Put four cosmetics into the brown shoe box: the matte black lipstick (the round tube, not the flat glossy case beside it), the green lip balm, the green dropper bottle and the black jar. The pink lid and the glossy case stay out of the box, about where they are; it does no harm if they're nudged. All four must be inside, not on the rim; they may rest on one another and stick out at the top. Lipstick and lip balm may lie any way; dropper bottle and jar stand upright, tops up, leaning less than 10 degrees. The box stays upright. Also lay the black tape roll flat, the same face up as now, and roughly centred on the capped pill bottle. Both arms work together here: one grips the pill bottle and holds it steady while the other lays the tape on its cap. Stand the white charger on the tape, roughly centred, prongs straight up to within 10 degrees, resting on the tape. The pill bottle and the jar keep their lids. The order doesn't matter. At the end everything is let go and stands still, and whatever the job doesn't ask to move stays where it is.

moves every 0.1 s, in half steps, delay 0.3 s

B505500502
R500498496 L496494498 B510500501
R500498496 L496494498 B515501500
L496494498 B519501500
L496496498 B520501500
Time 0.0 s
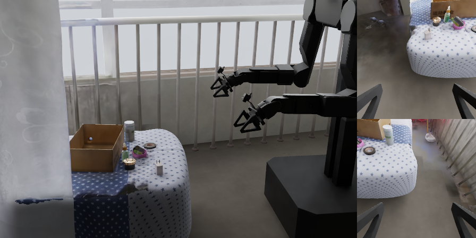C520 R545658783415553501493487599099e662635799 L561657646417553483488513598100e678635654

B521501500
B520501500
B520502500
B520502500
B520502500
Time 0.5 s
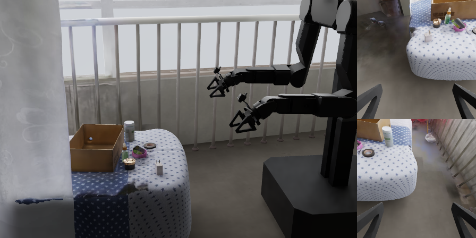C520 R540658782415553501493487599099e657635799 L555657646417553483488513598100e673635653

B520502500
B521502500
B521502500
B521502500
B521502500
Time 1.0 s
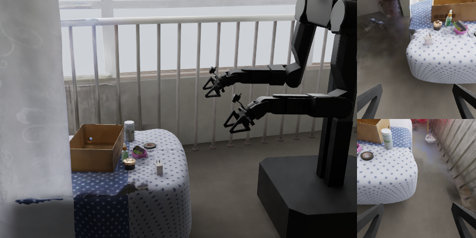C520 R534658781415553501493487599099e651635798 L549657645417553483488513598100e667635652

B520502500
B520502500
B520502500
B520502500
B520502500
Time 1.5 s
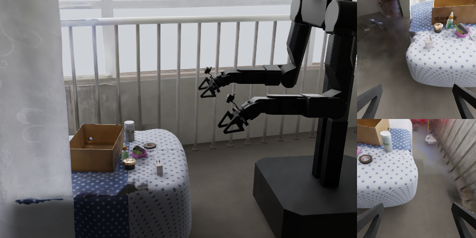C520 R527658780415553501493487599099e644635797 L543657644417553483488513598100e661635651

B520503500
B520503500
B520503500
B521502500
B521502500
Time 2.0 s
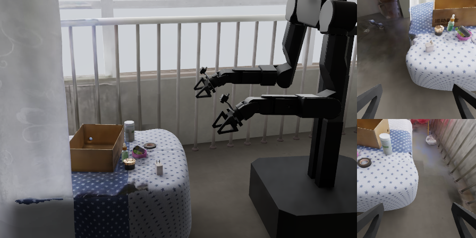C520 R521658779415553501493487599099e638635796 L537657643417553483488513598100e655635650

B521502500
B521502500
B520502500
B520502500
B520502500
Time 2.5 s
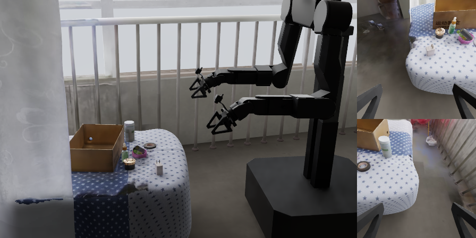C520 R515658778415553501493487599099e632635795 L531657642417553483488513598100e649635649

B520502500
B520502500
B520502500
B521502500
B521502500
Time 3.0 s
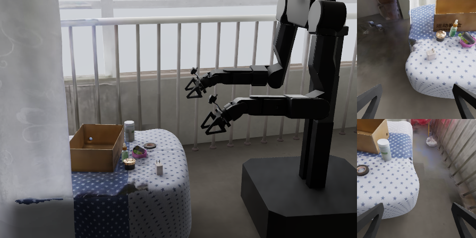C520 R509658777415553501493487599099e626635794 L525657641417553483488513598100e643635648

B521502500
B521502500
B520502500
B520502500
B520502500
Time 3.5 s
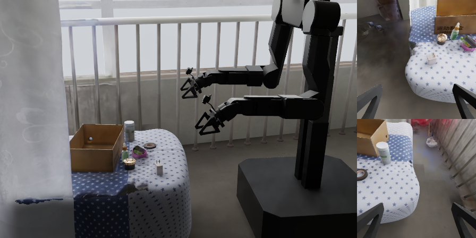C520 R503658777415553501493487599099e620635793 L519657640417553483488513598100e637635648

B520503500
B520503500
B520503500
B520502500
B520502500
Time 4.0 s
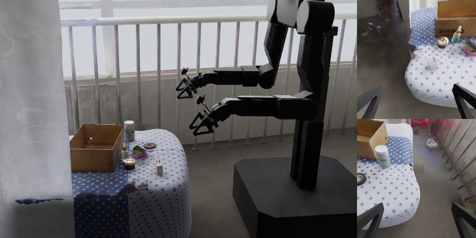C520 R497658776415553501493487599099e614635792 L513657639417553483488513598100e631635647

B521502500
B521502500
B521502500
B521502500
B520502500
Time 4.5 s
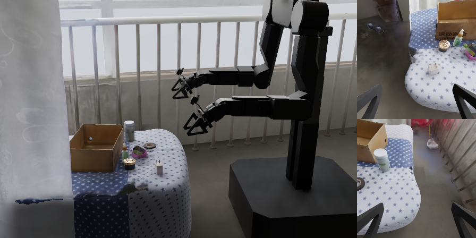C520 R492658775415553501493487599099e609635791 L508657639417553483488513598100e625635646

B520502500
B520502500
B520502500
B520502500
B520502500
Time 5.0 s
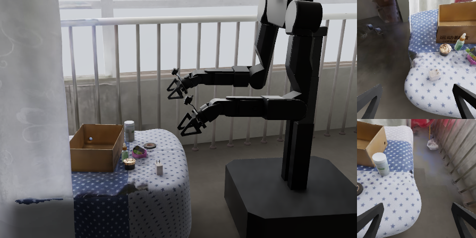C520 R485658774415553501493487599099e602635790 L501657637417553483488513598100e618635645

B520502500
B521502500
B521502500
B521503500
B521503500
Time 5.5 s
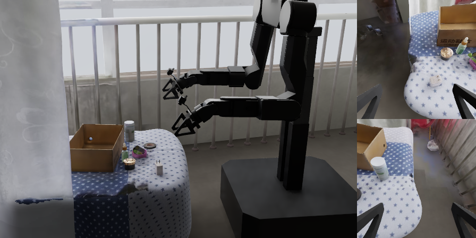C520 R479658773415553501493487599099e596635789 L495657637417553483488513598100e612635644

B520503500
B520502500
B520502500
B520502500
B520502500
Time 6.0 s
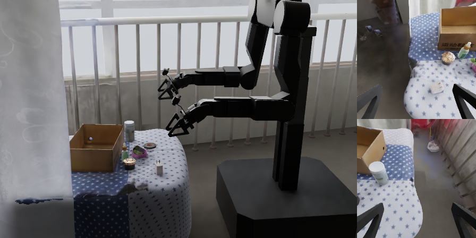C520 R473658772415553501493487599099e590635788 L489657635417553483488513598100e606635643

B520502500
B520502500
B521502500
B521502500
B521502500
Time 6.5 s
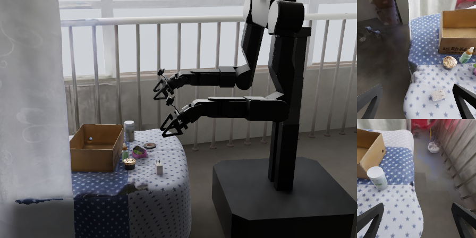C520 R467658771415553501493487599099e584635787 L483657635417553483488513598100e601635642

B521502500
B520502500
B520502500
B520502500
B520502500
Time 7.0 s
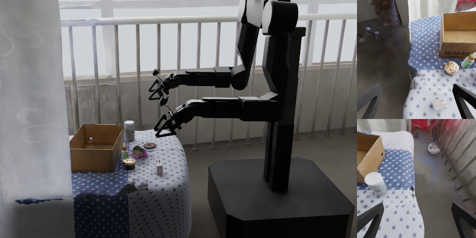C520 R461658770415553501493487599099e578635786 L476657634417553483488513598100e594635641

B520502500
B520502500
B520503500
B521503500
B521503500
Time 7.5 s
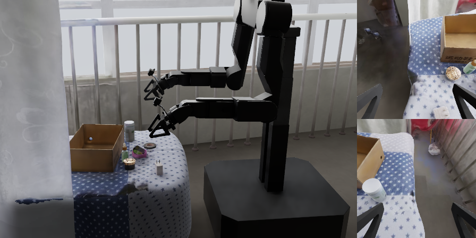C520 R455658769415553501493487599099e572635786 L470657633417553483488513598100e588635640

B521502500
B521502500
B520502500
B520502500
B520502500
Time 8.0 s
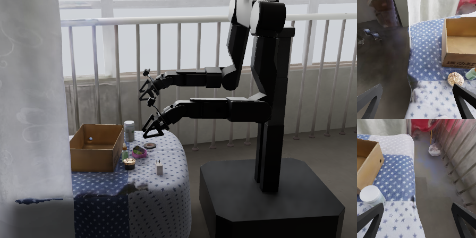C520 R449658768415553501493487599099e565635784 L464657632417553483488513598100e582635639

B520502500
B520502500
B520502500
B520502500
B521502500
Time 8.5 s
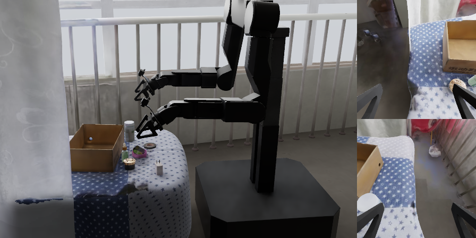C520 R443658767415553501493487599099e559635784 L458657631417553483488513598100e576635638

B521502500
B521502500
B521502500
B520502500
B520502500
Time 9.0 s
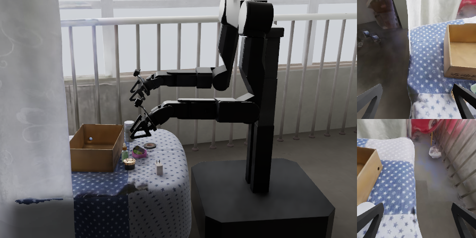C520 R436658766415553501493487599099e553635783 L452657630417553483488513598100e570635637

B515502500
B510502500
B506502500
hold
hold
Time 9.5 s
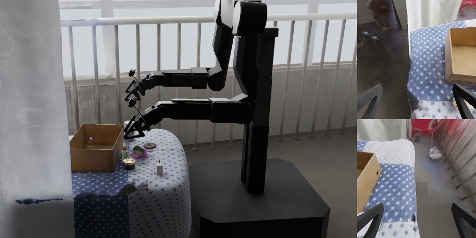C520 R431658765415553501493487599099e548635782 L446657629417553483488513598100e564635636

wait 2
R508494477502494498500 L506492515500506496500
R517488456502490496500 L513486532503512492500
R530468407507474495488 L518470554505528486494
R546460372509462491488 L525462569506540481494
R554452347509448489481 L526454559502546480491
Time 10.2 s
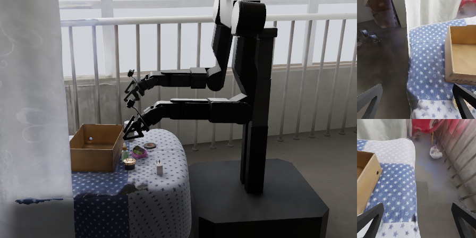C520 R430658764416554500492486599099e547635782 L446657630419556484490513599100e563635635

R555446345511442489488 L526456557502546478494
R550442348513438487479 L517454552500540484493
R544436352513436487486 L511454551501532488500
R537430357511440491481 L512470539501522492500
R541438359511444491489 L509476529500514498500
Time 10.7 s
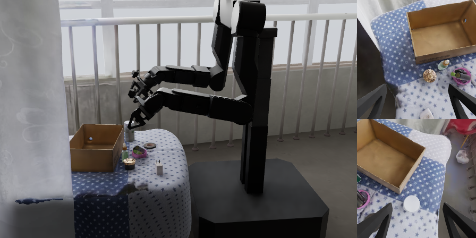C520 R444652732430567476452481586071e544635781 L453651648433573516527503596086e562632628

R542452370507454493488 L507486513500508498500
R537454375503464494494 L502490504
R529470413503478494495 L498492498
R517482437500488496500 L500494496
R509494469500494498500 L500494496
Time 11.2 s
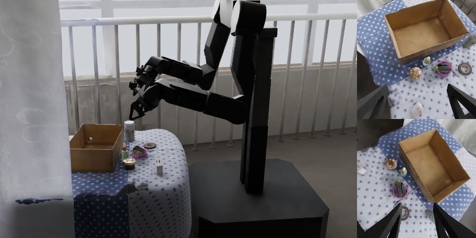C520 R453641703453577458419480555046e528632775 L455647656441576527540498592083e558631626

R504498482e486494499 L500494498
R501498490e487494505 L500496500
R501498494
hold
hold
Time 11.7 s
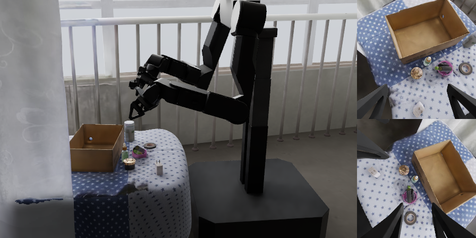C520 R458637690459579454413482546041e523631768 L455646655441576527541499591083e557631625

hold
R498502504
R498500504
hold
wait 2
R500514500e500514500 L500514500e500514500
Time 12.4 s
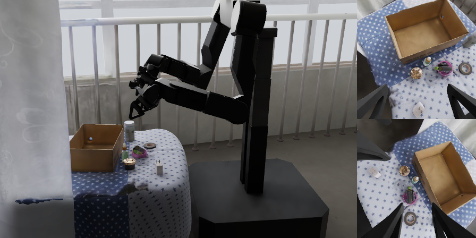C520 R458637690460579454413482545041e522631768 L455646655441576527541499591083e557631625

R500528500e500528500 L500528500e500528500
R500542500e500542500 L500542500e500542500
R500554500e500552500 L500554500e500554500
R500562500e500562500 L500562500e500562500
R500570500e500570500 L500570500e500570500
R500578502e500578500 L500578498e500578500
R502582502e498584500 L502586498e500586500
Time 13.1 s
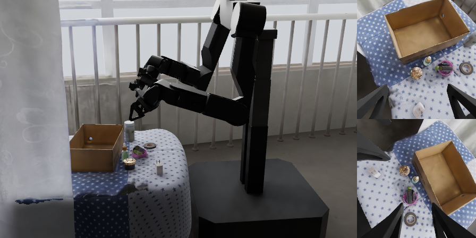C520 R458639690460579454413482545041e522633768 L455648655441576527541499591083e557633625

R502584504e498592500 L504594500e500594500
R506588505e496600500 L504596498e498600500
R506588505e494606499 L506596499500496496500e498608498
R506586505e490614499 L508596501503496494500e496616498
R504586504e486620499 L511600509505498492500e496624498
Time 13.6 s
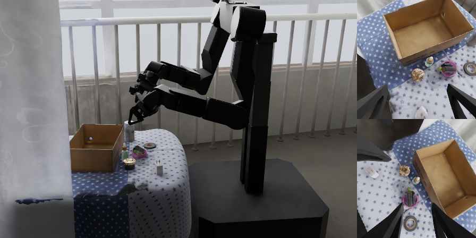C520 R457644689459578452412482545041e523636768 L454652655439575527542502591083e557636625

R504586504e484626498 L511602509505498494500e494630495
R504572504e480620498 L511590507505496494500e495624493
R504556504e478612498 L514576505505496492500e493616491
R502558502e476620497 L511578507505498494500e491624491
R500552502e476614497 L507570509e491618491
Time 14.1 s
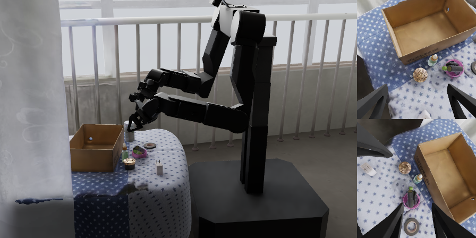C520 R457654689460578453412482544041e525641768 L453660654438574526542503591083e558641626

R502560502e476622497 L509578507503498494500e491626491
R502554502e476616497 L509574509503498494500e489620491
R502562502e476624497 L507580509504498496500e489628491
R502556502e476618497 L507574511504498496500e491622491
R504550502e476612497 L509570507503496494500e489616491
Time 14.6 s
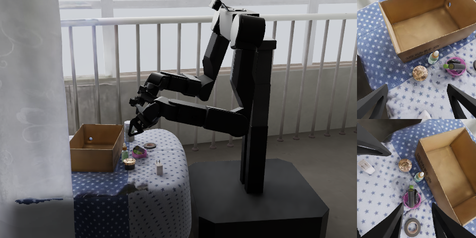C520 R457659689460579453412482544041e525645769 L454665654439575526542503591083e558645626

R504558502e476620497 L509576509505498494500e489624489
R502552500e476614497 L507570511e491618489
R504562500e476622497 L509578509e491626489
R502556500e476616497 L507570511e491620489
R504564500e476624497 L507580509502498496500e491628489
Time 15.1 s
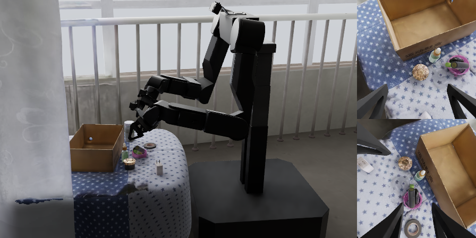C520 R457662690460579454412482544041e525649769 L454669654439575526542503591083e558648626

R504556500e476618497 L507574509e491622489
R504550502e476612497 L509568509503498494500e491616489
R504558502e476620497 L509576511505498494500e489624489
R502554500e476614497 L507568511504498496500e491618489
R502562500e476622497 L507576509e491626489
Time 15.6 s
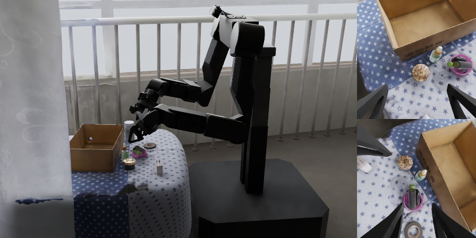C520 R457666689460579453412482544041e525652769 L454672654438574526542503591083e558652626

R502554500e476616497 L507570509e491620489
R504562502e476624497 L507578509504498496500e491628489
R504556500e476618497 L507572511e491622489
R504550502e476612497 L509566511505498494500e489616489
R504558502e476620497 L509574511505498494500e489624489
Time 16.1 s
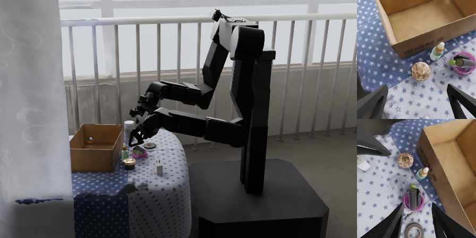C520 R457669689460579453412482544041e525656769 L454676654439575526542503591083e558655626

R502554500e476614497 L507568509e491618489
R502562500e476622497 L507576509e491626489
R502556500e476616497 L507570511e491620489
R504550502e476612497 L507566511e491616489
R504546500e476608497 L507562509e491612489
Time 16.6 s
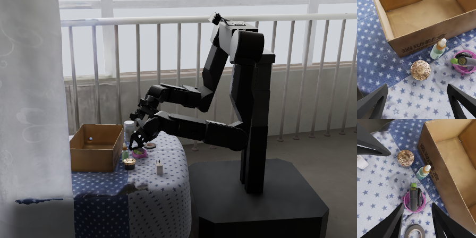C520 R457674689460579453412482544041e525660769 L454680654439575526542502591083e558660626

R502544500e476604497 L505558509e491608489
R500540498e476600497 L505556509e491604489
R502538498e478596498 L505552509e491600491
R500536498e478592498 L505550509e491596489
R498532498e478588498 L503548506e491592491
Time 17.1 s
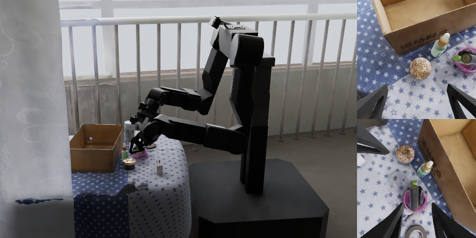C520 R458678690461580455412482545041e525664769 L454684654440576526541501591083e558663626

R498532498e478584498 L503550508e491588491
R498532498e480582498 L503550508e493586493
R500534498e482578498 L503550508e493582493
R500536498e484574498 L501546506e495578493
R500534498e486572499 L501546506e495574493
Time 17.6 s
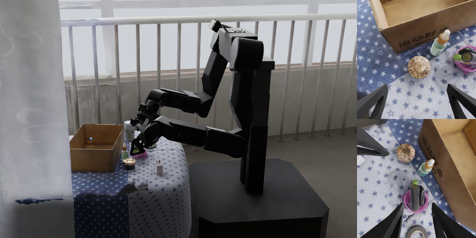C520 R458679690461580455412482545041e524667768 L455686654441576526541500591083e558667626

R500536498e488568499 L500544504e495570493
R500534498e488564499 L500544502e495566493
R500536498e490562499 L498542500e495562493
R500534498e492556499 L498540498e495556493
R500532498e494550499 L498538498e496552496
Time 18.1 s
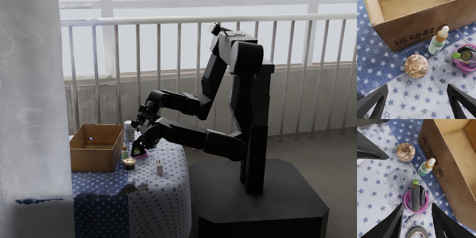C520 R458680690461580455412483545041e523671768 L456688656441576527541499591083e558671626

R500530498e496546500 L498538498e498546498
R500528498e498540500 L498536500e498540500
R500528500e500536500 L498534500e500536500
R502522500e500530500 L498528500e500530500
R500516500e500524500 L498522500e500524500
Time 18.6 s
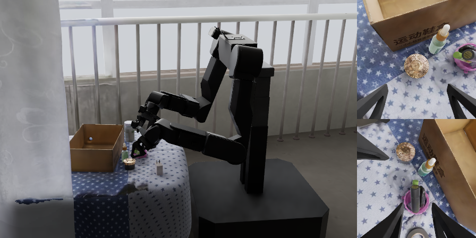C520 R457681690460580454413482545041e522674768 L456689655441576527541499591083e558674625

R500510500 L498516498
R502506502 L500512498
L500510498
L500510498
L500508498
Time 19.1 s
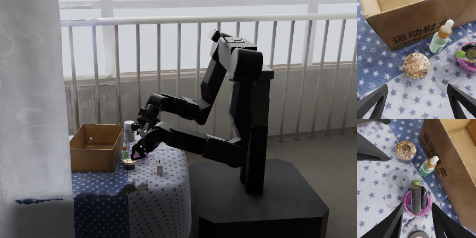C520 R457684690460579454412482545041e522677768 L455692656441576527541499591083e558677625

L500506498
L500506500
L502506500
L502506502
L502506502
L502506500
L502506500
L502506500
L500504500
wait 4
R493516493
R487530487
R484552478
R479564470502498496500
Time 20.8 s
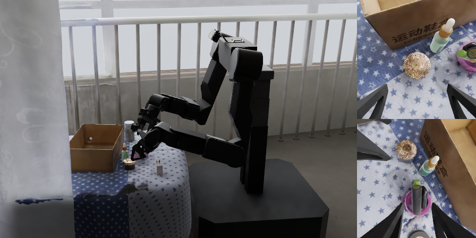C520 R457684690459579453413482545041e523677768 L455692655441576527541499591083e558677625

R485556468503496494500e477492490
R487536468
R489514473
R492512479
R498506480498498500492
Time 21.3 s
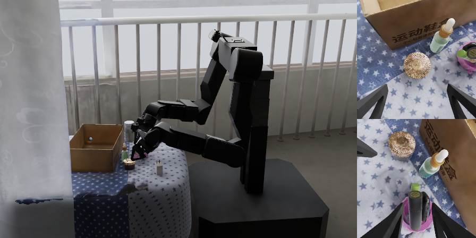C520 R454695687460579454412482545041e522676768 L455692655441576527541499591083e558677625

R498500480498498500492
R500498482
R500498482
R500498482
R500498482
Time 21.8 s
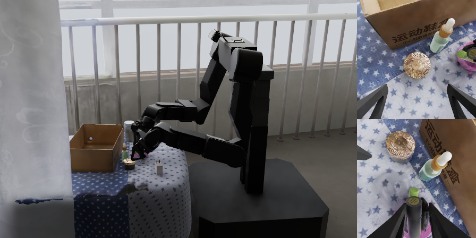C520 R452697686460579454412482545033e520676767 L455692655441576527541499591083e558677625

R499498486500500500493
R499498494500500500493
hold
hold
hold
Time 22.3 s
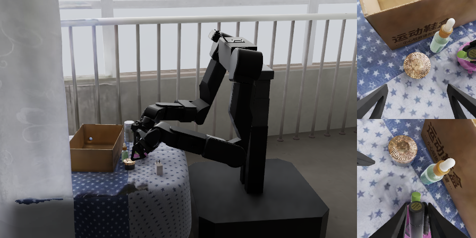C520 R452697684460579453412482544030e519676766 L455692655441576527541499591083e558677625

hold
R500502500500500500484
R500502500500500500484
R500502500500500500489
R500502500500500500490
R500502500500500500491
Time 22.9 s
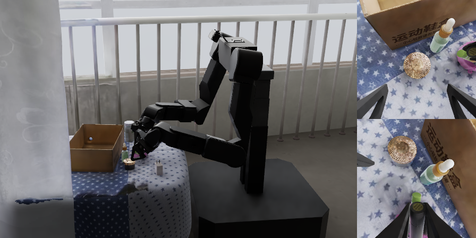C520 R452697684460579453412482544021e519675766 L455692655441576527541499591083e558677625

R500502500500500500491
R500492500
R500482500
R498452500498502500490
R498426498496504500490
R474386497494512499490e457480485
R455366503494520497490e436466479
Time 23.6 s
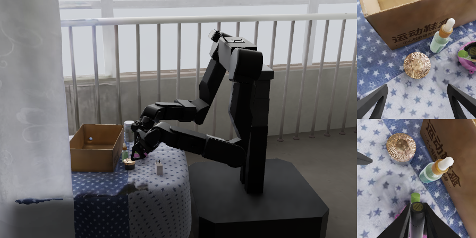C520 R452696685462581456412482544020e518675765 L455692655441576527541499591083e558677625

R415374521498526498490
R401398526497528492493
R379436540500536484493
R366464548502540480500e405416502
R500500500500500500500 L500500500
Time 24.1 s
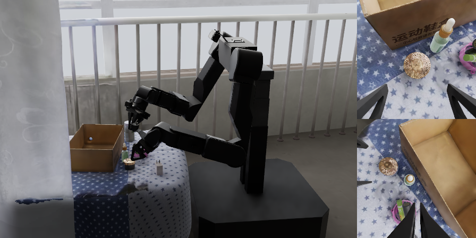C520 R442672687460583462419486557003e507668762 L455692655441576527541499591083e558677625

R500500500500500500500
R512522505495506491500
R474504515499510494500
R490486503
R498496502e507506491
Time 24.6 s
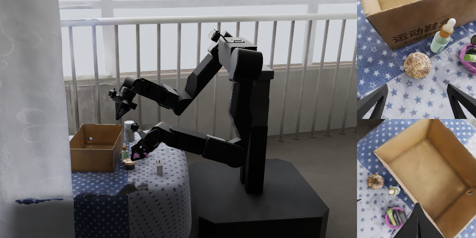C520 R430663689459585466426492567000e495659760 L455692655441576527541499591083e557677625

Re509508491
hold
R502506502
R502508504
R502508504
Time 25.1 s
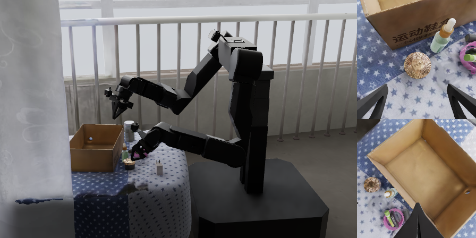C520 R426663690460586467429494570000e494658758 L455692655441576527541499591083e557677625

R500504504
hold
hold
hold
hold
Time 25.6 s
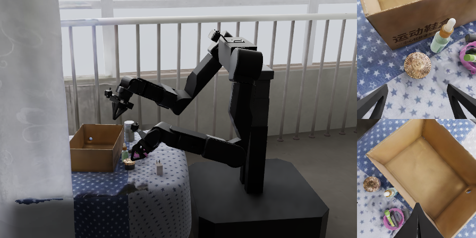C520 R427664691461586467429495570000e495659759 L455692655441576527541499591083e557677625

R513512511500498498514
R526526523500496498506
R551554548503488494512e528524573
R567576573505484490506e537526608
R570592600513480493519
R579592589509476489514
R571582566507480491515
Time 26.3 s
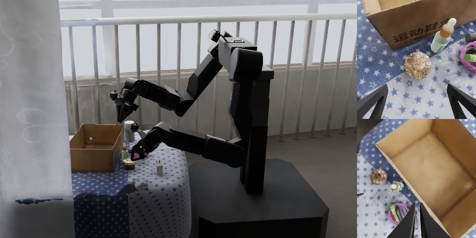C520 R434669693466586463424498565009e499662764 L455692655441576527541499591083e558677625

R556570554507486493508e526490589
R536552536505492494506e506478573
R520546536508494499500
R506522517
R509514507
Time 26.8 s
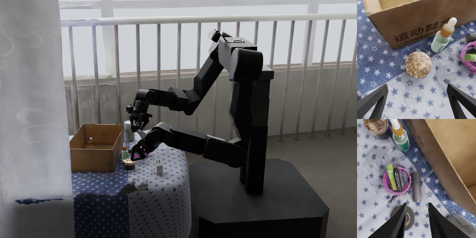C520 R449686708477589462415501553031e509666784 L455692655441576527541499591083e558677625

R507512509
R505510509
R505512509
R505510509
R503510508
R501508506
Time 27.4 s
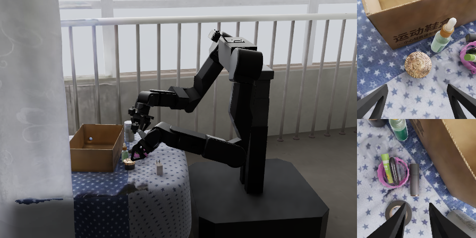C520 R451690712477590463414499552033e510664790 L455692655441576527541499591083e558677625

R502506502
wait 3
R496518496
R493534491
R492560485
R488572479e488500483
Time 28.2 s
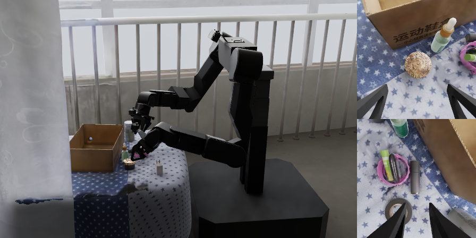C520 R451691712478590463414500551033e510664791 L455692655441576527541499591083e558677625

R495564475e484500480
R495546475
R484516478
R486506476
R488498479
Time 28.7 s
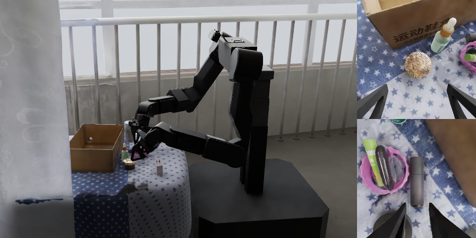C520 R451705711480591464414501551033e509664790 L455692655441576527541499591083e558677625

R492496483
R492492483
R492490483
R492490483
R492490483500498504493
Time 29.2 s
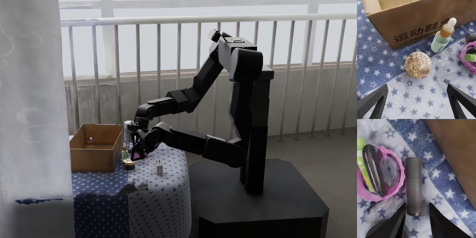C520 R450708710480591464415501552033e509664789 L455692655441576527541499591083e558677625

R494492485500498502493
R497498492500498502495
hold
hold
hold
R500502500500500500484
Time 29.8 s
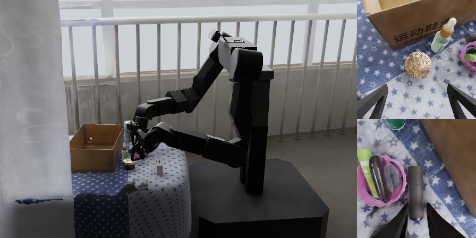C520 R449706708479591464414500551026e508664787 L455692655441576527541499591083e558677625

R500502500500500500484
R500502500500500500489
R500502500500500500490
R500502500500500500491
R500502500500500500491
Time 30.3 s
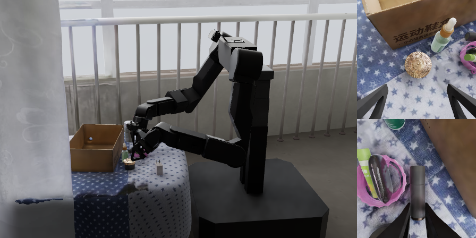C520 R449707708478591464414500551020e508664787 L455692655441576527541499591083e558677625

R500492500
R500480500
R500446498
R498418498
R491366493493500505490
R486338497493500505490e449452521
R471334491491500509490e430434517
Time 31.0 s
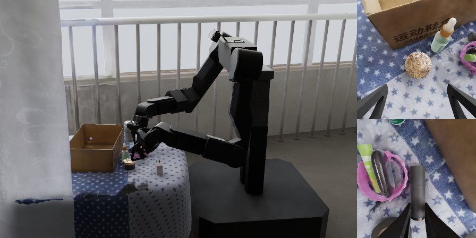C520 R450703709481593467414500551019e506663787 L455692655441576527541499591083e558677625

R456352499499498512490
R422412496499508506490
R391456482495518506490e434436475
R364506475494534501490e440444455
R360536475496542502490
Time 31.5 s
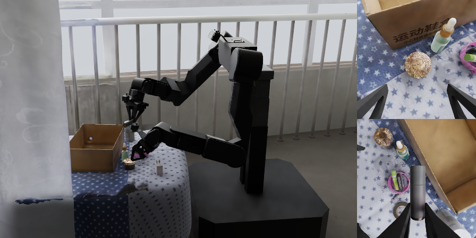C520 R444670706478591465414499551019e494652786 L455692655441576527541499591083e558677625

R374574474496544502490
R394598477494542497490
R426612492496534496490
R447612502500528498490
R475612507502516496490
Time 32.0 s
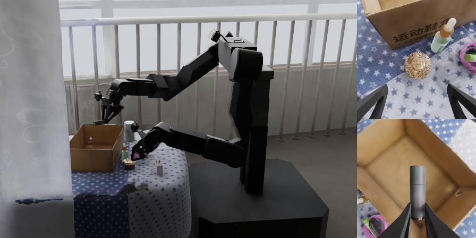C520 R412673699461586466433499575019e483643774 L455692655441576527541499591083e558677625

R497614506503506492490
R503588506
R507570511
R507546507
R506532503
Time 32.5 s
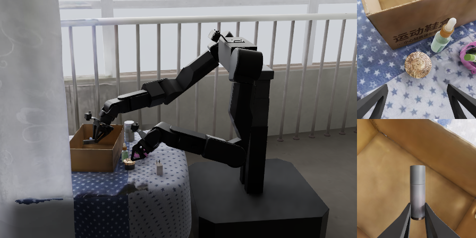C520 R402695697456585471445500584019e482643761 L455692655441576527541499591083e558677625

R506520497
R506514497
R504506496
R504506496
R504506496
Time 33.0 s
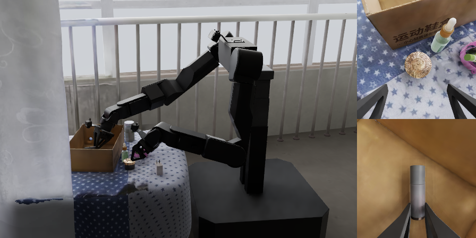C520 R402703698457586472446500584019e482644759 L455692655441576527541499591083e558677625

R504506496
R504506498
R504506498
R504504498
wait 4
R500502500500500502514 L489514505
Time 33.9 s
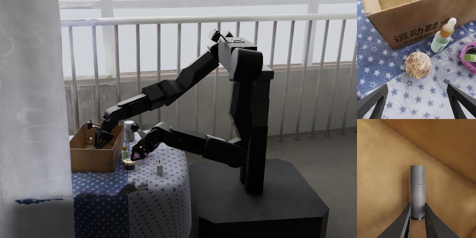C520 R403704698457586472446500584019e483644759 L455692655441576527541499591083e557677625

L481526512
R500500500500500500514 L466546516
R498500502 L454554531
R498476502 L460550532
R498454502 L471542525
R494414499 L480530516
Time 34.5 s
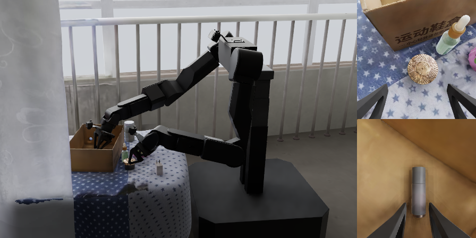C520 R403704698457586472446500584034e483644759 L451697655439575525540501592083e556677626

R489394511 L484520516
R494380521495492508500 L491510513500502500478
R502368518493484509500 L493504513500502500478
R538384524491472509500 L495502512500502500469
R567406527489464509500 L495500512500502500482
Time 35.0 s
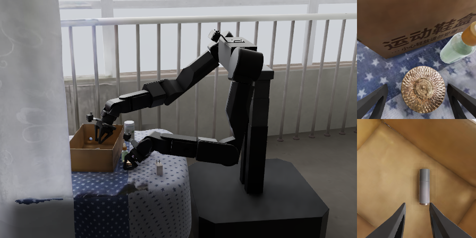C520 R406691696460588473444500583034e483644763 L446704658440576526540500592078e551677628

R606446540489456511495 L495500512500502500490
R636486545491450509495 L493500511500502502491
R648522548493454507495 L495480510502500500480
R638530545493460507500 L497460506502500500480
R611548532496476504500 L498410504502500504480
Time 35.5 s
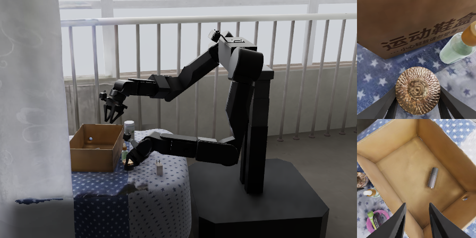C520 R423670700466583455421501561032e487645781 L446704658440576526540501592051e550677628

R582566527498492500500 L494366501501500506490
R550562518 L480328502500500514490
R528552517 L474320501500500516490
R504526519 L457356511503498512490
R496510518 L434388515503496510490e413460491
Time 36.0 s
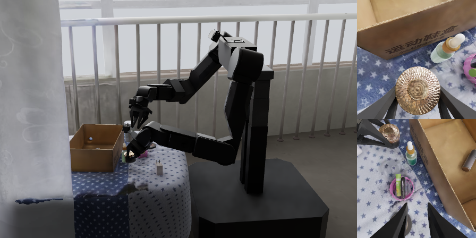C520 R450682706476579444409501541029e503654798 L447691659446580526541499591051e546676629

R494506517 L403450524503486506490e407460508
R494506515 L381506523496478502490
R494506515 L376558527501466492490
R494506515 L375570543503464492490
R495506513 L389576538503466494490
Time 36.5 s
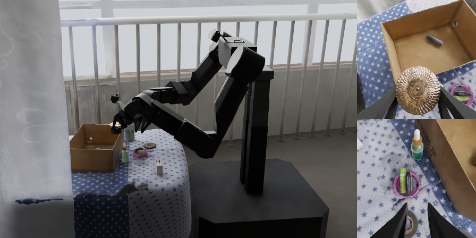C520 R453685706476579444409501540029e506656799 L433663662437574523536502593051e528669629

R497504508 L402586528503466492490
R498502502 L434600515501470492490
L456608513501476490490
L481606506501482492490e475480523
L492598499501484492490e478482514
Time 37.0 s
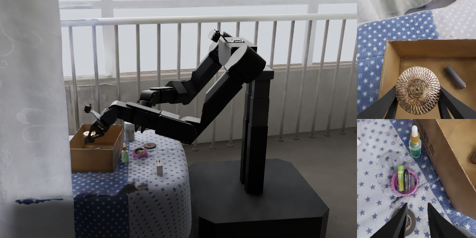C520 R452686708476580445409501541029e506656800 L401678668432573500502501600051e509660647

L499572494497492494490
L500554496
L498532502
L498522502
L498514502
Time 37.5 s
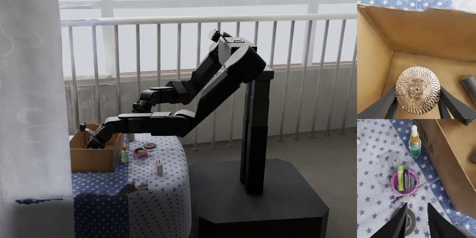C520 R452686708476580445409501541029e506656800 L397699669435576491489501599051e503656653

L498510504
L498502504
L496498504
L498498504
L498498502
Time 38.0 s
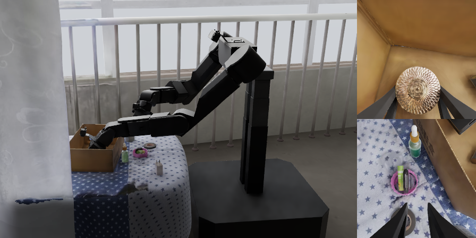C520 R452686708476580445409501541029e506656800 L397704668436576491489502599051e502655654

L498496502
L498496502
L498496502
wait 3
L500504502
L500506502
L500506500500500500530
L498504498500500500530
L500504498500500500525
L502508496500500500506
L504510496
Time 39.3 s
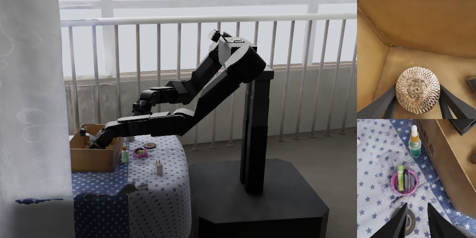C520 R452686708476580445409501541029e506656800 L397703669435576492489501599065e502655654

L504510496
L504510496
L504500496
L504488496
L498452496
L496420496498502502500
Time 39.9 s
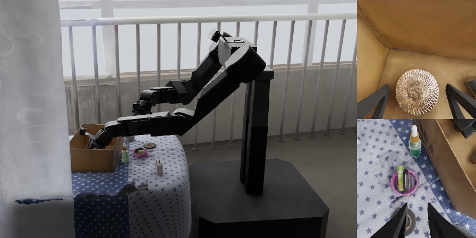C520 R452686708476580445409501541029e506656800 L396703669435575492489501599080e502654654

R502502478 L495396491498504502500e495494467
R503504454 L495386487496506502500e488484461
R511504417 L506380466492508501494
R514502387 L512368461494508501494
R510498403 L550400447496512504492
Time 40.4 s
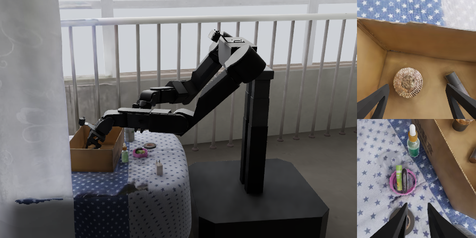C520 R452686708475580446409499542029e505656799 L398691673440580496492498600080e502654653

R507500434 L587442433496514502500
R501504474 L625494416496512496493
R499504490 L641530416495512489495
R499500490 L639528418497512492494
R499498488 L631514419496510498500e613528397
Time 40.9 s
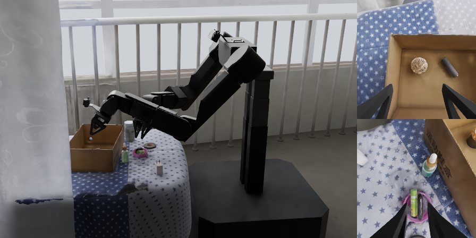C520 R454687691475580445409500541029e502660786 L411670665444583501503500600068e507656640

R501498490 L608530431496506500500e604516408
R503500492 L593550439492504501500
L565550471
L546540483
L520514484e519492472
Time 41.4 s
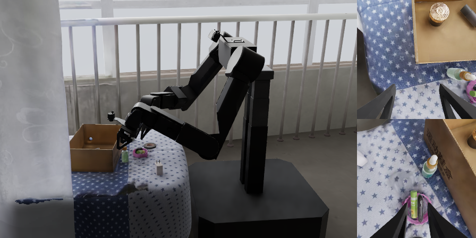C520 R454687690475580445409500541029e502660785 L440679648451587505511500599061e531666620

L510500485e507488473
L508500485494502499500
L503498494
L503500494
L503498494
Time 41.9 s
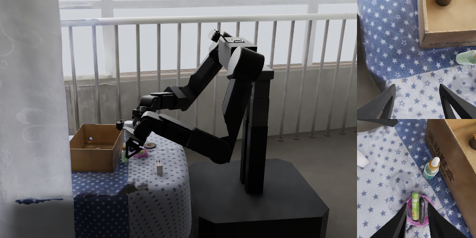C520 R454687689476580445409501541029e501660785 L448686645452588506511500599061e541667614

L503500494
hold
hold
hold
hold
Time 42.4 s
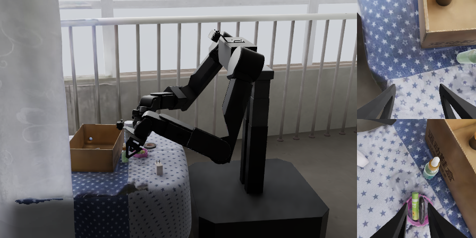C520 R454687689476580445409501541029e501660784 L448685644452588505512501599061e542667613

R506506499507504511500 L505504472499496506500
R515508496512510519500 L508504445499492512500
R538508484517512532500 L517512431499490510500
R553512475524514543500 L519516438501492508500
R566516469525512545500 L511510469e523490474
R559514470527514547500 L509506487e508490481
R553518477524514541500 L504502498
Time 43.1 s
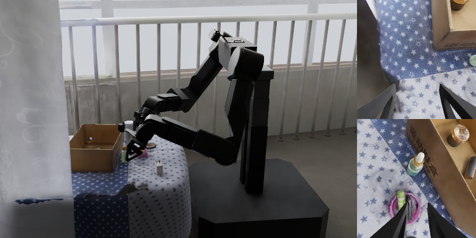C520 R452688691451579462418474551029e504663782 L449685636445584502508502600061e546666609

R548524481521512532500 L499502506
R537530490516510520500 L499502506
R529530493513506511500e541528474 L500502504
R516520500508504505500e534522487 L500502504
R514522501501504494500 L500502504e495496493
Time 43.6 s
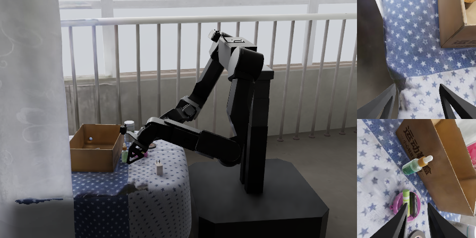C520 R461688686419557487445433550029e510670770 L450686632444583502506502600061e549664606

R501510506 L500502504e495496493
R499508508
R499508506 L499500492
R499508506 L499500494
R500506504 L500502496
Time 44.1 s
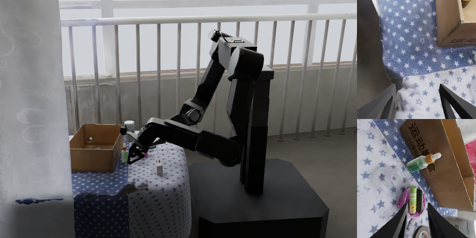C520 R464691685416554491449429548029e515673767 L450687634445583503507501600061e549664606

R502506504
R502506502
R502506502
R502506502
R502504502
R500504502
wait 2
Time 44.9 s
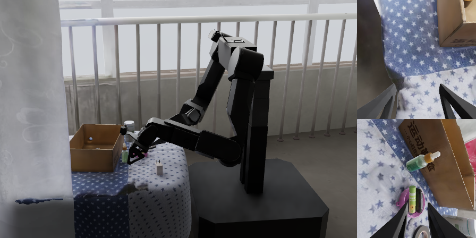C520 R464691686416554492449429549029e515673767 L450687633445583502507501600061e549663605

hold
R486512499498500502500
R472522495496500502500
R456538497496502502500
R445538492496504504500
R453532491
R459516488 Le495490489
R471502489 Le495490487
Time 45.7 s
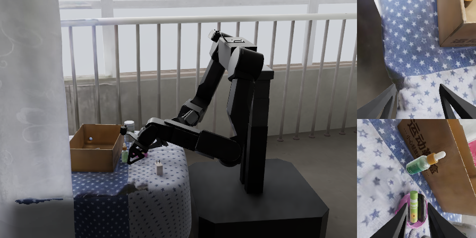C520 R459696686416553490450430551029e515673767 L450687633444583502507502600061e549663605

R479500492
R489498493498500500495 L494492503
R493496493498500500495 L495496506
R493492493 L497498506
R493492493 L500500504
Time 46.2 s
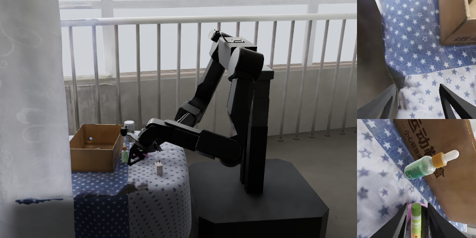C520 R452701685415553491451430551028e514673765 L451687632445583502506502600061e549662603

R493492493
R493492493 L500502504
R495494493 L500504502
R499496494
R501498494
hold
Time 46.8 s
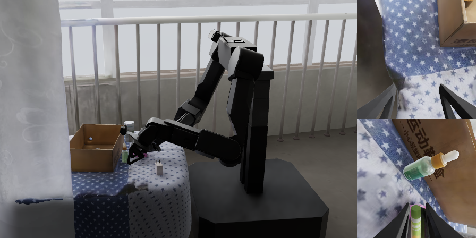C520 R452701685416553491451430551024e513673764 L450687632444583502506502600061e549662603

hold
R500500500500500500483
R500502500500500500483
R500502500500500500493
R500502500500500500494
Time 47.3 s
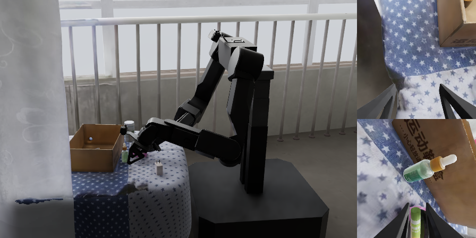C520 R451700684415552490451430552024e513672764 L450687633444583502507502600061e549662603

R500502500500500500494
R500502500500500500494
R500492500500500500487
R500482500
R498452500498500500490
R498424500496502498490
R477386508489510491490e476488497 L498490518500500498500
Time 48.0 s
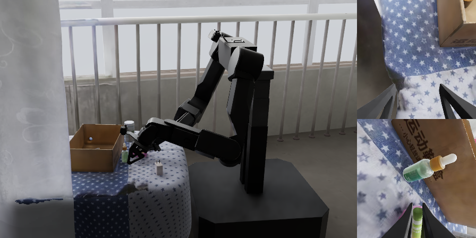C520 R451700684416553491451430552014e512672764 L450687633444583502507502600061e549662603

R460364516484516482490e467480486 L496478536500502496500e470494503
R429360525478526478490 L485468583499506494500e441498522
R409368526476526475490 L483468623499512492500
R389396542477532469490 L477480656503516490500
R389408542482530478490 L481494661503516486500
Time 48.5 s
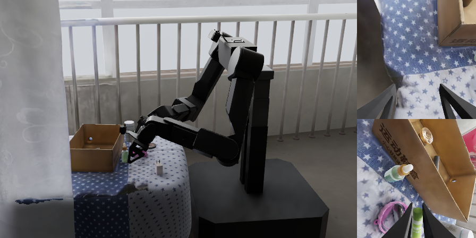C520 R447682688424565497446440559014e507669762 L451685635448586501505502600061e545661605

R433454523491518489490e530518409 L487500597503510490500e441500546
R495504489485508488490e523516452 L492506535e475494511
R510528501 L501512488
R500528520506502497490 L500512478496496498500
R498520518 L500510482
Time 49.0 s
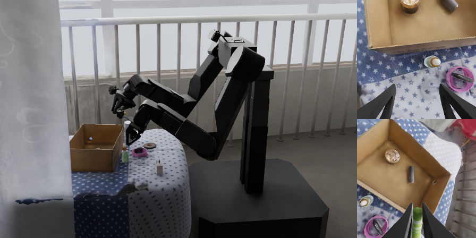C520 R426656693435576499452460578014e500662747 L447680666456589508517499599061e528663618

R500518516 L499508486
R500518516 L501508490
R501514514 L501506494
R497508512 L500504496
R497502508 L500504496
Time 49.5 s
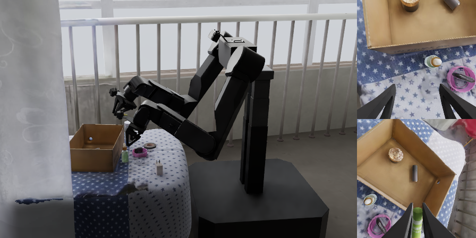C520 R427658692436577499451460577014e500663746 L447681665456590507516500599061e527662617

R500502504 L502504498
L502504500
hold
hold
hold
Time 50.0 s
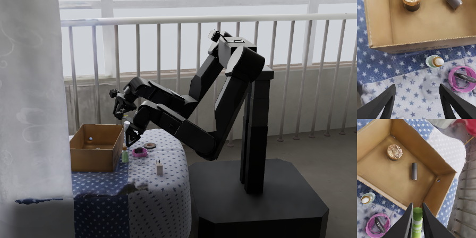C520 R427659694436577500451460577014e501663747 L447682664456590507516500599061e527662617

hold
R481496510498502496490
R462492520497506492490
R439502528492512485490
R427506525488514481490e445452504 Le488480479
R443544510485518470490e451456503 Le485474474
R454578517489522467490
R481624512486526458490 L494490503
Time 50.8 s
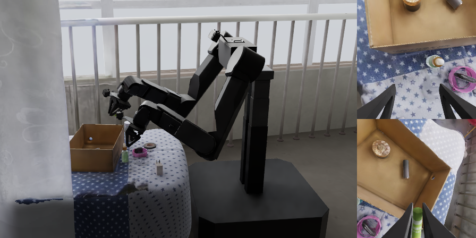C520 R419661701443582502453465581014e499661747 L447682664456590507515499599061e527662616

R498644500483530452490 L497496506
R510630485482524458490 L497498506e482474478
R509606469485516466490e476470481 L499500506e478468476
R507586469488508477490e473470489 L501500494
R501578486499502486490 L505504494
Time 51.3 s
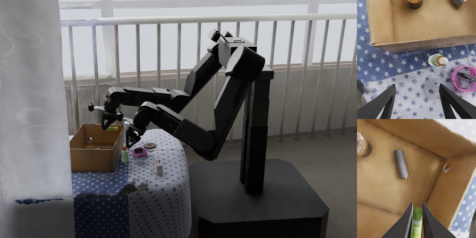C520 R411681707466594502466486593014e493656747 L447683663457590505515501599061e526659614

R507564487499502492490 L502514524
R509548487499500494490 L497520548500500496500e464486516
R504522480 L498528562501502494500e457484524
R502508478 L493524570500506496500
R504504476e488486495 L494516540
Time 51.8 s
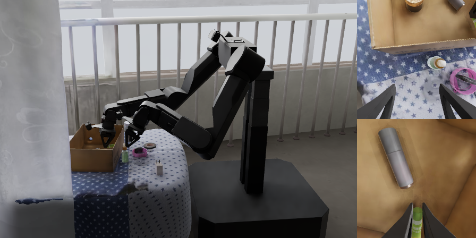C520 R412705706481598498474497596014e489651745 L446682664456590505514501599061e523655612

R506504477e490488495 L496514518
R503502490 L497508506
R503502494 L497508506
R503502494 L497506508
R501500494 L497506508
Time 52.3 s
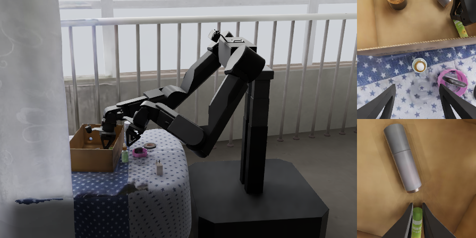C520 R412707703482598495473500596014e488650745 L446685673458590507516500599061e518655616

R501502494 L497504506
R503504494 L497504506
R502504496 L499504506
R502502496 L502504504
hold
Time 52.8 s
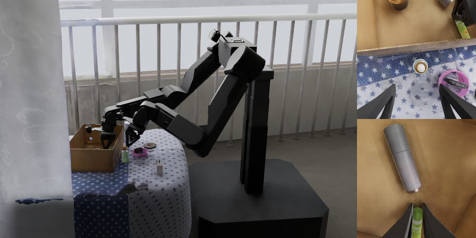C520 R412707703482598495473500596014e488649745 L446685673458590506516501599061e517654616

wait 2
R500500498500500500514 L492516503
L483532506
R500500498500500500514 L477556508
L475570507e490506519
R498480498 L484566502499498494500e492504515
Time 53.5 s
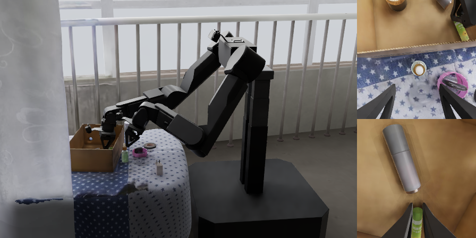C520 R412707703482598495473500596019e488649745 L444687674457590506516500599061e517654617

R498460498 L488552495494500495500
R492422495e492498519 L488526497498500500495
R490398497e487492525 L492518497500500498495
R485392512497494514500 L496510498500500500492
R481396524490494519500 L498506498500498500495
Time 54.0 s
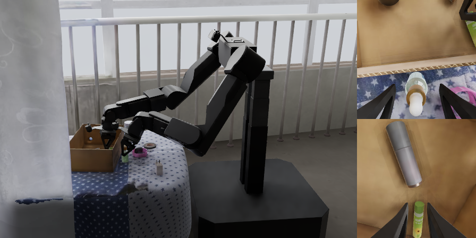C520 R413705703485599496473500596027e488649745 L440698676458591506516501599061e515655621

R487398545481488526509 L500502500500500500492
R500410560477482530509 L500502500500500500495
R505438603470478537513e543548643 L500502498500500500492
R504456631463474544509e560544673
R517480659471474549514 L500502498500498500492
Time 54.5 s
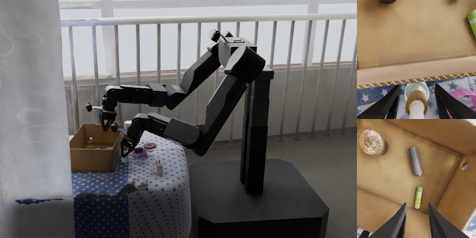C520 R413679704476596486464504593033e489651755 L439700676459591506516501599047e515656621

R539494641465472544510
R564498614465470544514 L500504500500500500482
R575496607465472544509 L500504500500500500485
R592504595465472542514 L500504498500500500491
R599516589467472541510 L500504498500500500491
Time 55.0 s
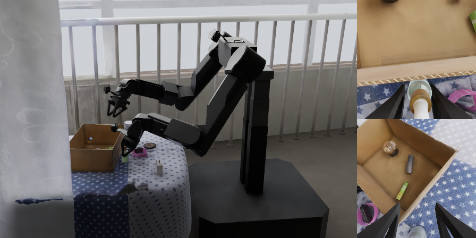C520 R419672728454570446435515574053e507662789 L439700675458591506516500599032e515656621

R589556570470472537513 L502480500500500500481
R568594562474476533508 L500458500500500500481
R531616548480486516508 L498406502500500502482e470458477
R511608531483494506500 L492358501501500506490e455436469
R497572508488498503500 L484324502501502512490
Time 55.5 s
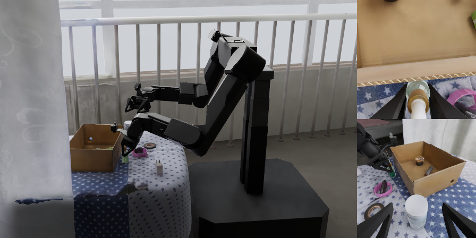C520 R440673743455530416412503548071e531664811 L439700675459591505515501599029e515656621

R492546495 L490328495499496510490
R495520493 L484358498499496508490
R494506495 L471378505499498508490e438378479
R496498496 L445442506495498506490
R497498494 L419492508493496507490
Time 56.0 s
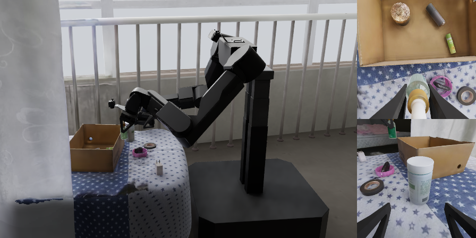C520 R446695751459516410409500541079e533665810 L438669677461592505510499600029e504642619

R497498494 L408572515498488498490
R497498494 L408612535499492494490e467512583
R497498494 L427638524499492490490e478526578
L442646500493492493490
L467632492499492494490
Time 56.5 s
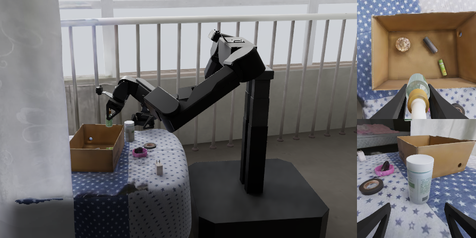C520 R445696750460516410409500541079e532665810 L421661682454589504507499600029e493629625

L493626491499492490490
L503592492499496494490
L504566496
L504542500
L506534501
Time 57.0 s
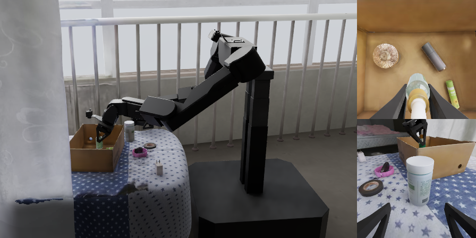C520 R445695750460515410409500541079e532665809 L409687685456590501505501600029e491635639

L508528503
L508524503
L508518505
L506514505
L505510507
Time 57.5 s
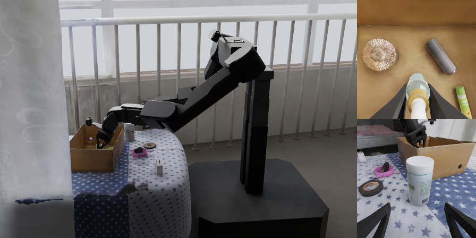C520 R445695750460515410409500541079e532665809 L409696684456590500504502600029e492638642

L508510505
L508510505
L508510505
L506508505
L502504502
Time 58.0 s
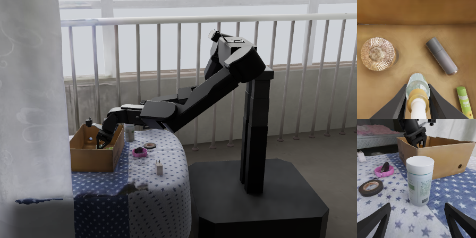C520 R445695750460515410409500541079e532665809 L409697684457590500504502600029e492638642

hold
hold
L500504500
L500506500
L500506500500500500535
L502506500500500498535
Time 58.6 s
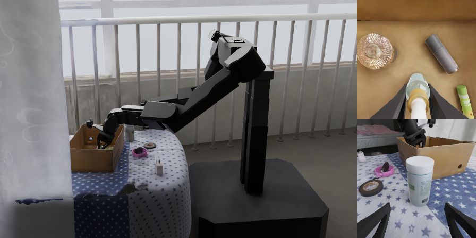C520 R445695750460515410409500541079e532665809 L410698684457590500504501600029e492639642

L502506500500500498528
L502506500500498500508
L500506500
L502506500
L502506498
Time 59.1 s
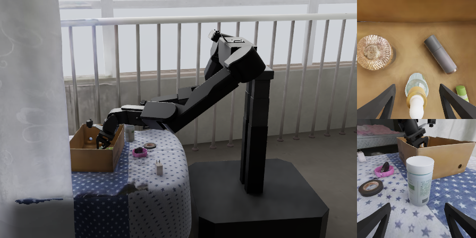C520 R445695750460515410409500541079e532665809 L410698685457590501504501600062e492639642

L500498496
L500492496
L498476498
L496462496
L492430499500512504500
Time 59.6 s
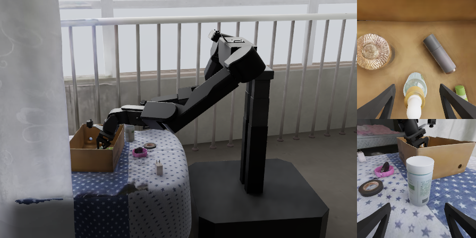C520 R445695750460515410409500541079e532665809 L410699685458591501504501600062e492639642

L490408497499522506500
L486374484499536510505
L494360485499546510505
L526380501499554510508
L553406516499558508505
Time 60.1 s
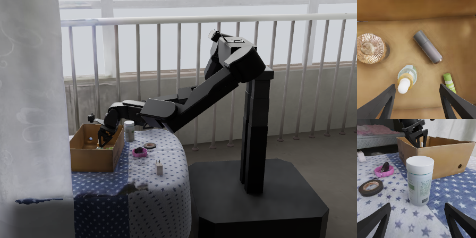C520 R445695750460515410409500541079e532665809 L413690688462592506514499599063e492636639

L581454531497564506508
L591484532497566506506
L597506532500566504508
L596516526500564504505
L602534527498564502508
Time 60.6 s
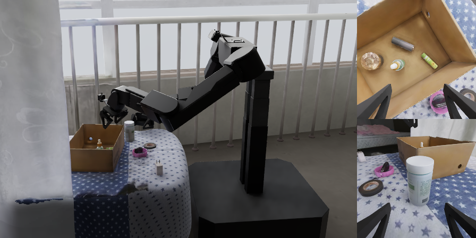C520 R445695750460515410409500541079e532665809 L424671693468591526561499580074e493628624

L606542529496566500506
L606554529498564500508
L604566529498562500505
L585582517496548500505e511536509
L563584513496534498500e510540517
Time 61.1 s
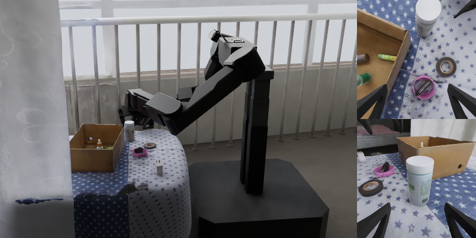C520 R445695750460515410409500541079e532665809 L448675704486590541595500531086e496628618

L539564512498518498500
L515546508498508500500
L506522503
L502516496
L502508498
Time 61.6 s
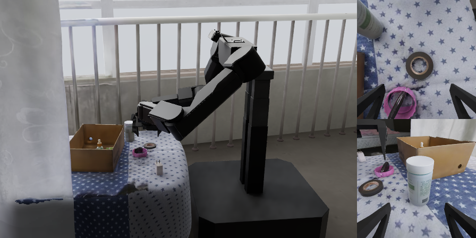C520 R445695750460515410409500541079e532665809 L464691709500590543600501498092e498634621

L502506498
L502506498
L502506498
L502506498
hold
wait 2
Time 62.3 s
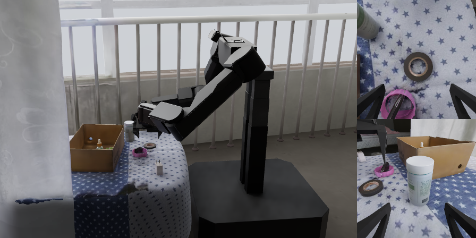C520 R445695750460515410409500541079e532665809 L465693709501591542600500498092e498635622

R490502485496500502500 L501518508492506501500
R479502470494498503500 L502532518486510501500
R470502445489498505500 L503548530480516500500
R467504430487498505500 L497556532476522503500
R478510439492498501500 L494554519484512502500
R487512456 L487538513494500501500
R492510479 L486524499498496502495
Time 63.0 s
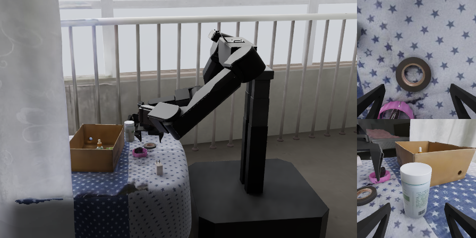C520 R440695743459509409409498541079e527666805 L467702713505594532599500487092e495636629

R493506487 L488518497498498502495
R497504492500500498486 L500508504500500500487
R501504494500500500486 L500506504500500500490
R502504498498500500492 L498506502500498500495
R502504498 L496506500
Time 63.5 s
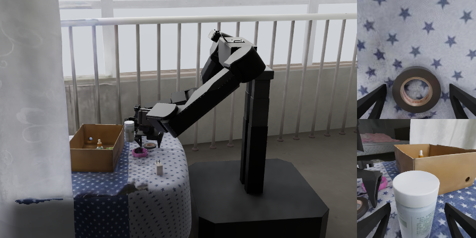C520 R437696735459507409409499541076e523667800 L466708715504596527599500484084e493637636

R502506498 L496506498
R502504498 L498506498
R502502498500500500491 L498506498498498500490
R502502498500500500491 L498506498498498500490
R502502498500500500494 L496506498500498500494
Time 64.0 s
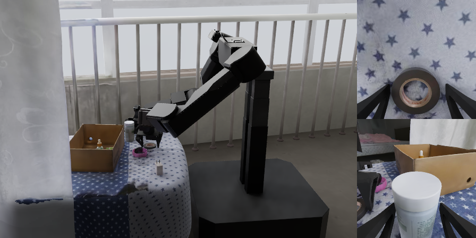C520 R437696734459506409409500541064e522667799 L466708715504596528599500484076e493637636

L496504498
L496504496
L496504496
R500502500500500500486 L496504496500496500485
R500502500500500500486 L496504496500496500485
R500502500500500500492 L498502496500498500492
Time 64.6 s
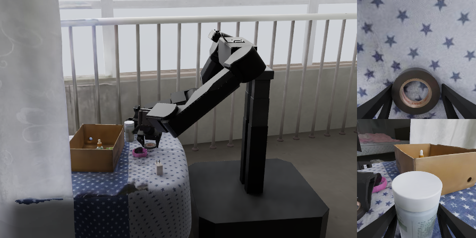C520 R437696734460507409409500541055e522667799 L466708715505596527599500483066e493637636

R500502500500500500493 L500502496500498500493
R500502500500500500493 L498502496500498500493
L498498496
L500496496
L498476496500498500482
L498456496
L485412508502494502490
L470378515504490504490
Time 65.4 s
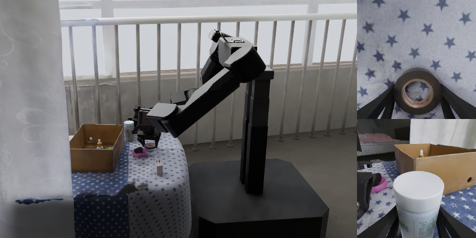C520 R437696734460507409409500541048e522667799 L466708715505596527599500484059e493637636

L435360527503480508490e474450501
L421366540503470508490e468446521
L412386565505464507490
L408394584503464506490
L407424576504466502490
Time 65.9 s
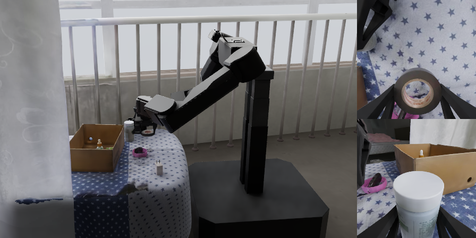C520 R437696734460507409409500541048e522667799 L461689718503597525600497497059e490631637

L411452561502472502490e469436579
L434504529500478500490e482458556
L451536507496486504490
L476546495496490502490
L492542495496494498490
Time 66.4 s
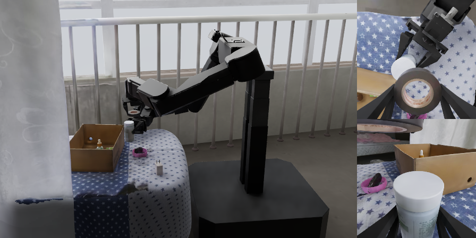C520 R437696734460507409409500541048e522667799 L443673736495596528597498523059e483621653

L504524500
L500508502
hold
hold
hold
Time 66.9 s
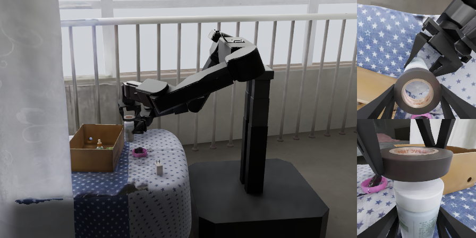C520 R437696734460507409409500541048e522667799 L438680736492596526596500528059e482620658

hold
L499504506
L501508510
L501512508
L502516502
L502516498
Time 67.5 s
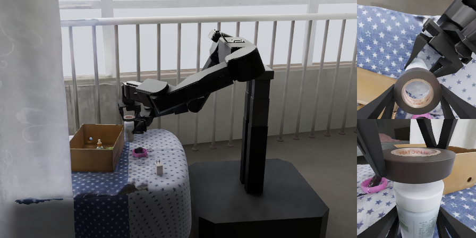C520 R437696734460507409409500541048e522667799 L438680737492596526596500528059e482620658

L502514496
L502510498
L500508498
L502508498
L502510498
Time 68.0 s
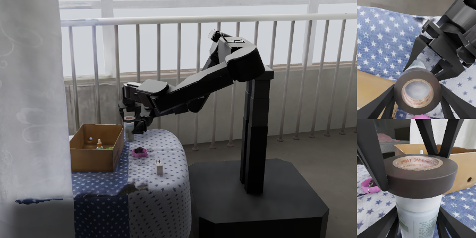C520 R437696734460507409409500541048e522667799 L438682738492596526596500528059e482621660

L502508500500500500520e498494500
L502506500500500500520e498494500
L500502496500500500517
L496496498
L496496498
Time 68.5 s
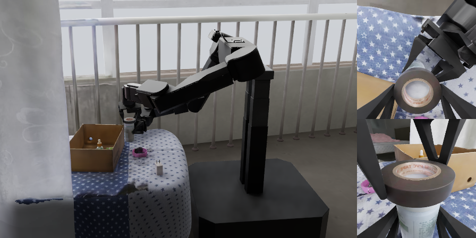C520 R437696734460507409409500541048e522667799 L439683738492596526596500528068e482621660

L496498498
L498500496
R500500500500500500514 L499490494
R500500500500500500506 L501480494
R500502500500500500515 L505450487502498502500
R500500500500500500510 L505426474502494504500
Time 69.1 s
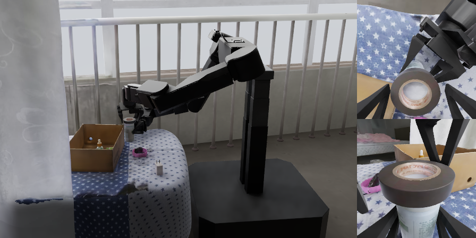C520 R437696734460507409409500541050e522667799 L439684738493596526596500528078e482621659

R503498508500500500508 L513418437507480513500
R506496517 L524422412508470517500
R518490540 L543462380510464519500e538520349
R526484561 L550500372514454522500e555540355
R534482596502514500500 L564538368512452519500
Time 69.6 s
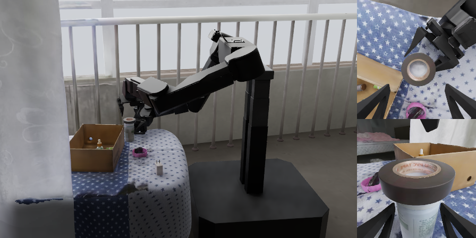C520 R437696735460507409409500541066e524667800 L440671731485596525591503541078e483620649

R536474612504528500500 L571552377512450517500
R549478584504532502500 L574546391512450517500
R553476550502530504500 L577540398514448518500
R547474513500520504500 L589544405514448518496
R537474494497512506500 L600550408512448517500
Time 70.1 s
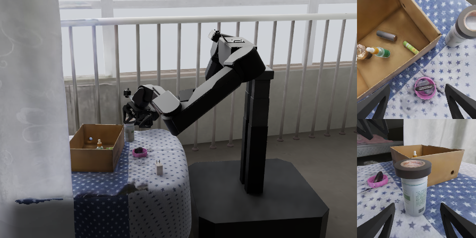C520 R444693750449508414414501551066e536668807 L446670697452586518557514581078e497630618

R520482484496504504500 L616552416512448515500
R507488491 L621552418513446513500
R500494500 L625554419513452511500
R500496502 L621558418509456509500e629580480
R500496502 L605560421506464505500e653580478
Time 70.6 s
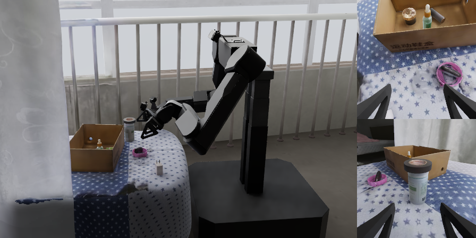C520 R452690754438508422422500562066e553671807 L464677671429570495503510599074e517646608

L590570427508468497500
L554540445502480502500
L532526463504488500500e585522491
L514512481e557516496
L519510492
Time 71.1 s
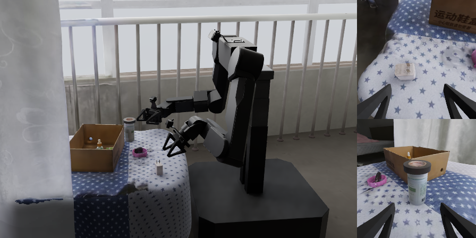C520 R452689754438508422422499562066e553671807 L487690654428565476470502595074e543661605

L506500505
L502498504
L502498504
L502498504
hold
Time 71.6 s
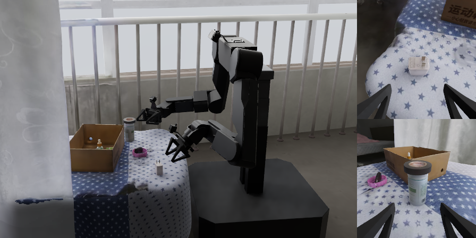C520 R452689754438508422422499562066e553671807 L490692650429565473465500594074e553663604

hold
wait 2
L487512495
L471524489
L456536477e543522515
L449550470e544528523
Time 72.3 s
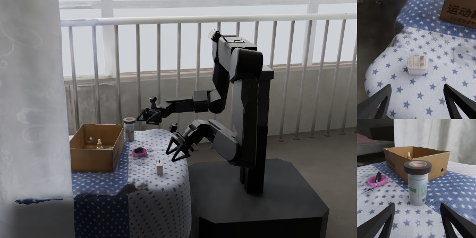C520 R452689754438508422422499562066e553671807 L490692651428565474465500594074e553663604

L471564473499492494500
L478552483499496494500
L487536487500496496494
L493528493500496496494
L500526498500496496486
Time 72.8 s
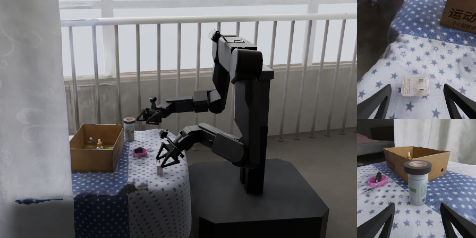C520 R452689754438508422422499562066e553671807 L479698647426563475468499595074e558666606

L504522500500496496490e512514515
L506520501500498496495
L508520501
L510520501501498494500
L508518499
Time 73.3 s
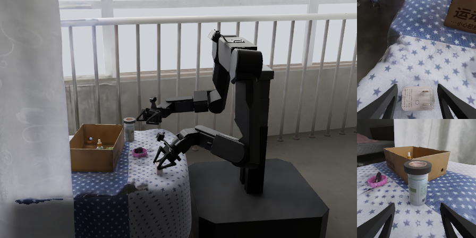C520 R452689754438508422422499562066e553671807 L476699646426562475467500594056e558666606

L506514503500498498490
L504510500500498498490
L502506502502498498495
hold
hold
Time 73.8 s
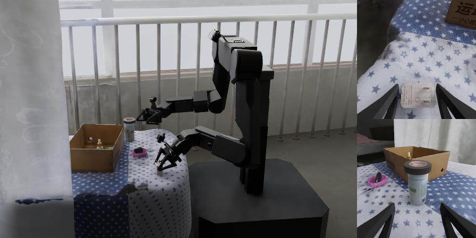C520 R452689754438508422422499562066e553671807 L477701646427564474467500594049e560667607

hold
L500502500500500500485
L500502500500500500485
L500502500500500500492
L500502500500500500493
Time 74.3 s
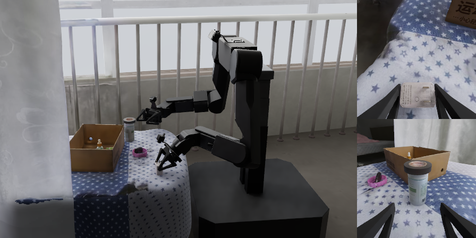C520 R452689754438508422422499562066e553671807 L477702646428564474466500594043e560668608

L500502500500500500493
L495486513500502500482
L489470527500504500490
L468446569502520502490
L449422603502534504490
L432408625503544508490
L429412635505552511490e414494531
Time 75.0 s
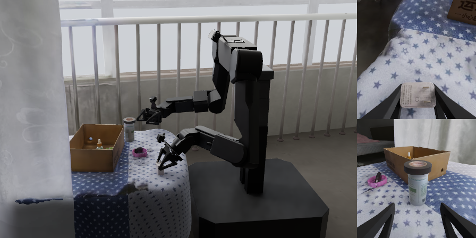C520 R452689754438508422422499562066e553671807 L478701648430566474467503594040e556667608

L437424636503556506490e424492532
L441430632504556504490
L430422627503558508490
L430426625501560508490
L432438623499558506490
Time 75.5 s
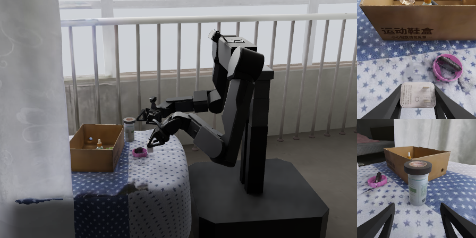C520 R452689754438508422422499562066e553671807 L465687678426567506508501600040e537665614

L431442619497556506490e406456546
L429444619497550506490e407454560
L427446619500544504490
L426454607499536506490
L431466597498528504490
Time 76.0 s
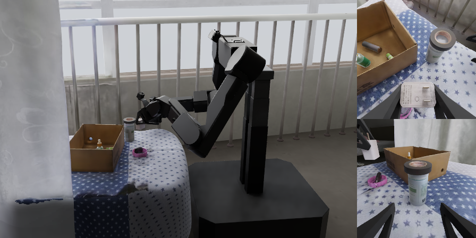C520 R452689754438508422422499562066e553671807 L452672712440566546560499580040e514655623

L452504569496520500490
L463524548496512502490
L478536514
L486534498
L494514497
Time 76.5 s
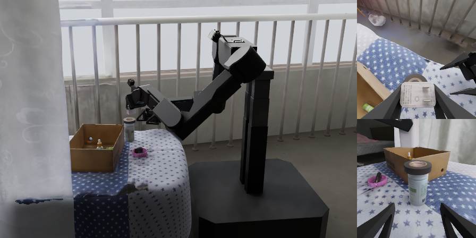C520 R452689754438508422422499562066e553671807 L440664737454563562580499561040e498646638

L498508498e504508502
Le502506502
hold
hold
hold
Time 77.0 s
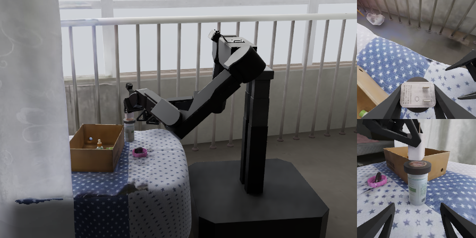C520 R452689754438508422422500562066e553671807 L437670739455564562581500559040e497645641

L502508502
L502518502
L502518502
L502516500
L502508500
L502506500
L502508500
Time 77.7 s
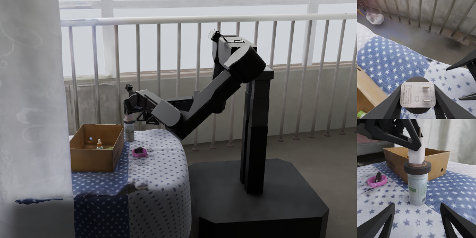C520 R452689754438508422422500562066e553671807 L437671739455564562581500559040e497646642

L502508500
L502508500498500500529
L502506500498500500529
L502506500500500500523
L502506500
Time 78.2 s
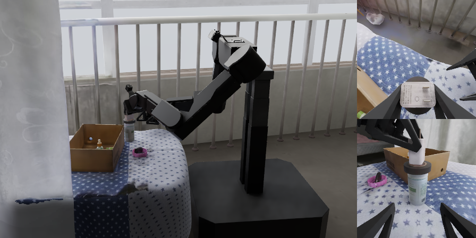C520 R452689754438508422422500562066e553671807 L437672739455564562580500559040e497647642

L502506500
L502504500
hold
L500496500
L500488500
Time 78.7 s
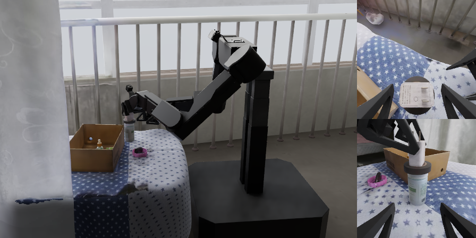C520 R452689754438508422422500562066e553671807 L437672739455564562581500559067e498647642

L500472500
L498456502
L515426496502502504511
L527398489503502506511
L547384479507504509521
L555396460505502509515
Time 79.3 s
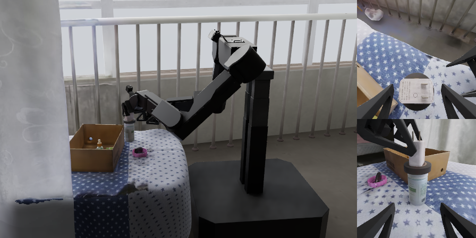C520 R452689754438508422422500562066e553671807 L439672738456567559580499560069e498647641

L545426457503500506512
L533444471503500506505e511504473
L516466484e507506487
L503480488
L499496488
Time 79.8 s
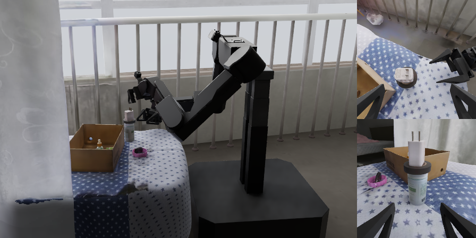C520 R452689754438508422422500562066e554671807 L450654735456566561581500559094e498646636

L499498490
L499496488
L499498490
L497500492
L498502496
hold
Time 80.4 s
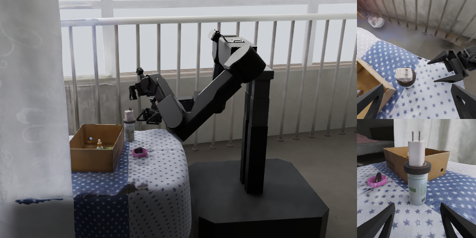C520 R452689754438508422422500562066e554671807 L451650734455564562581500559095e499646635

hold
hold
hold
hold
hold
hold
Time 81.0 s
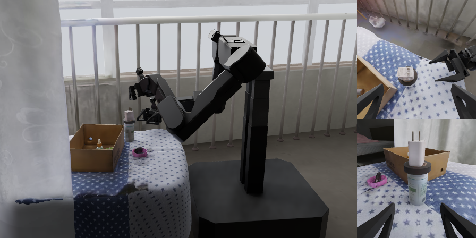C520 R452689754438508422422500562066e554671807 L451650733454564562581501559095e499646635

hold
hold
hold
hold
hold
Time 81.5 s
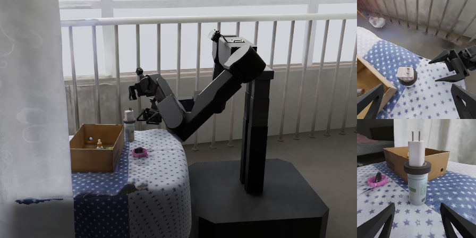C520 R452689754438508422422500562066e554671807 L451650733454564562581501559095e499646635

hold
hold
hold
hold
hold
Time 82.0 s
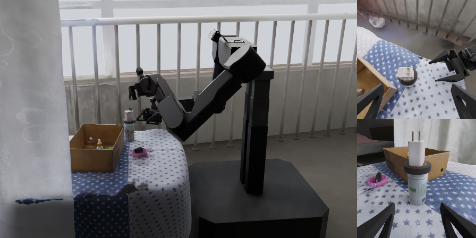C520 R452689754438508422422500562066e554671807 L451650733454564562581501559095e499646635

done
